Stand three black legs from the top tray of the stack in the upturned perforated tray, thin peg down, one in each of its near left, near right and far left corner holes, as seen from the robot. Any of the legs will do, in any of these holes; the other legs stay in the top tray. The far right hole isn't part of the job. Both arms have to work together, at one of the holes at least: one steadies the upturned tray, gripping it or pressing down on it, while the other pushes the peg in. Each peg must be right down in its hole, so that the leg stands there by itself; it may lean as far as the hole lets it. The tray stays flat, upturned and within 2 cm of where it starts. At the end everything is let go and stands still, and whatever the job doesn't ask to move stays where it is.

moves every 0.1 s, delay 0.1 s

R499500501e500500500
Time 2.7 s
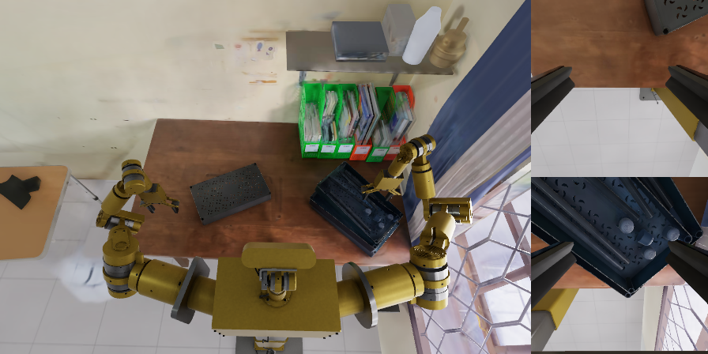C559 R631811401500600501600500495092e664759363 L396810385503600501600498498092e357764358

R496502503500496501500e497502501 L498501498
R493504507500492502500e496503501 L498501498
R490506510501489502500e494504501 L498501499
R488508512501486502500e493505501 L498501499
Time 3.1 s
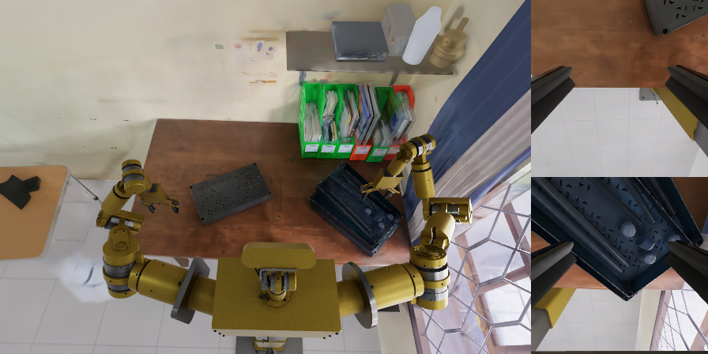C559 R629812405498600502600502505092e663760364 L396810385503600501600497498092e357764358

R487509514501484503500e491505502 L498501498
R487510516502483503500e491506502
R486512517502482503500e490506502
R486513517502481502500e489505502
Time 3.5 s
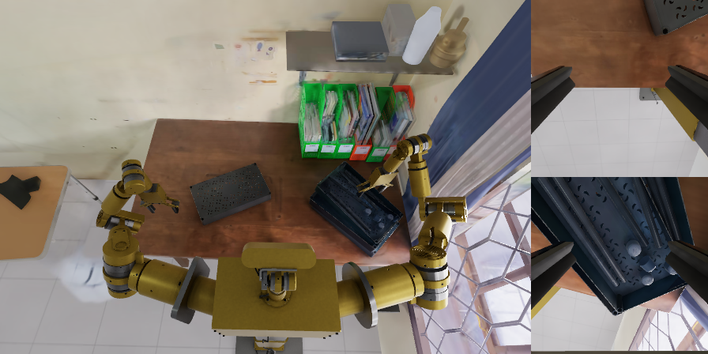C559 R625816412493600504595505531092e660762364 L396810385503600501600497498092e357764358

R486514517502480502500e488505502
R487514516502480501500e488505502
R489514515503482501500e489505502
R489514514503482501500e490505501
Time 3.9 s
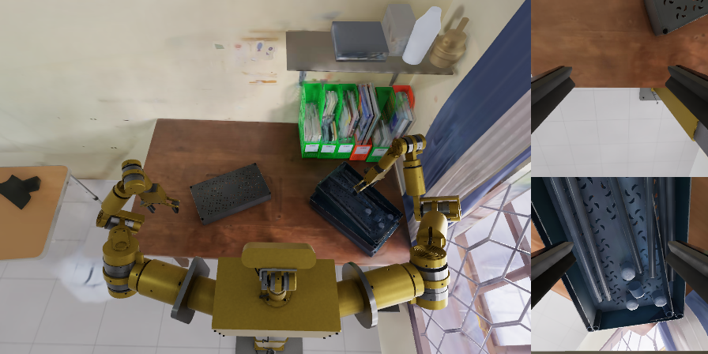C559 R622821420491599506584504555092e657763365 L396810385503600501600497498092e357764358

R491513511502484500500e490504502
R492512510501486500500e490503502
R493510508501488500500e492503502
R494507505501491500500e494503501
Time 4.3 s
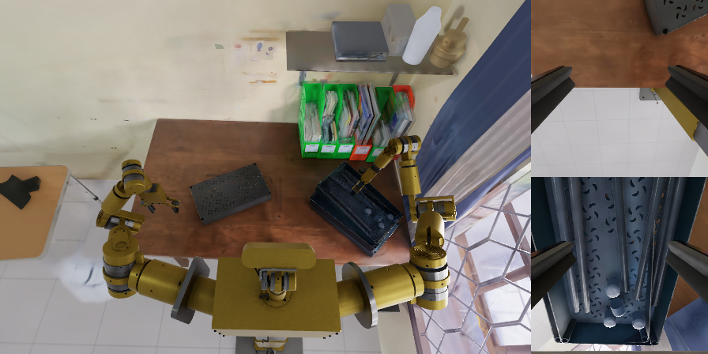C559 R619827425490599507569502572092e654765366 L396810385503600501600497498092e357764358

R496504502501495500500e496502500
R497502499e498501500
R497501498
R497500498
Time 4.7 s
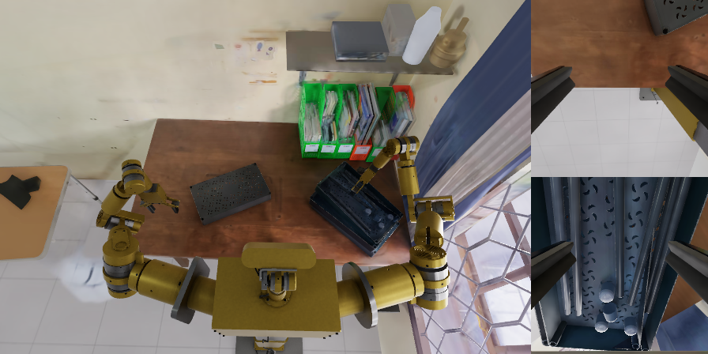C559 R619828427490599507565501576092e653765366 L396810385503600501600497498092e357764358

R497500499
R498500499
hold
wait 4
R499503500500500500460
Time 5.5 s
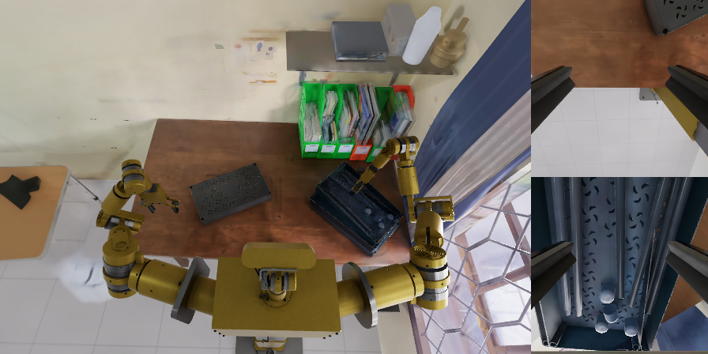C559 R618828427489599507564501576092e653766366 L396810385503600501600497498092e357764358

R499507500500500500460
R498515501500499500460
R498521502499499500464
R497523501499500500481
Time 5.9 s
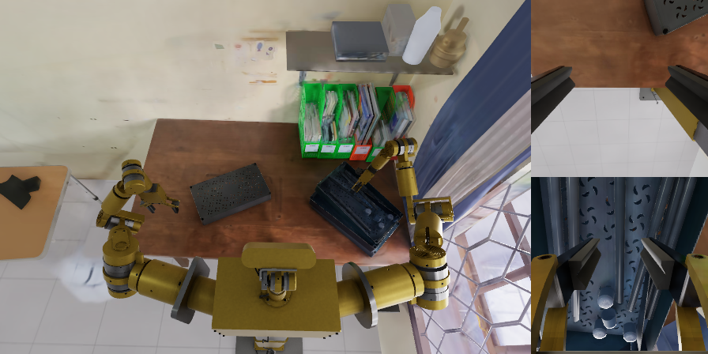C559 R618833428489599507564501577034e652767365 L396810385503600501600497498092e357764358

R496522501500500500493
R498517500
R499512499
R499505500
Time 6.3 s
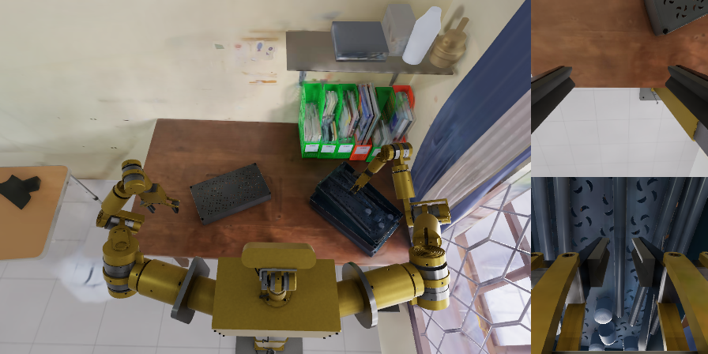C559 R617840428489599508564501577026e651770363 L396810385503600501600498498092e357764358

R500501499
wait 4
R500502500
R499504501
R499507500500500501500
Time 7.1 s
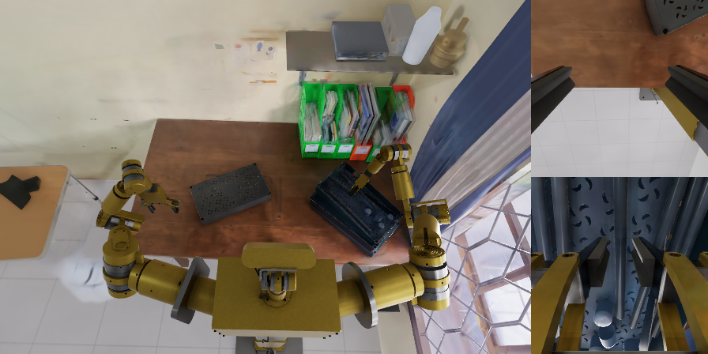C559 R617841428489599508564501577026e651771363 L396810385503600501600498498092e357764358

R499510500
R499511500
R498510500
R499508500
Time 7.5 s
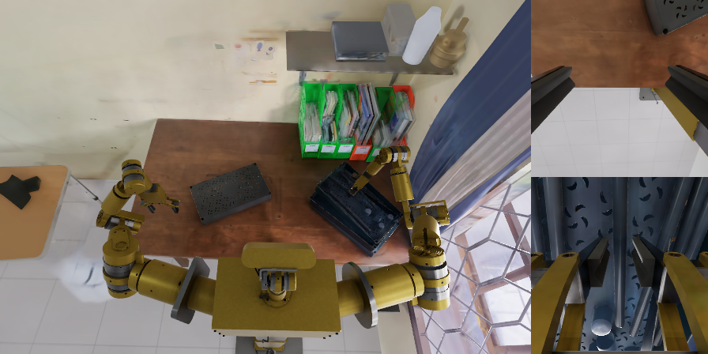C559 R616845429488599508564501577026e650772362 L396810385503600501600498498092e357764358

R499506499
R499503500500500500475
R500501500500500500475
R500500500500500500484
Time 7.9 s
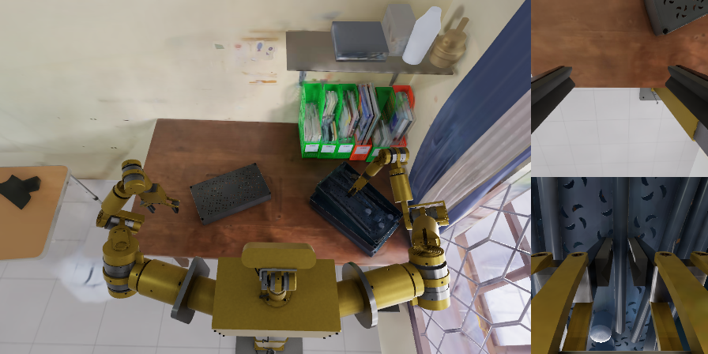C559 R616847429488599508564501577017e650773362 L396810385503600501600498498092e357764358

R500500500500500500484
R500500500500500500484
R500495499
R501490499
R503479499
R504468499
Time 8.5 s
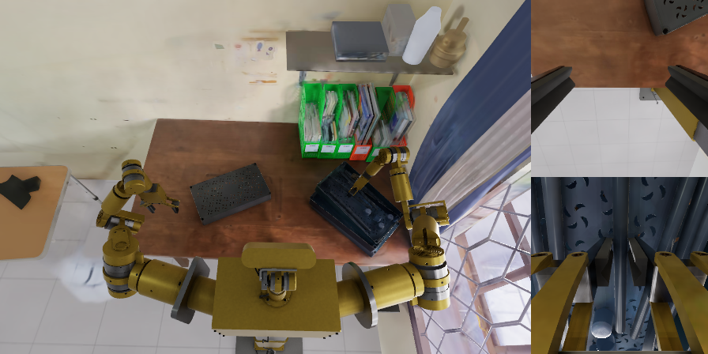C559 R616843428489599507564502577017e651771363 L396810385503600501600498498092e357764358

R505461500
R505460500
R504470501
R503481502
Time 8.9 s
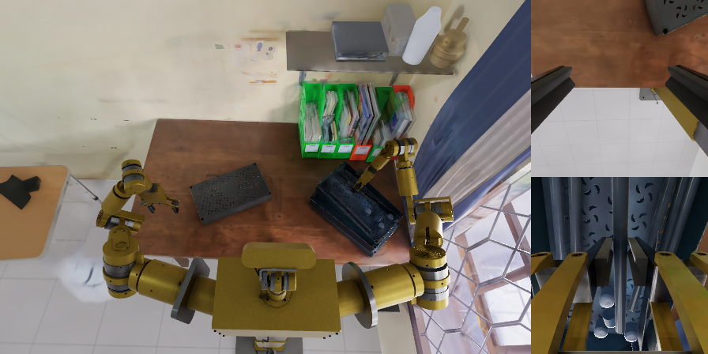C559 R618828427489599508564501577017e652766365 L396810385503600501600498498092e357764358

R501491500
R501497501
hold
hold
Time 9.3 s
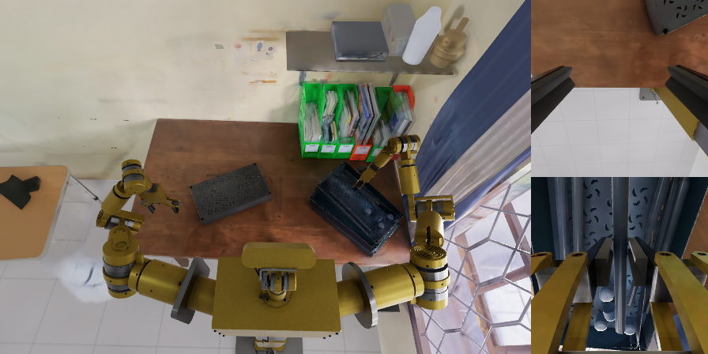C559 R618826427489599508564501577017e653764366 L396810385503600501600498498092e357764358

R494497498498502502490 L506499504501502499460
R488495496496505504490 L512498508503504497460
R474488492492510507490 L525495517506509494460e494490501
R463483488488514510490 L535492524508513492476e495489503
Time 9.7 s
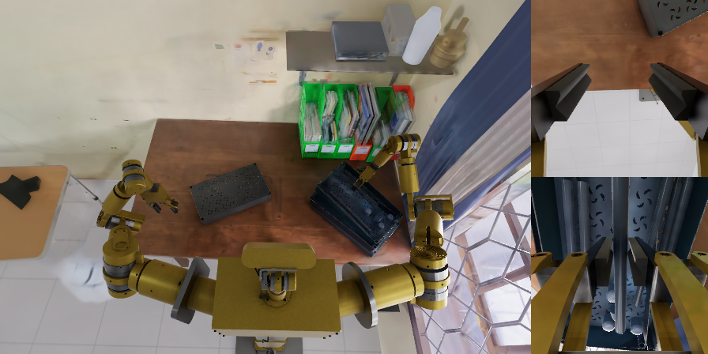C559 R615824425485599504568508573017e650763368 L400810387506600504600494492055e358764358

R450477484484517514490 L541489530511515491493
R444475480481519515490 L552489532513517489500
R443474476479518515490 L557489529513519488500
R444474472478518515490 L559488526513520487500
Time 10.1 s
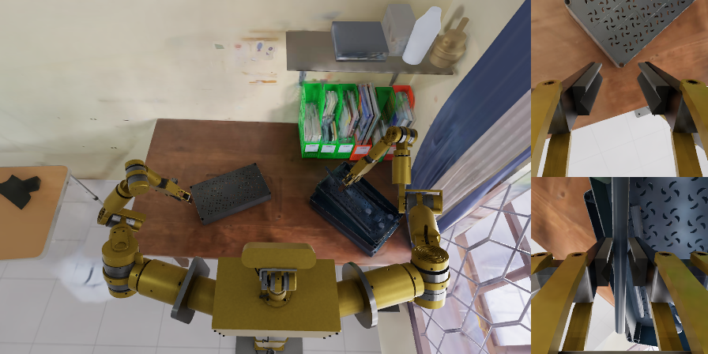C559 R595816418465593486581537546017e640760373 L420805400523596517593483466040e359764360

R446475469477517514490 L560489520513520487500
R449478467477515513490 L560489514512519487500
R450478467476515513490 L562489507512520487500
R452479469475514512490e485517492 L563489503513520487500
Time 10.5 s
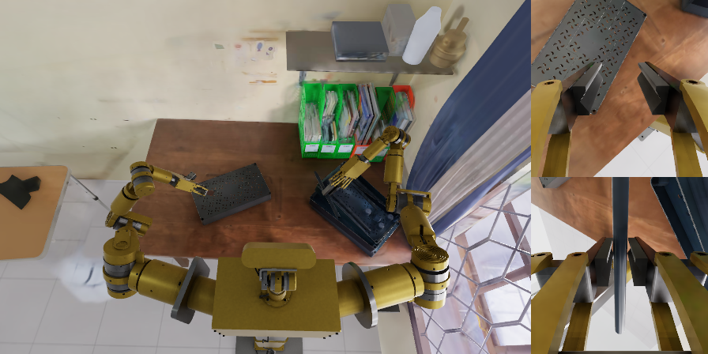C559 R571804404439572468576565501017e630763373 L449798408551582525570477432040e365771358

R453480472473514511490e485517491 L563490495513520487500
R458482475473514509490 L563491489512520487500
R456481477472513509490 L563491484512521487500
R456482479471513509490 L562490482512521487500
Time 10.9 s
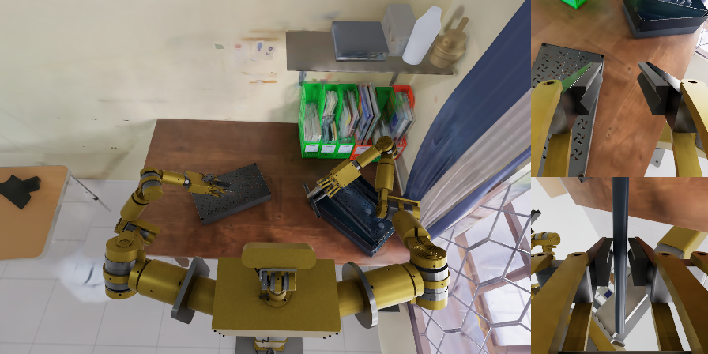C559 R552795394422547459562567458017e621771368 L476793405573565521540484410040e372780355

R458482485471514508490 L560490480512519487500e527522489
R458482490472514507490 L559490478511519487500e529521491
R459481496472514505490e475522476 L549492479508516489500
R459482501471515505490e474520474 L539492483507513491500
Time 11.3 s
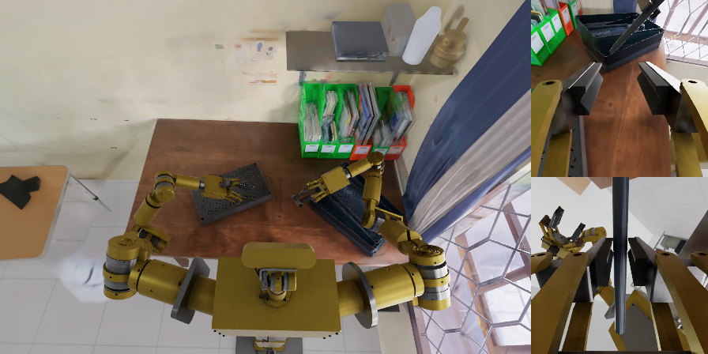C559 R534786390409521464542544421017e609779360 L499788397588548508511496401040e381787352

R462485503472514504490 L526495488505509494500
R463485503473513504490 L516498493502505497500
R469486503478511503490 L508499497
R475488502482509503490 L502499499
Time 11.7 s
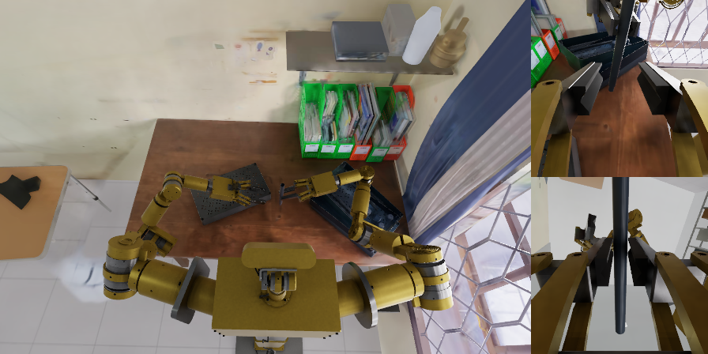C559 R520781393403504478523511403017e598785350 L506787393591542502502500400040e386788351

R483492502489506502490
R489496500493504501490
R495497500497502501490e500505493
R498499499e504504498
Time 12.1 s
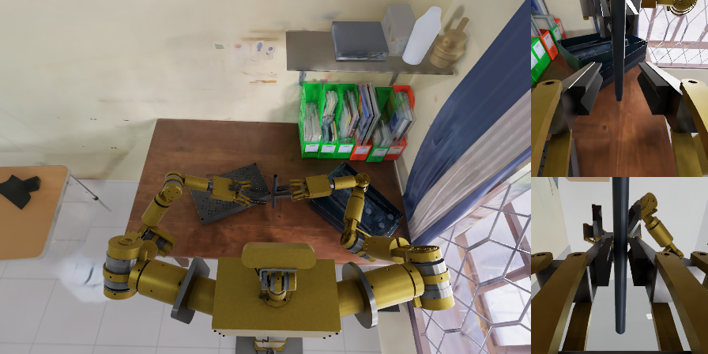C559 R514778394401500484516500401017e591786345 L507787393591542502502500400040e386789351

R500502499
hold
hold
L506502500
L513504501
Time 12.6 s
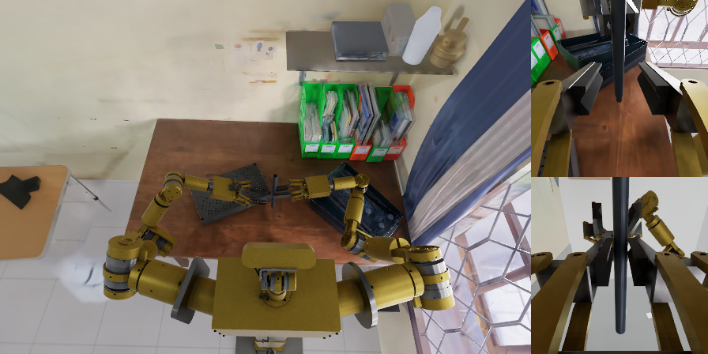C559 R515778393401500484516500401017e592787344 L507787393591542502502500400040e387789351

L522507501
L527508501
L522506499
L515504499
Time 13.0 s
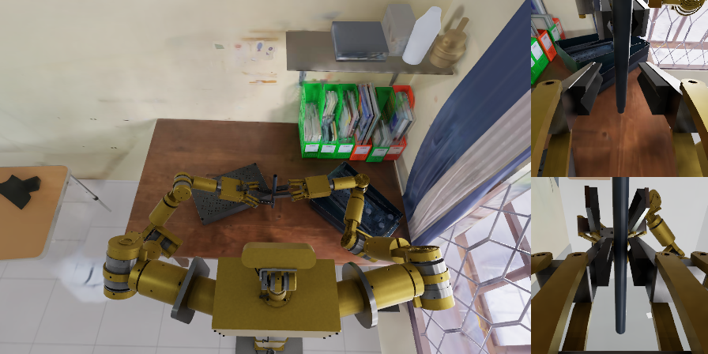C559 R515778393401500484516500401017e592787344 L515790394591542502502500400040e392789352

L507502499500500500460
L502500499500500500460
L500500500500500500473
L500500500500500500483
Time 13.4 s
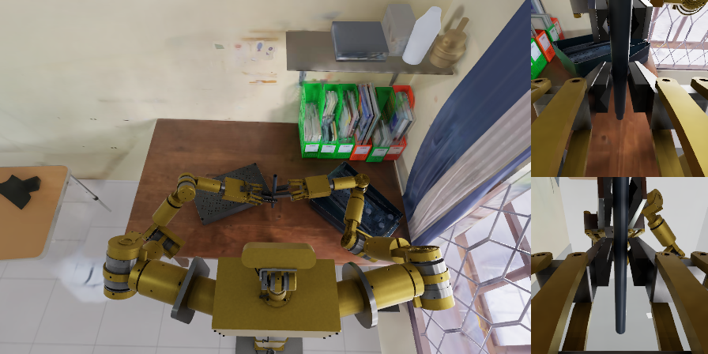C559 R515778394401500484516500401017e592787344 L518791394591542502502500400017e394789352

L500500500500500500483
L500500500500500500483
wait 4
R500500500500500500520
R500500500500500500520
R500500500500500500518
hold
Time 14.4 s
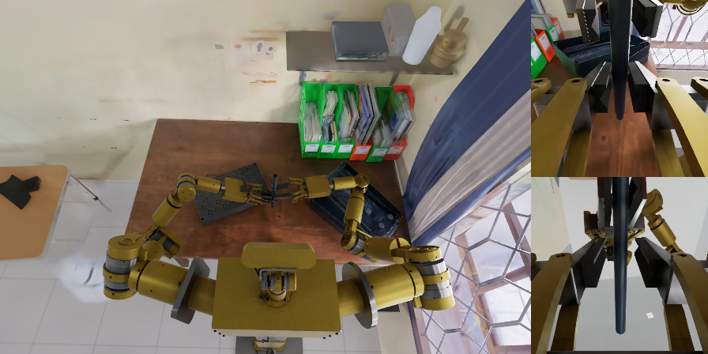C559 R515778394401500484516500401034e592787344 L518791394591542502502500400017e394789352

hold
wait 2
R506500501
R511500502
R523504501503497498500 L494502502500499500490
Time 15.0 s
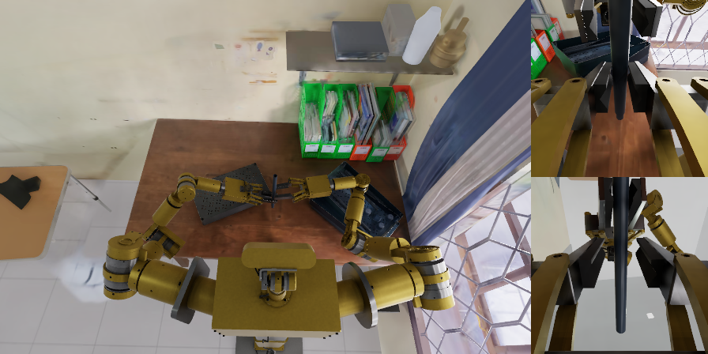C559 R516778394401500485515500401035e595787346 L518791394591542502502500400017e393790351

R533506498505494496500 L488503505500498500490
R539512492511488492500 L474508512500495500490
R541517485517482489500 L463511517500493500490
R542519483520479487500 L451516521499492500490
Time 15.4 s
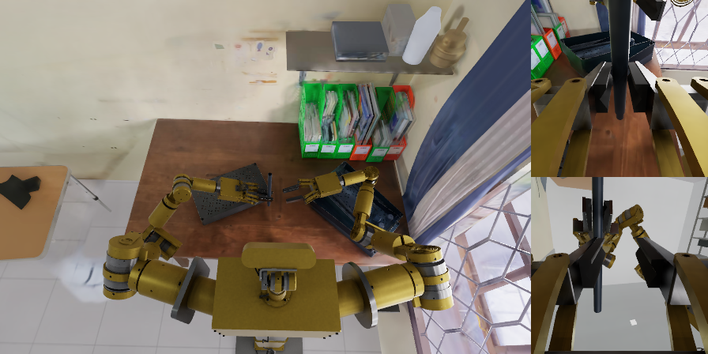C559 R529782390405510471530510405035e604784354 L511792397591542506507500400017e389791349

R542519484520478487500e539472533 L445518525499491500490
R543519487520477486465e537468531 L441519527499490501490
R545521491521478486465 L440519526500489501490
R545519496521478487477 L440519525500489500490
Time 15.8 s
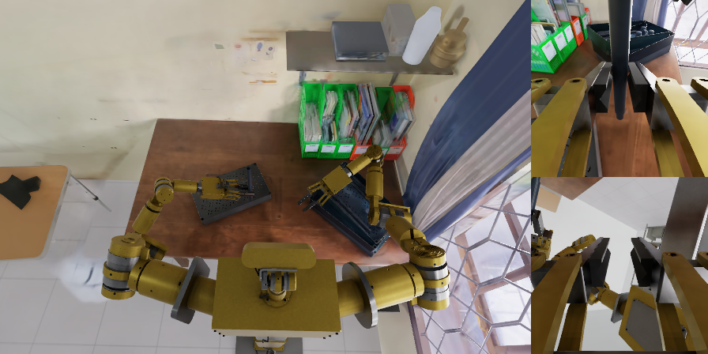C559 R548792381427543447567528431004e619771368 L486799410589542520522501402017e374792339

R544518499520478487500 L441520524499490500490
R543518505520478486500 L441519525499490501490
R542518509521477486500 L441518525499490501490
R540517516521477487500e510466513 L441518525499490500490
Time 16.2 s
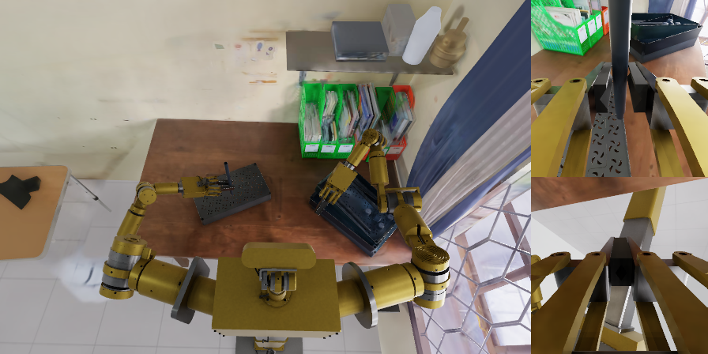C559 R567801381458571444590528467000e624758375 L462806420585542532535501406017e364792330

R537517523520478487500e509469510 L441518525499490500490
R540518531521478486500 L441518525499489500490
R536517535521477487500 L441518526500489500490
R534517531520478488500 L443517524500490500490
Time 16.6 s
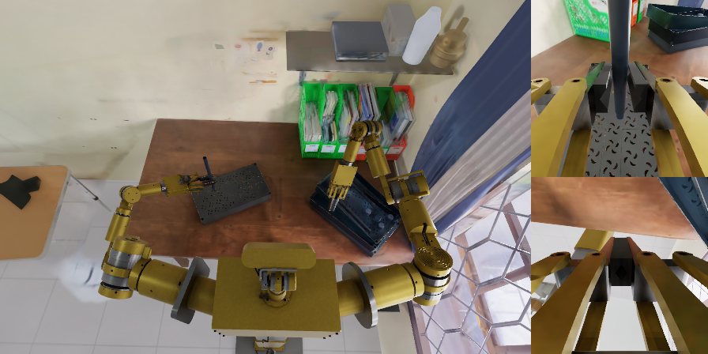C559 R584809392491591460599513508000e626749378 L438813432579541545549501413017e358791325

R535518527521478487500 L442517525499490500490
R537519519521477487500 L447518523499491500490
R539519513520476487500e531511494 L453517520500492500490
R538522509519478487500e535511492 L465518516500494500490
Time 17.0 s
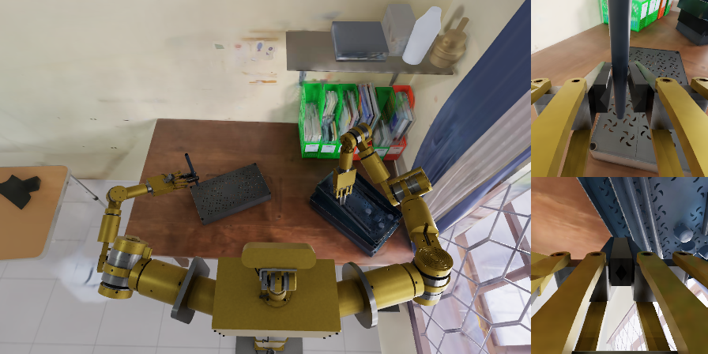C559 R596816401515598487592491537000e630750377 L419821440574542553559500419017e355790323

R537522506518481488500 L476519511500496500490
R528528503514484491500 L487514506
R521532503510487493500 L495509503
R512534501505493495500 L499504501
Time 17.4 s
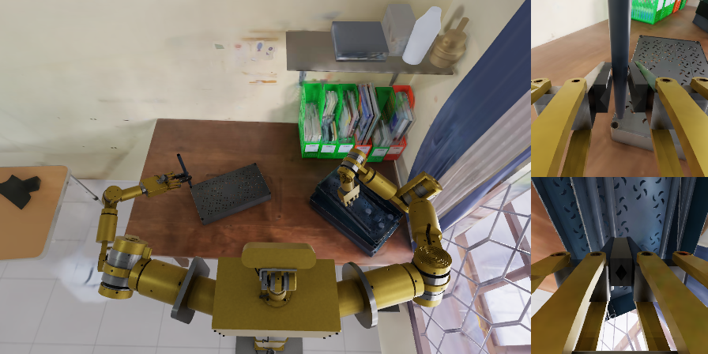C559 R610828404530593519575464556000e642757372 L409828444571542557563500422017e355790324

R505535500503496497500
R501526499
R500516498
R500508500
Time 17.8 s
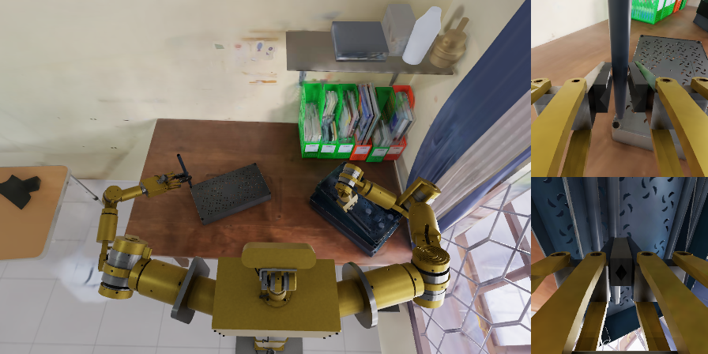C559 R611838404532592523572461558000e645762369 L409828445571542557563500422017e355790324

R500503499
hold
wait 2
Re496513494
Re491525488
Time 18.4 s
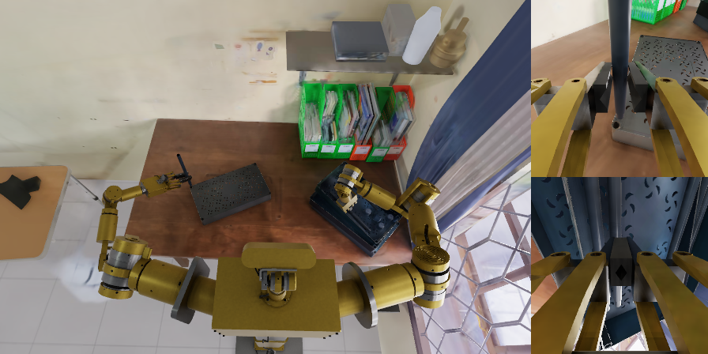C559 R611839405532592523571460558000e644765367 L409828445571542557563500422017e355790324

R498502497e488530484
R499502498e485531483
R501502497e482533480
R503502496e481531479
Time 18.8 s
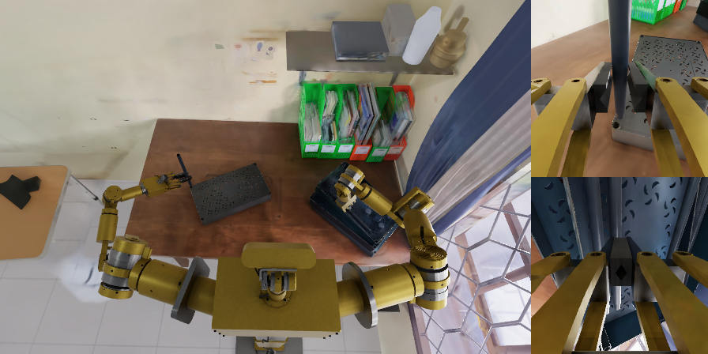C559 R609839406531592524571461558000e640772364 L409828445571542557563500422017e355790324

R505501496
R506501496
R506499500
R504500500
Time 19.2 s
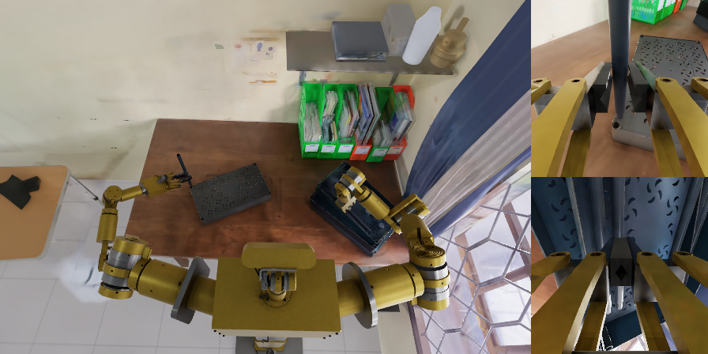C559 R610839405531592523571461558000e637777360 L409828445571542557563500422017e355790324

R503500499
hold
hold
hold
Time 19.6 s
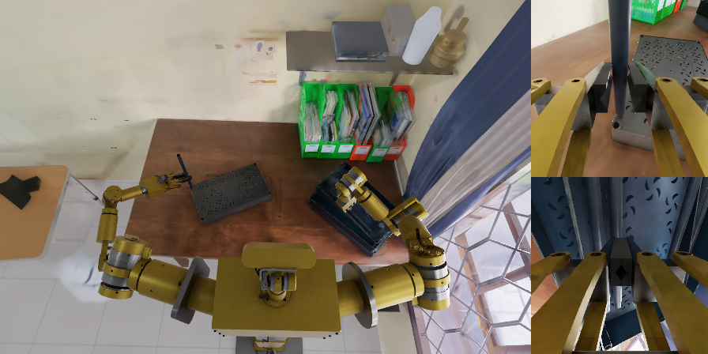C559 R610839405532592523572461558000e636779359 L409828445571542557563500422017e355790324

hold
hold
hold
R500503500 L498504501
R500506500 L497507502
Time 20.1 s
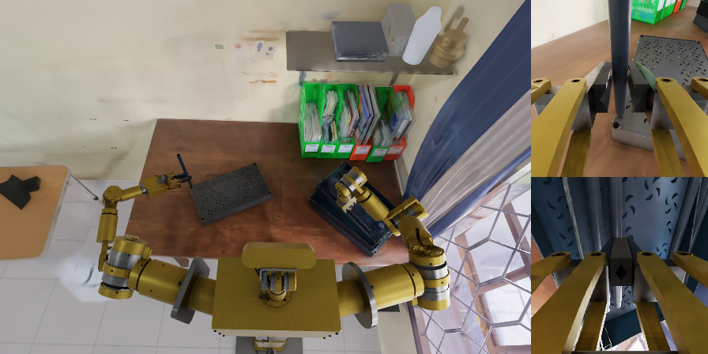C559 R611839404532592523572461558000e636780359 L409829445570542557563501422017e356790325

R500510500 L496511503
R500512500 L495515504
R500509500 L497512503
R500505500e502497502 L500506501
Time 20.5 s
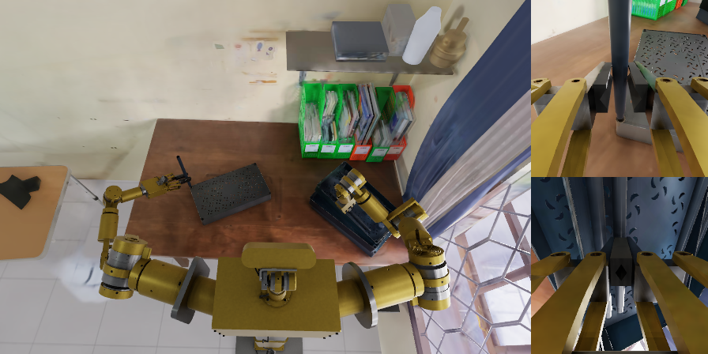C559 R610843405532592523572461558000e637781358 L407834446570542557563501422017e357790326

R502502502e504495504 L501503500
R505500504
R507500506
R509500508
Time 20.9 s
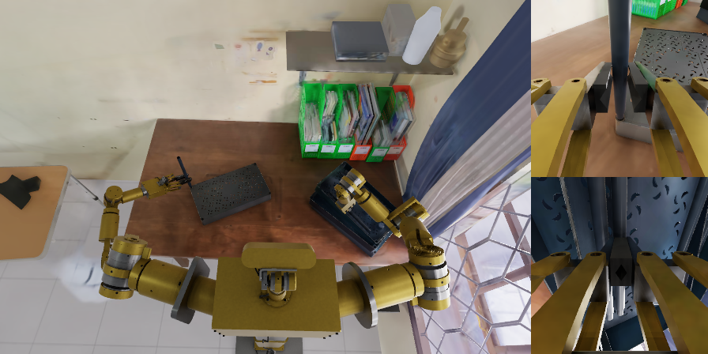C559 R611844405532592523572461558000e638780358 L407835446571542557563500422017e357790327

R511500509
R511500509
R507497505497500506500
R502494501495498512500
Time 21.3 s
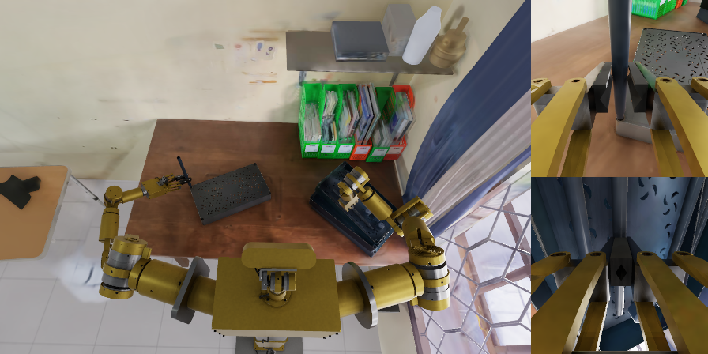C559 R614844408530593522572463559000e642779358 L407835446571542557563500422017e357790327

R504495501493497519526
R506497499490496525526
R511498500492498521522e549489487
R511500500494499515505e535491488
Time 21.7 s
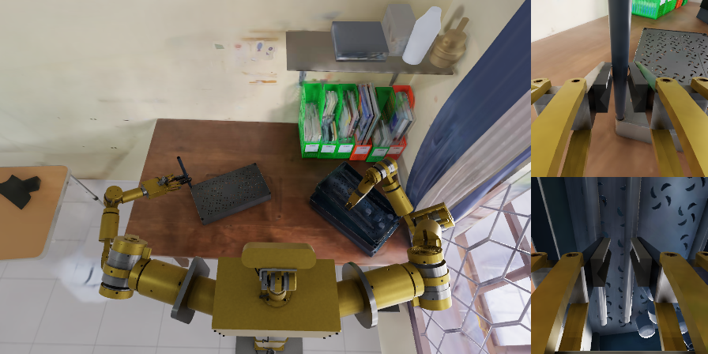C559 R612842408499599512574493567024e657776355 L407835446571542557563500422017e357790327

R508501499497499507500
R506501500
hold
hold
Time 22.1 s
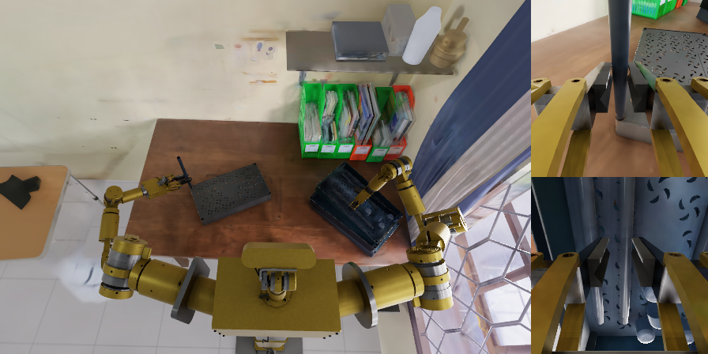C559 R615842408489599508574503567026e665774353 L407835446571542557563500422017e357790327

hold
R501501502
R501503503 L500501500
R502506504 L500504500
R502508505 L500506499
R501510503 L500508499
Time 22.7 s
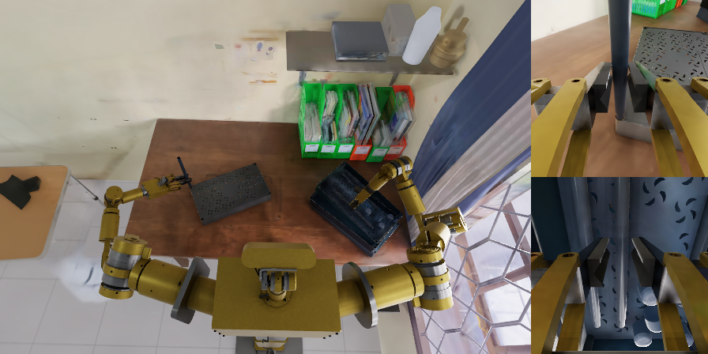C559 R616844410489599508574503567026e664774352 L407836446571542557563500422017e358790327

R500510501 L500509500
R499509500 L500509500
R499506500 L500509500
R499503500500501500475 L500507500
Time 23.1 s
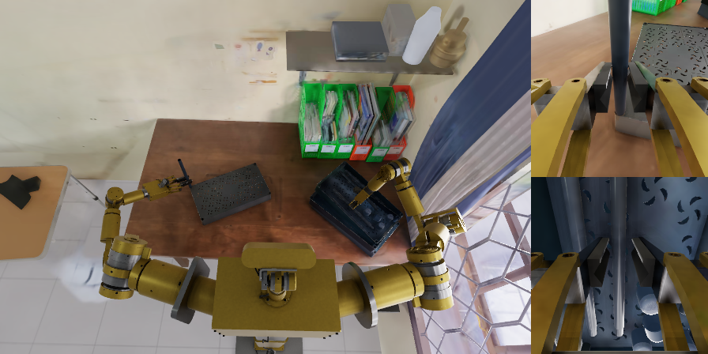C559 R615847410489599508574503567026e664775352 L407839445571542557563500422017e358791327

R500501499500501500475 L500505501
R500496499500500500485 L500502501
R501491499500500500485
R503478499500500500485
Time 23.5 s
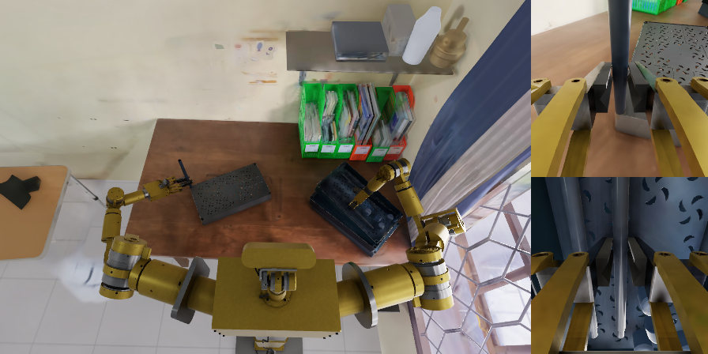C559 R615847410489599508574503567016e664774352 L407841446571542557563500422017e359791328

R504468499
R505462500
R505459500
R504471501
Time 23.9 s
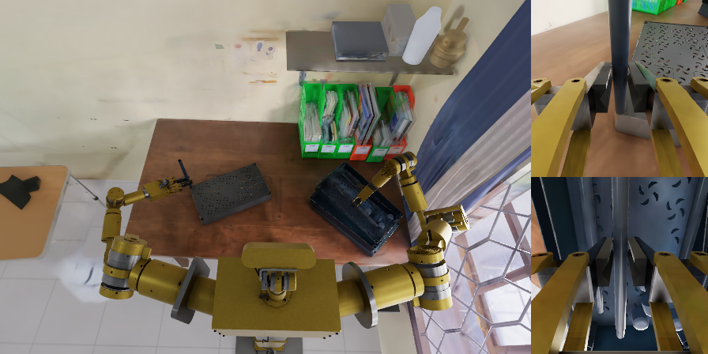C559 R617832408489599507574504567016e665770355 L407841446571542557563500422017e359791328

R502481502
R501491501
R500497501
hold
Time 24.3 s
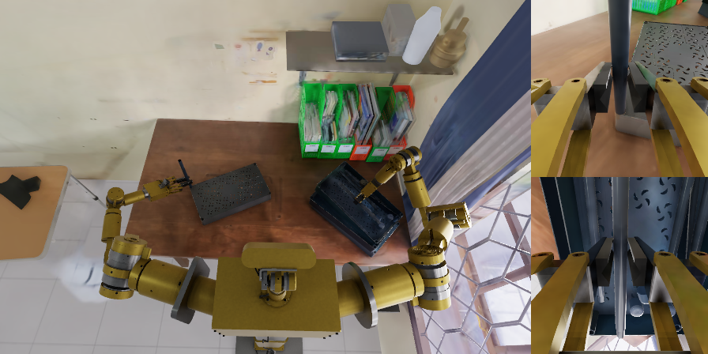C559 R617827409489599508574503567016e666767357 L407841446571542557563500422017e359791328

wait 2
R495496501501499502490 L500500500500499500523
R489492501502498504490 L500500500500499500523
R477484502504496509490 L496498496500500500521
R466477503506494513490 L492496493500500500505
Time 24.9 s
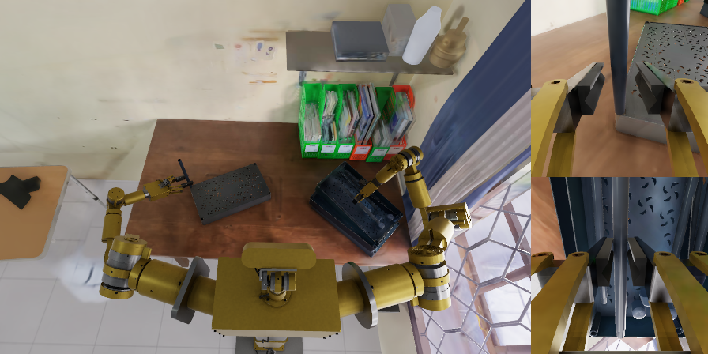C559 R612823409481598511572506569016e666768357 L407840446570542557563500422039e358791326

R458471503507492516490 L486491485
R451468503508490519490 L482487477
R447468502509490520490 L495487466
R447470501508491519490 L510487459499501500500
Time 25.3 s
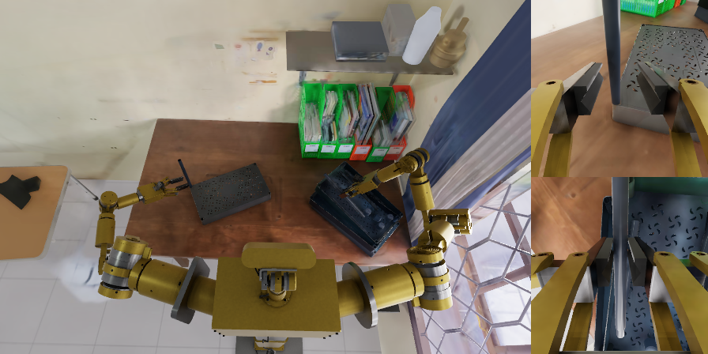C559 R591810411454587518558514580016e666771355 L402834437570541558564500423039e355791318

R446472498507491519490 L530487459499504500500
R443472496508490520490 L541485463500506501500
R443478490508490520490 L552480470500508501500
R443481484508490521490 L556477477500510500500
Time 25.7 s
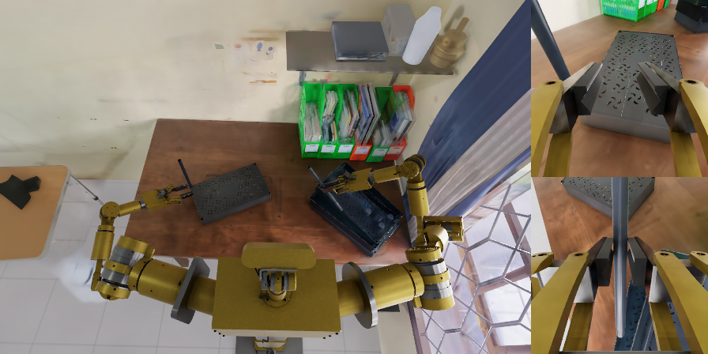C559 R567797410428567520541517590016e661780349 L418828422574542552557500418039e353792308

R445486477507490521490 L557475481501511499500
R446489472507489521490 L557473483500510500500
R444487471507489522490 L558472484500511500500
R443485474507490522490 L558471484502511500500
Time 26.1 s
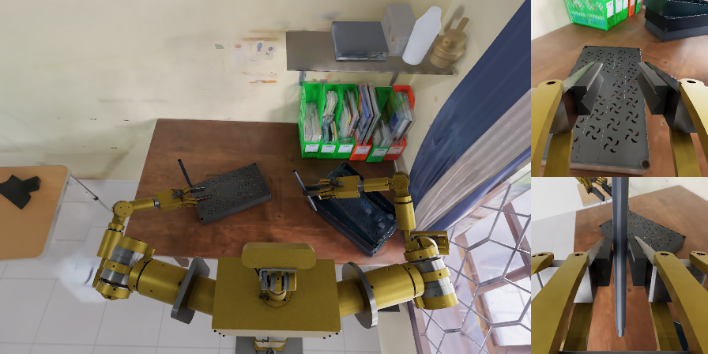C559 R544790401409539514520512597016e649793339 L442818414582543539543499410039e356793312

R444481479507490521490 L558470485502510500500e517505526
R445478483506489521490 L559470483501511499500e520505530
R454479489505491517490 L559469484501511499500
R462481493504494514490 L558470485501510499500
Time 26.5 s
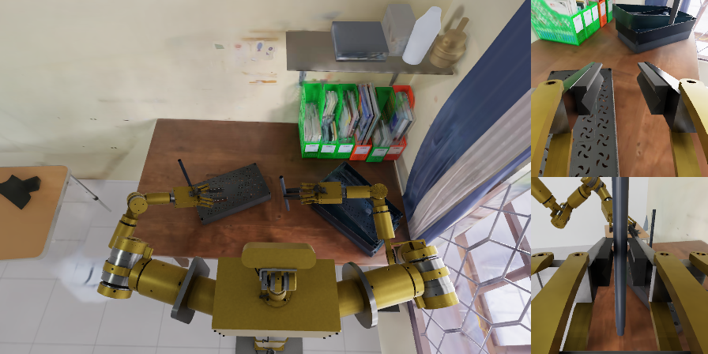C559 R524784395401513503504504600016e635800333 L462809407586543527531499405039e362794322

R474486496503496510490 L559469484501511499500
R485492497501497506490 L559469484501511499500
R493496498500498503490 L558469485502510499500
R497498499 L557470484502510499500
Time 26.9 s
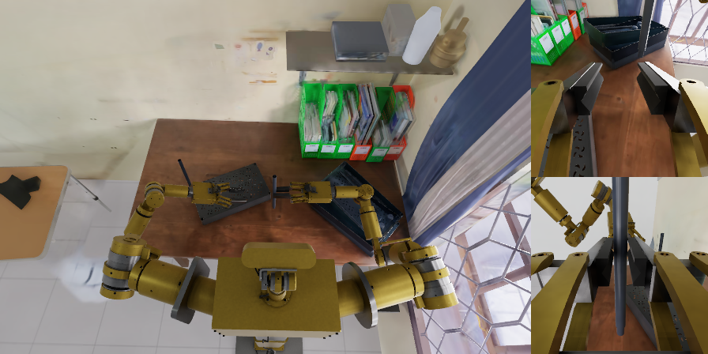C559 R515779394400501499499501600016e625800334 L486798400589543514516499401039e372792337

L548474486501509499500
L539477489501507499500
L526484493500505499500
L517489495500503499500
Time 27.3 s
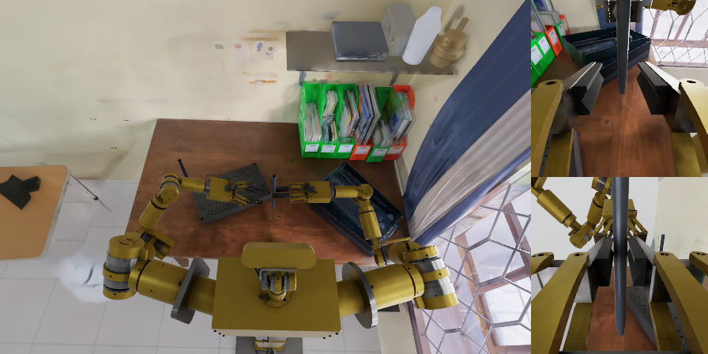C559 R515778394400500498498501600016e624800334 L505788394591542502503500400039e384789349

L508494498
L503497498
L501498499
L501498499
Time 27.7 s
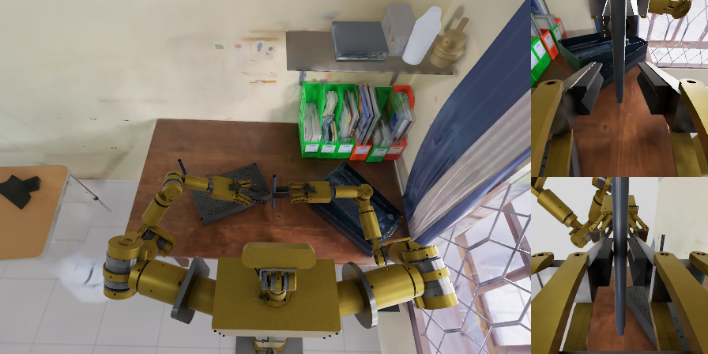C559 R515778394400500498498501600016e624800334 L506787393591542502502500400039e387789351

L501498499
L501498499
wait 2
L506502500
L512505500
L521508500
L527510501
L522508499
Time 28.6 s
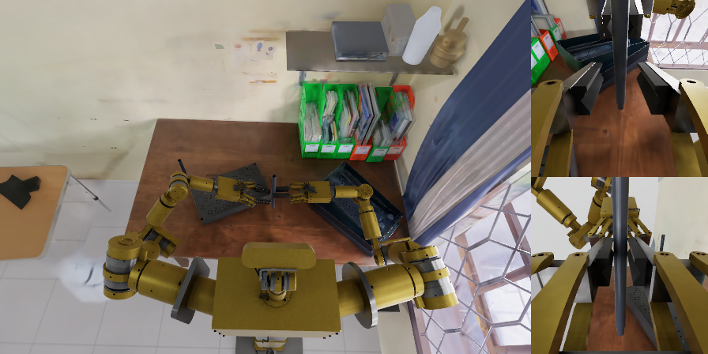C559 R515778394400500498498501600016e624800334 L514790394591542502503500400039e390789351

L515505499
L507501499500500500461
L502500499500500500461
L500500500500500500473
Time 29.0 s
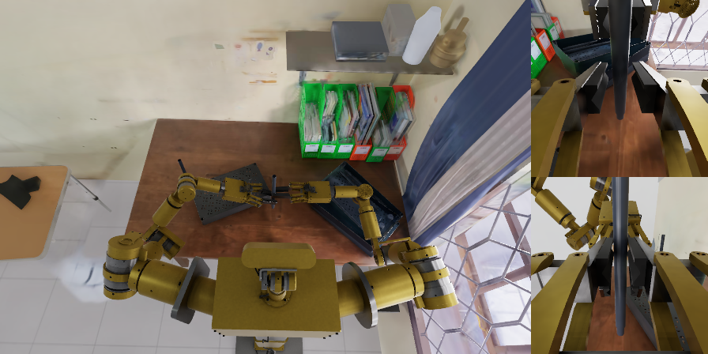C559 R515778394400500498498501600016e624800334 L518792394591542502503499400022e394790351

L500500500500500500484
L500500500500500500484
L500500500500500500484
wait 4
R500500500500500500521
R501500500500500500521
R500500500500500500519
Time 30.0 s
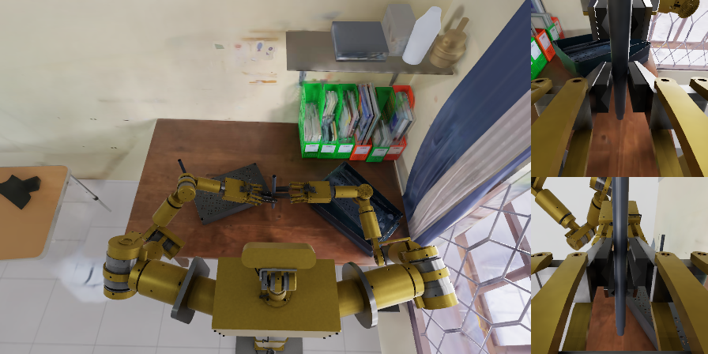C559 R515778394400500498498501600032e624800334 L518792394591542502503499400016e394790351

hold
hold
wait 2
R506500500
R511500501
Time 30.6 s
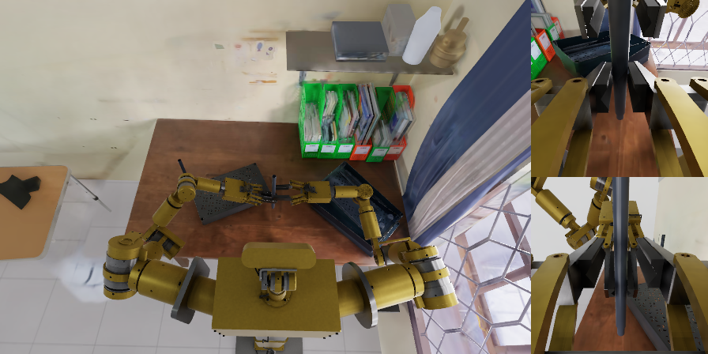C559 R515778394400500498498501600035e625800334 L518792394591542502503499400016e394790351

R524505503499502496500 L494502500
R536509503498503493500 L488504500
R546519506495507486500 L474509501500499500490
R553527509492510480500 L462514502
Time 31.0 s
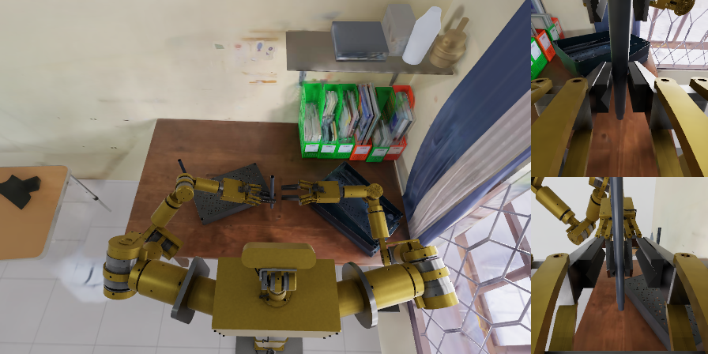C559 R528781395401510503503507600035e636799334 L513793394591542502502500400016e389791348

R555531513492511477500 L449520503500497500490
R554532518491511475500 L441522503500496500490
R553531523492511475491 L438524501499497501490
R552528527492511475491 L438524502499497501490
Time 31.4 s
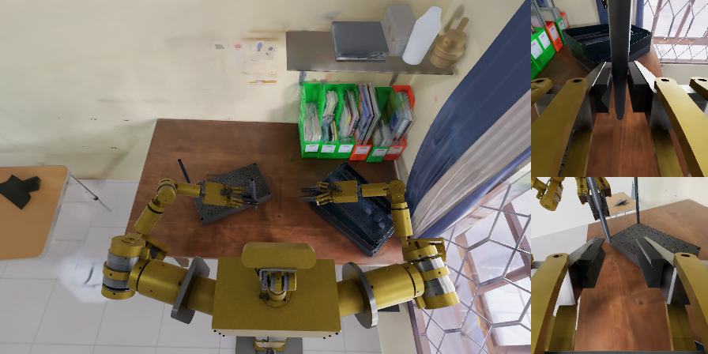C559 R548793400409540513522518596034e653794337 L494799395591541505505501400016e376793340

R551526524492511477494 L438523503499497501490
R552524521493510478500 L438523502498497501490
R555524513492510478500 L438523503499496501490
R557522508492510478500 L438523503499496500490
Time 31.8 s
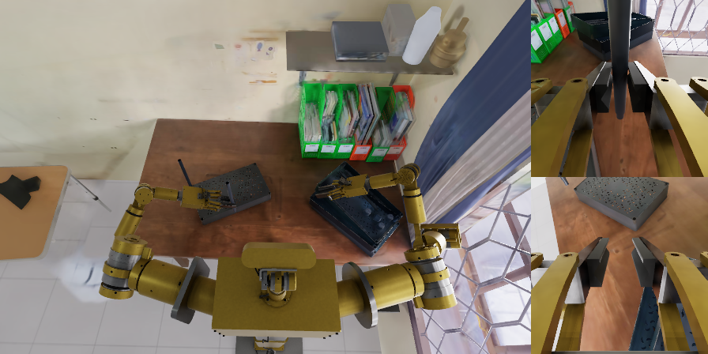C559 R573807408434573518546520587026e663780348 L466809396591541508509501400016e361791328

R556521500492509479500 L439523502499497500490
R557521495492509479500 L439522502499497501490
R553522491493510480500 L446522502499497501490
R551524487492510480500 L451523502499497500490
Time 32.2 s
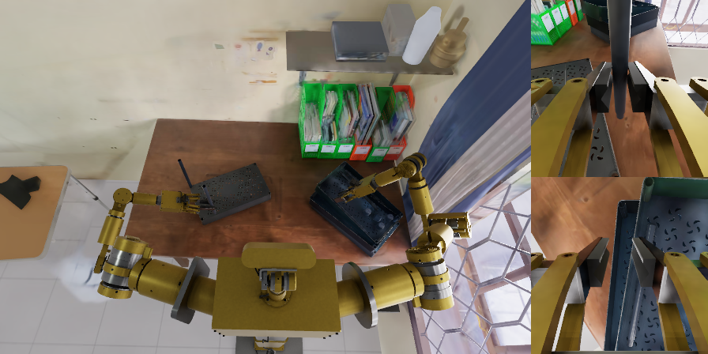C559 R597817405463592514564514575026e668772353 L442818397590542511512501401016e353788321

R541528486493507483500 L464522501
R530530489495506487500 L474522502
R520532491496504491500 L486516501
R510531494497502494500 L495509501e505505498
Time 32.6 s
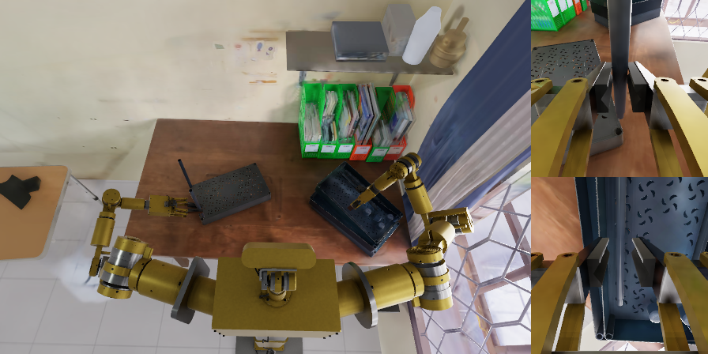C559 R612830400484598508573506568026e668771353 L430827397590542512514500401016e350787319

R504524497498501497500 L499504500e504504498
R498515498
R499508499
R500503499
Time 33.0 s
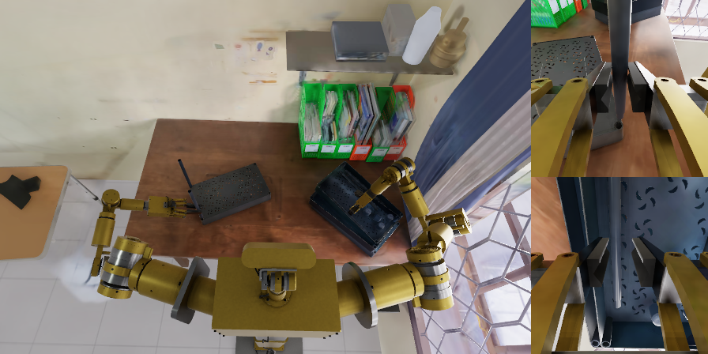C559 R612837400487599507574505567026e667773351 L429828397590542512514500401016e351788319

hold
hold
R500502499 L499503501
R499504499 L498506501
R498508499 L497509501
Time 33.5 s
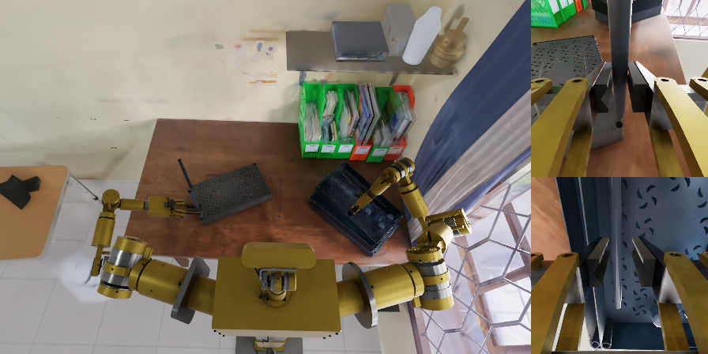C559 R612838400487599507574505567026e667774351 L429829398590542512514500401016e351788320

R497511499 L496512501
R497512498 L498510501
R496512498 L500506500
R497509498 L501502500
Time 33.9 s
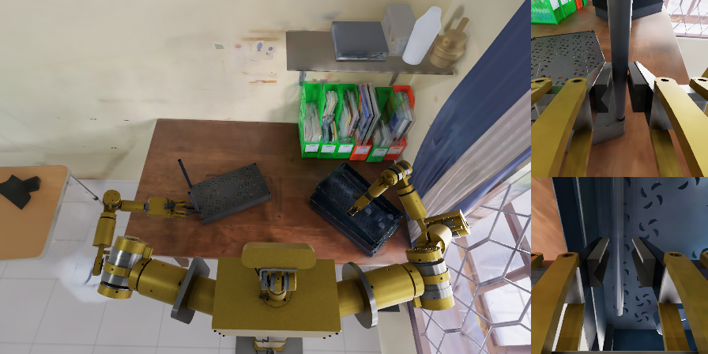C559 R611842399487599507574505567026e667775350 L428833398590542513514500401016e352789320

R498505498
R500502499
hold
hold
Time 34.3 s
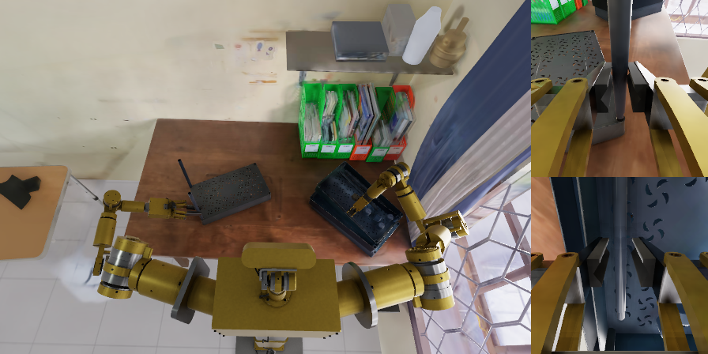C559 R611844399487599507574505567026e666776349 L428833398590542512514500401016e352789320

hold
R500503500 L499501500
R500505500 L499502499
R500508500 L500504499
R499511501 L500506499
R499509500 L500508500
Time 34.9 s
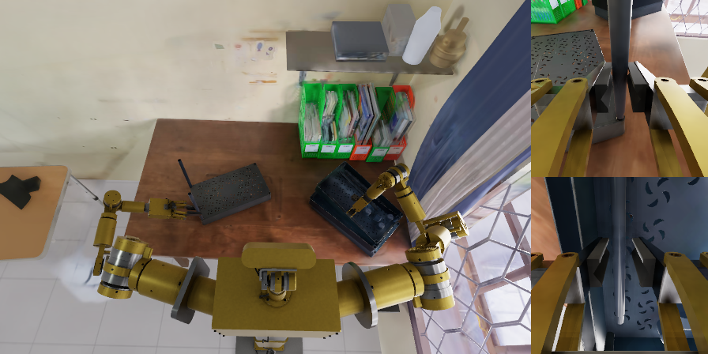C559 R611846399487599507574505567026e666777348 L428834398590542512513500401016e353789320

R499507499 L500509500
R499504500500500500475 L500509500
R500501500500500500475 L500510500
R501495499500500500485 L500507500
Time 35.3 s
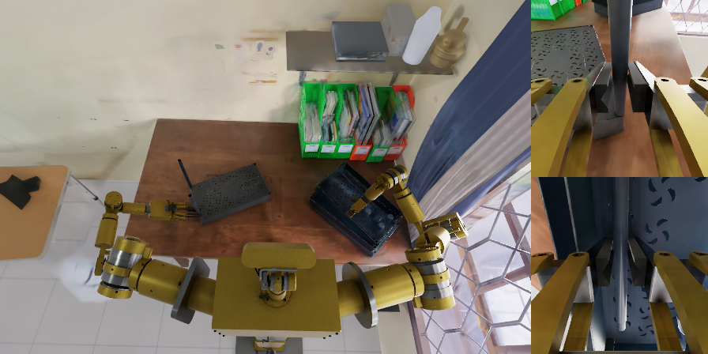C559 R610848399487599507574505567016e666778348 L428839397590542512514500401016e354790320

R501490499500500500486 L501505500
R503479499500500500486 L501503500
R504468499
R505462500
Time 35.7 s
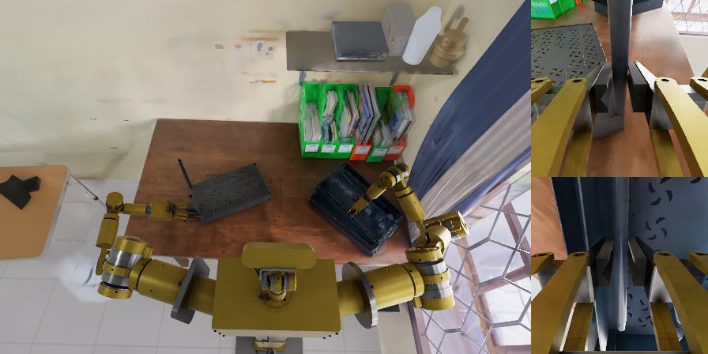C559 R611843398486599506574506567016e666776349 L428840398590542513514500401016e354790321

R505460500
R504471502
R502480503
R501491501
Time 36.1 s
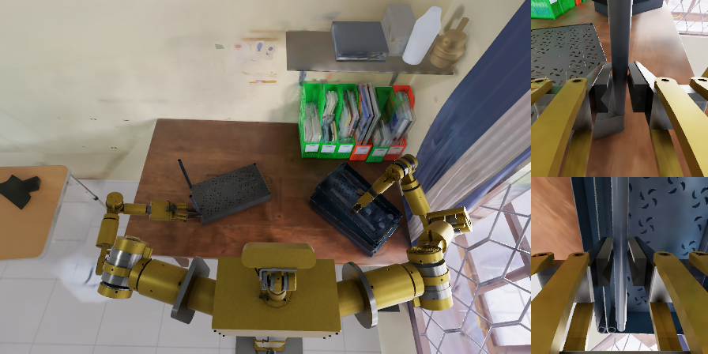C559 R612829397486599506574506567016e668770354 L428840398590542513514500401016e354790321

R501497501e504494502
Re504495501
hold
hold
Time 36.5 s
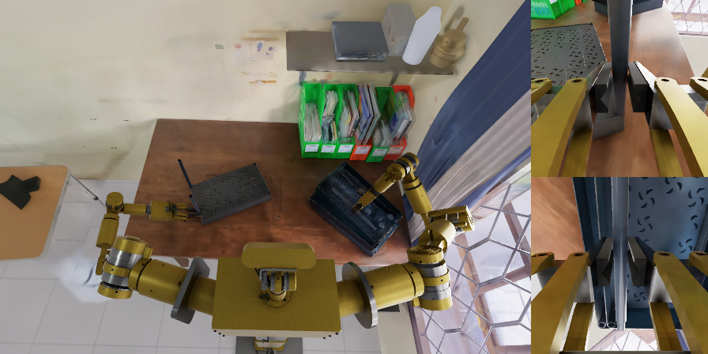C559 R613828397487599506574506567016e668769354 L428840398590542513514500401016e354790321

hold
R496497505501500501490 L500500500500499500524
R492495510502500502490 L500500500500499500524
R482488522505501504490 L495498498500500500521
R473483532507501505490 L490495498500500500505
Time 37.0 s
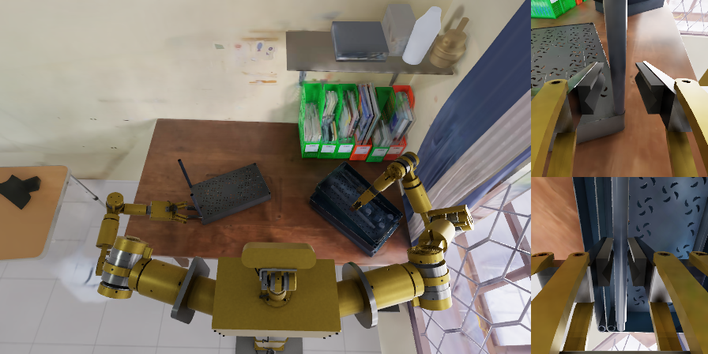C559 R609825402484598510574505567016e666768356 L428840397590542513514500401039e353789320

R465477541510501507490 L479492501500498501500
R461474545511501509490 L472489503499497502500
R460473546511502509490 L474493520497492507461
R459473545511502509490 L479499536496487511461
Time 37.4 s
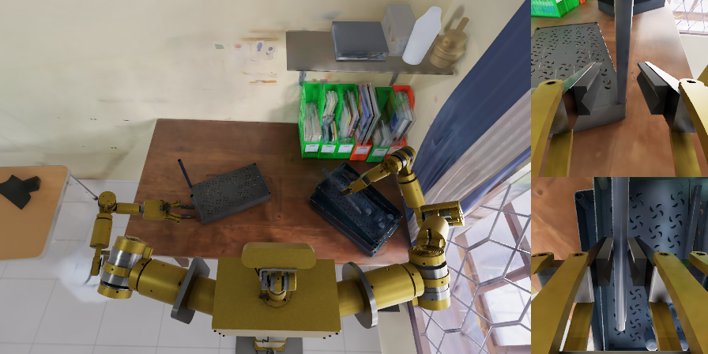C559 R597817418475594523575503566016e660768360 L420837399588545516518499402033e351787320

R455473541511501509490 L498502542496485513473
R452474537511501509490 L513504546496484514493
R448475532512501509490 L533503540497487512500
R445475529512502510490 L547501537498490510500
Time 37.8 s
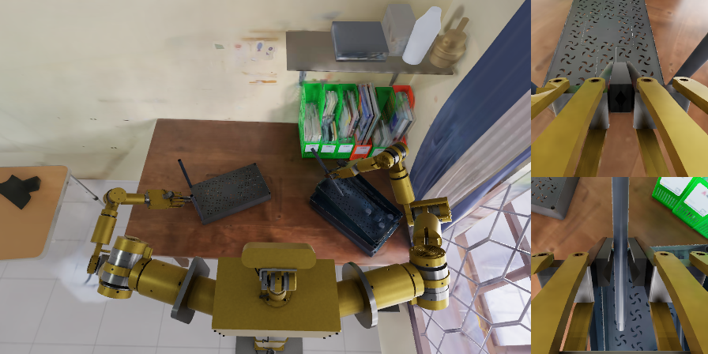C559 R576805439464583542577501564016e648770364 L421840420569564532545497411000e352786323

R442476524512501510490 L556502533499494506500
R441477522513501510490 L558505533500495504500
R439480515513501511490 L559508532500496503500
R438483509513501511490 L560510530500498502500
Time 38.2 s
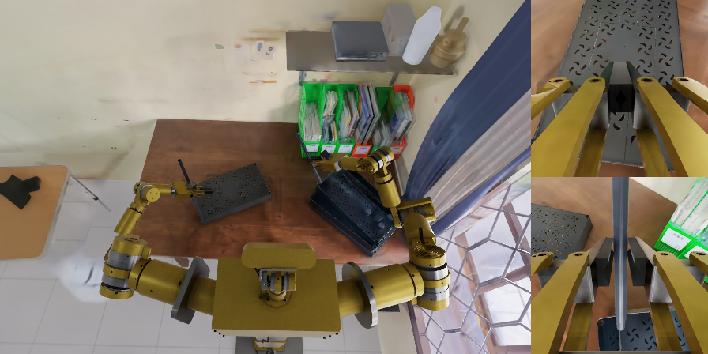C559 R553794450454566559579500562016e636776362 L443843433560571537553499415000e366790335

R436486501514501511490 L559511529500499501500
R434489494515501512490 L557510528500499500500
R440501486515501512490 L548507523500498500500
R446512480514501512490 L540506519
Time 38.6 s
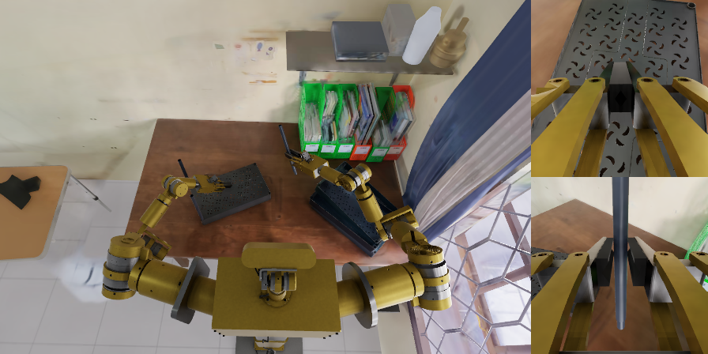C559 R531788452448545573581498559016e625787352 L461848443557573538555500416000e381791345

R459531473514502512490 L528504512500500500500
R469542470514502513490 L517500507
R478558466511501510490e495527427 L509499503
R485562467509501509490e486517434 L504499501
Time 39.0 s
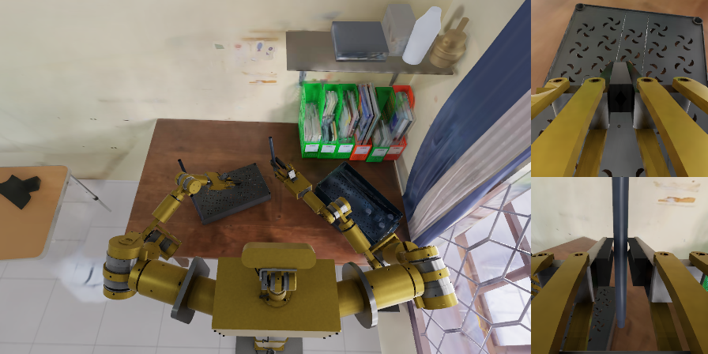C559 R515797444445515582583498556016e618802326 L471850448557573538555500417000e390790350

R490552476508501507490 L502498500
R493550481504501505490 L501498500
R496531490501501503490
R498519495 L502499500
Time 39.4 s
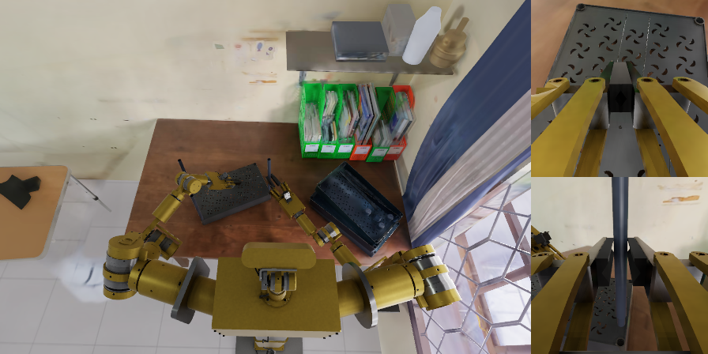C559 R511819434445501584584500555016e610805307 L471851448557573538555500417000e390790350

R499507499
hold
hold
hold
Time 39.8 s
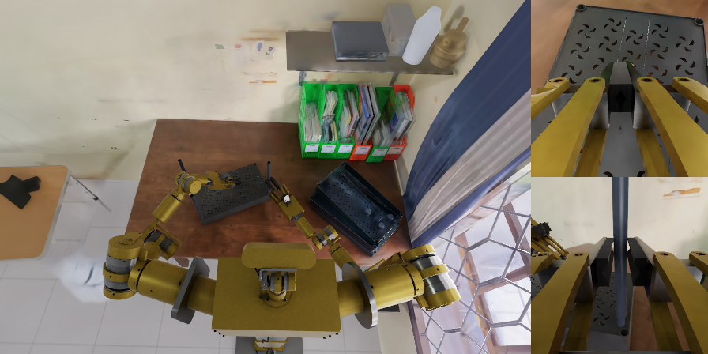C559 R510820434445501584584501555016e609805306 L471850448557573538556500417000e390790350

hold
R501502501 L500503500
R501505503 L500505500
R502509504 L500510499
R502511504 L499514499
R501509503 L498512498
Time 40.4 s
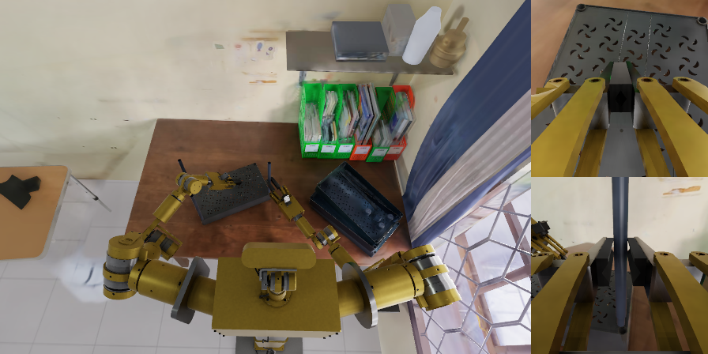C559 R511823435445501584584500555016e608805307 L471853449557572539555501417000e391791350

R500506501 L498509497
R500503500 L498506498
L498504498
L499502499
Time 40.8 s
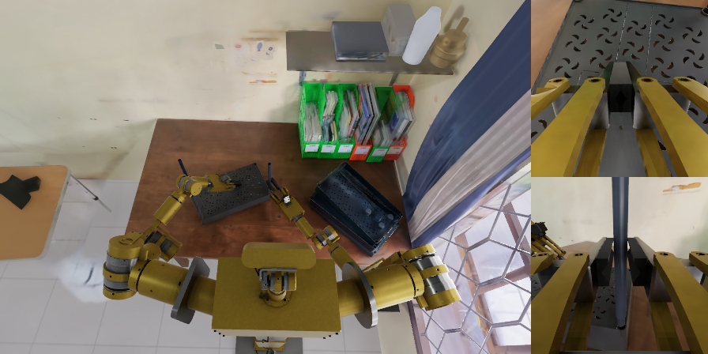C559 R511825436445501584584501555016e608805307 L471855448557572539556501417000e391791349

L499502499
L499502499
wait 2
R500501501
hold
R500504501
R500506501
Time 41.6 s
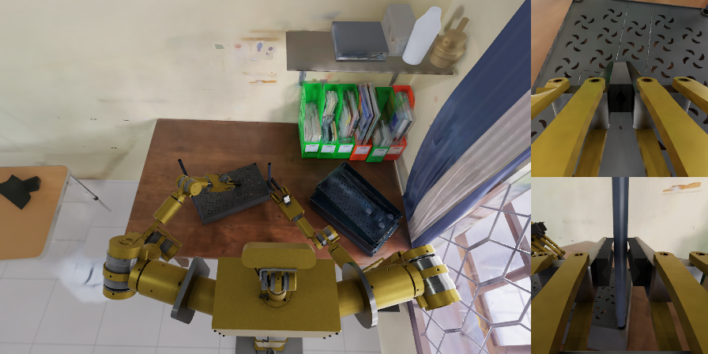C559 R511825436445501584584500555016e607805308 L471855448558572539556501417000e391791349

R500508501
R500509500
R500510500
R500511500
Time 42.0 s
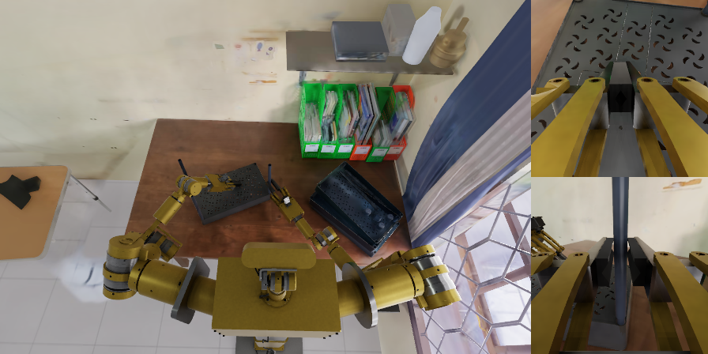C559 R511829436445501584584501555016e606804308 L471855448558572539556501417000e391791349

R500509500
R500506501
R500502501
R500500500
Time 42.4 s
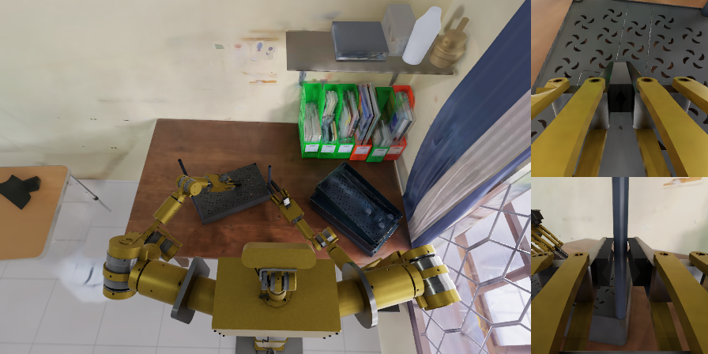C559 R511831436445501584584501555016e605804309 L471855448558572539556501417000e391791349

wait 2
R500501500501500500536
R499500500501500500536
R500501500500500500530
R500500500500500500511
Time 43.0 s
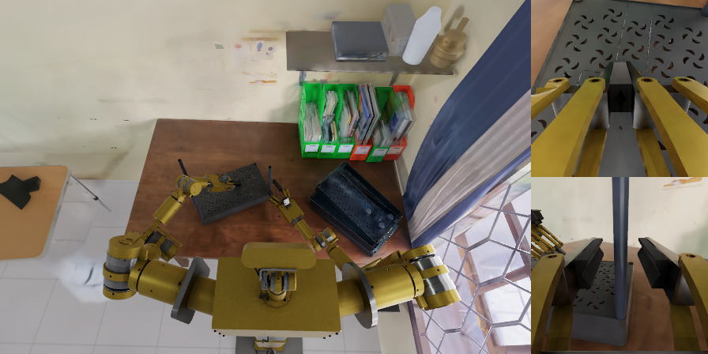C559 R511831436445500584584500555045e605804309 L471855448558572539556501417000e391791349

hold
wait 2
R502499497 L501498500
R504499495 L501496500
R508497488 L502488501
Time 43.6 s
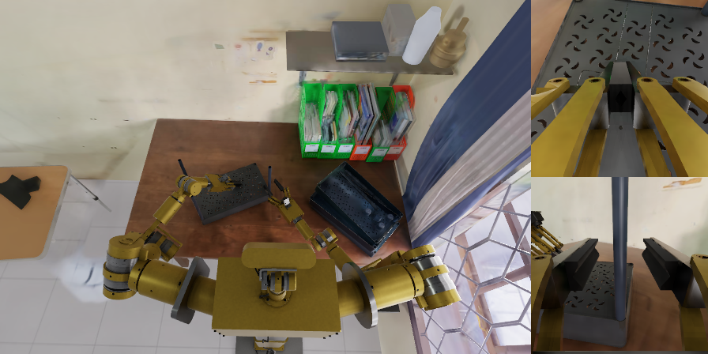C559 R511830435445500584584500555050e606805307 L471855448557572539556500417000e391791349

R512494482 L503480502
R514488478500499500521 L501466502500500500540
R514482478500499500521 L499455501500500500540
R513481481500500499514 L498455503501500500540
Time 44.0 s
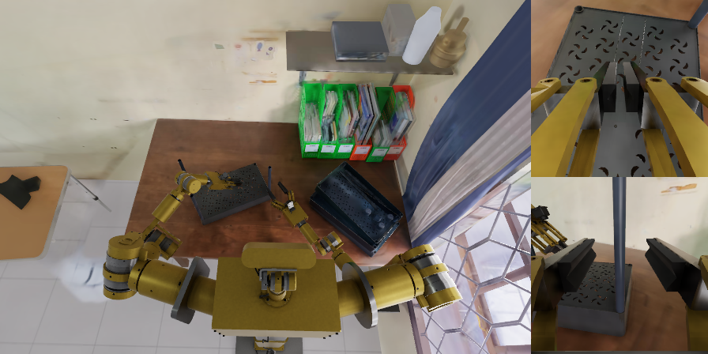C559 R516824428445499583583500555068e613806300 L471844446557574537555499417027e390789351

R510482484 L498461503501500500522
R507487489 L499473502501500500508
R504492493 L500483502
R502497496 L500492501
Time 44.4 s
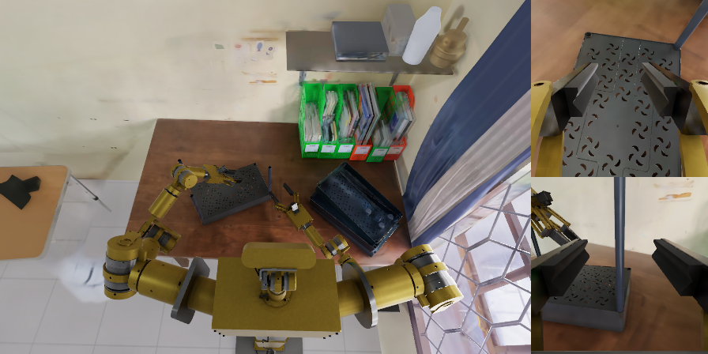C559 R519819423445500584584500555070e618807295 L471833447557573537555500417048e389787354

L500496501
hold
hold
hold
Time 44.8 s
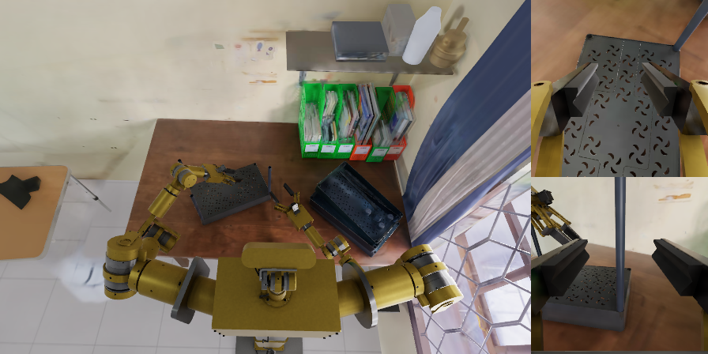C559 R520818423445500584584500555070e619807294 L471832447557573538555500417048e389786354

hold
hold
hold
hold
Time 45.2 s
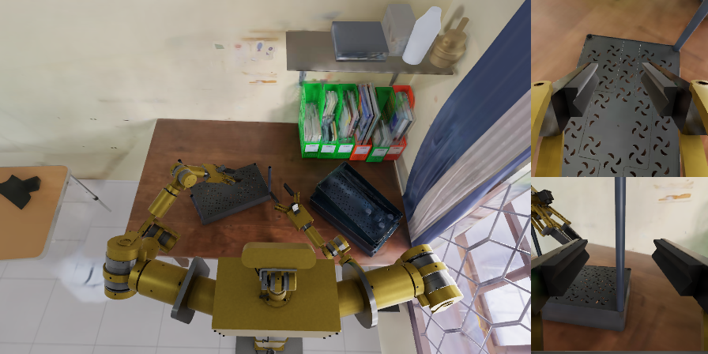C559 R520818423445500584584500555070e619807294 L471832447557573538555500417048e389786354

hold
hold
hold
hold
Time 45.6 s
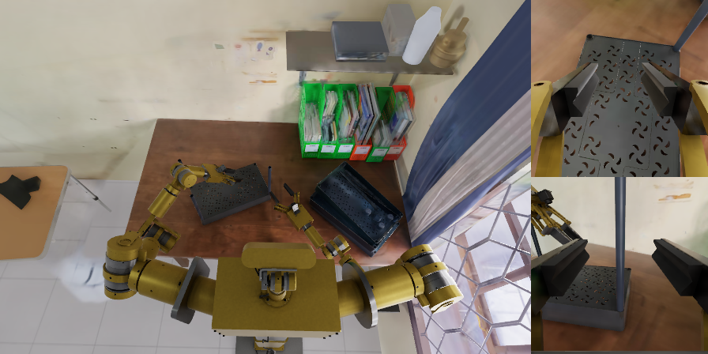C559 R520818423445500584584500555070e619807294 L471832447557573538555500417048e389786354

hold
hold
hold
hold
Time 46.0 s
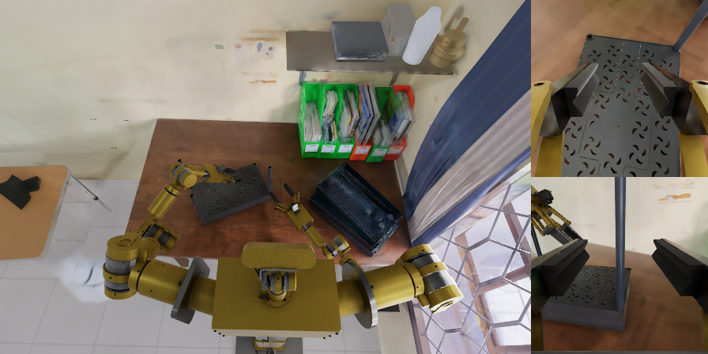C559 R520818423445500584584500555070e619807294 L471832447557573538555500417048e389786354

done
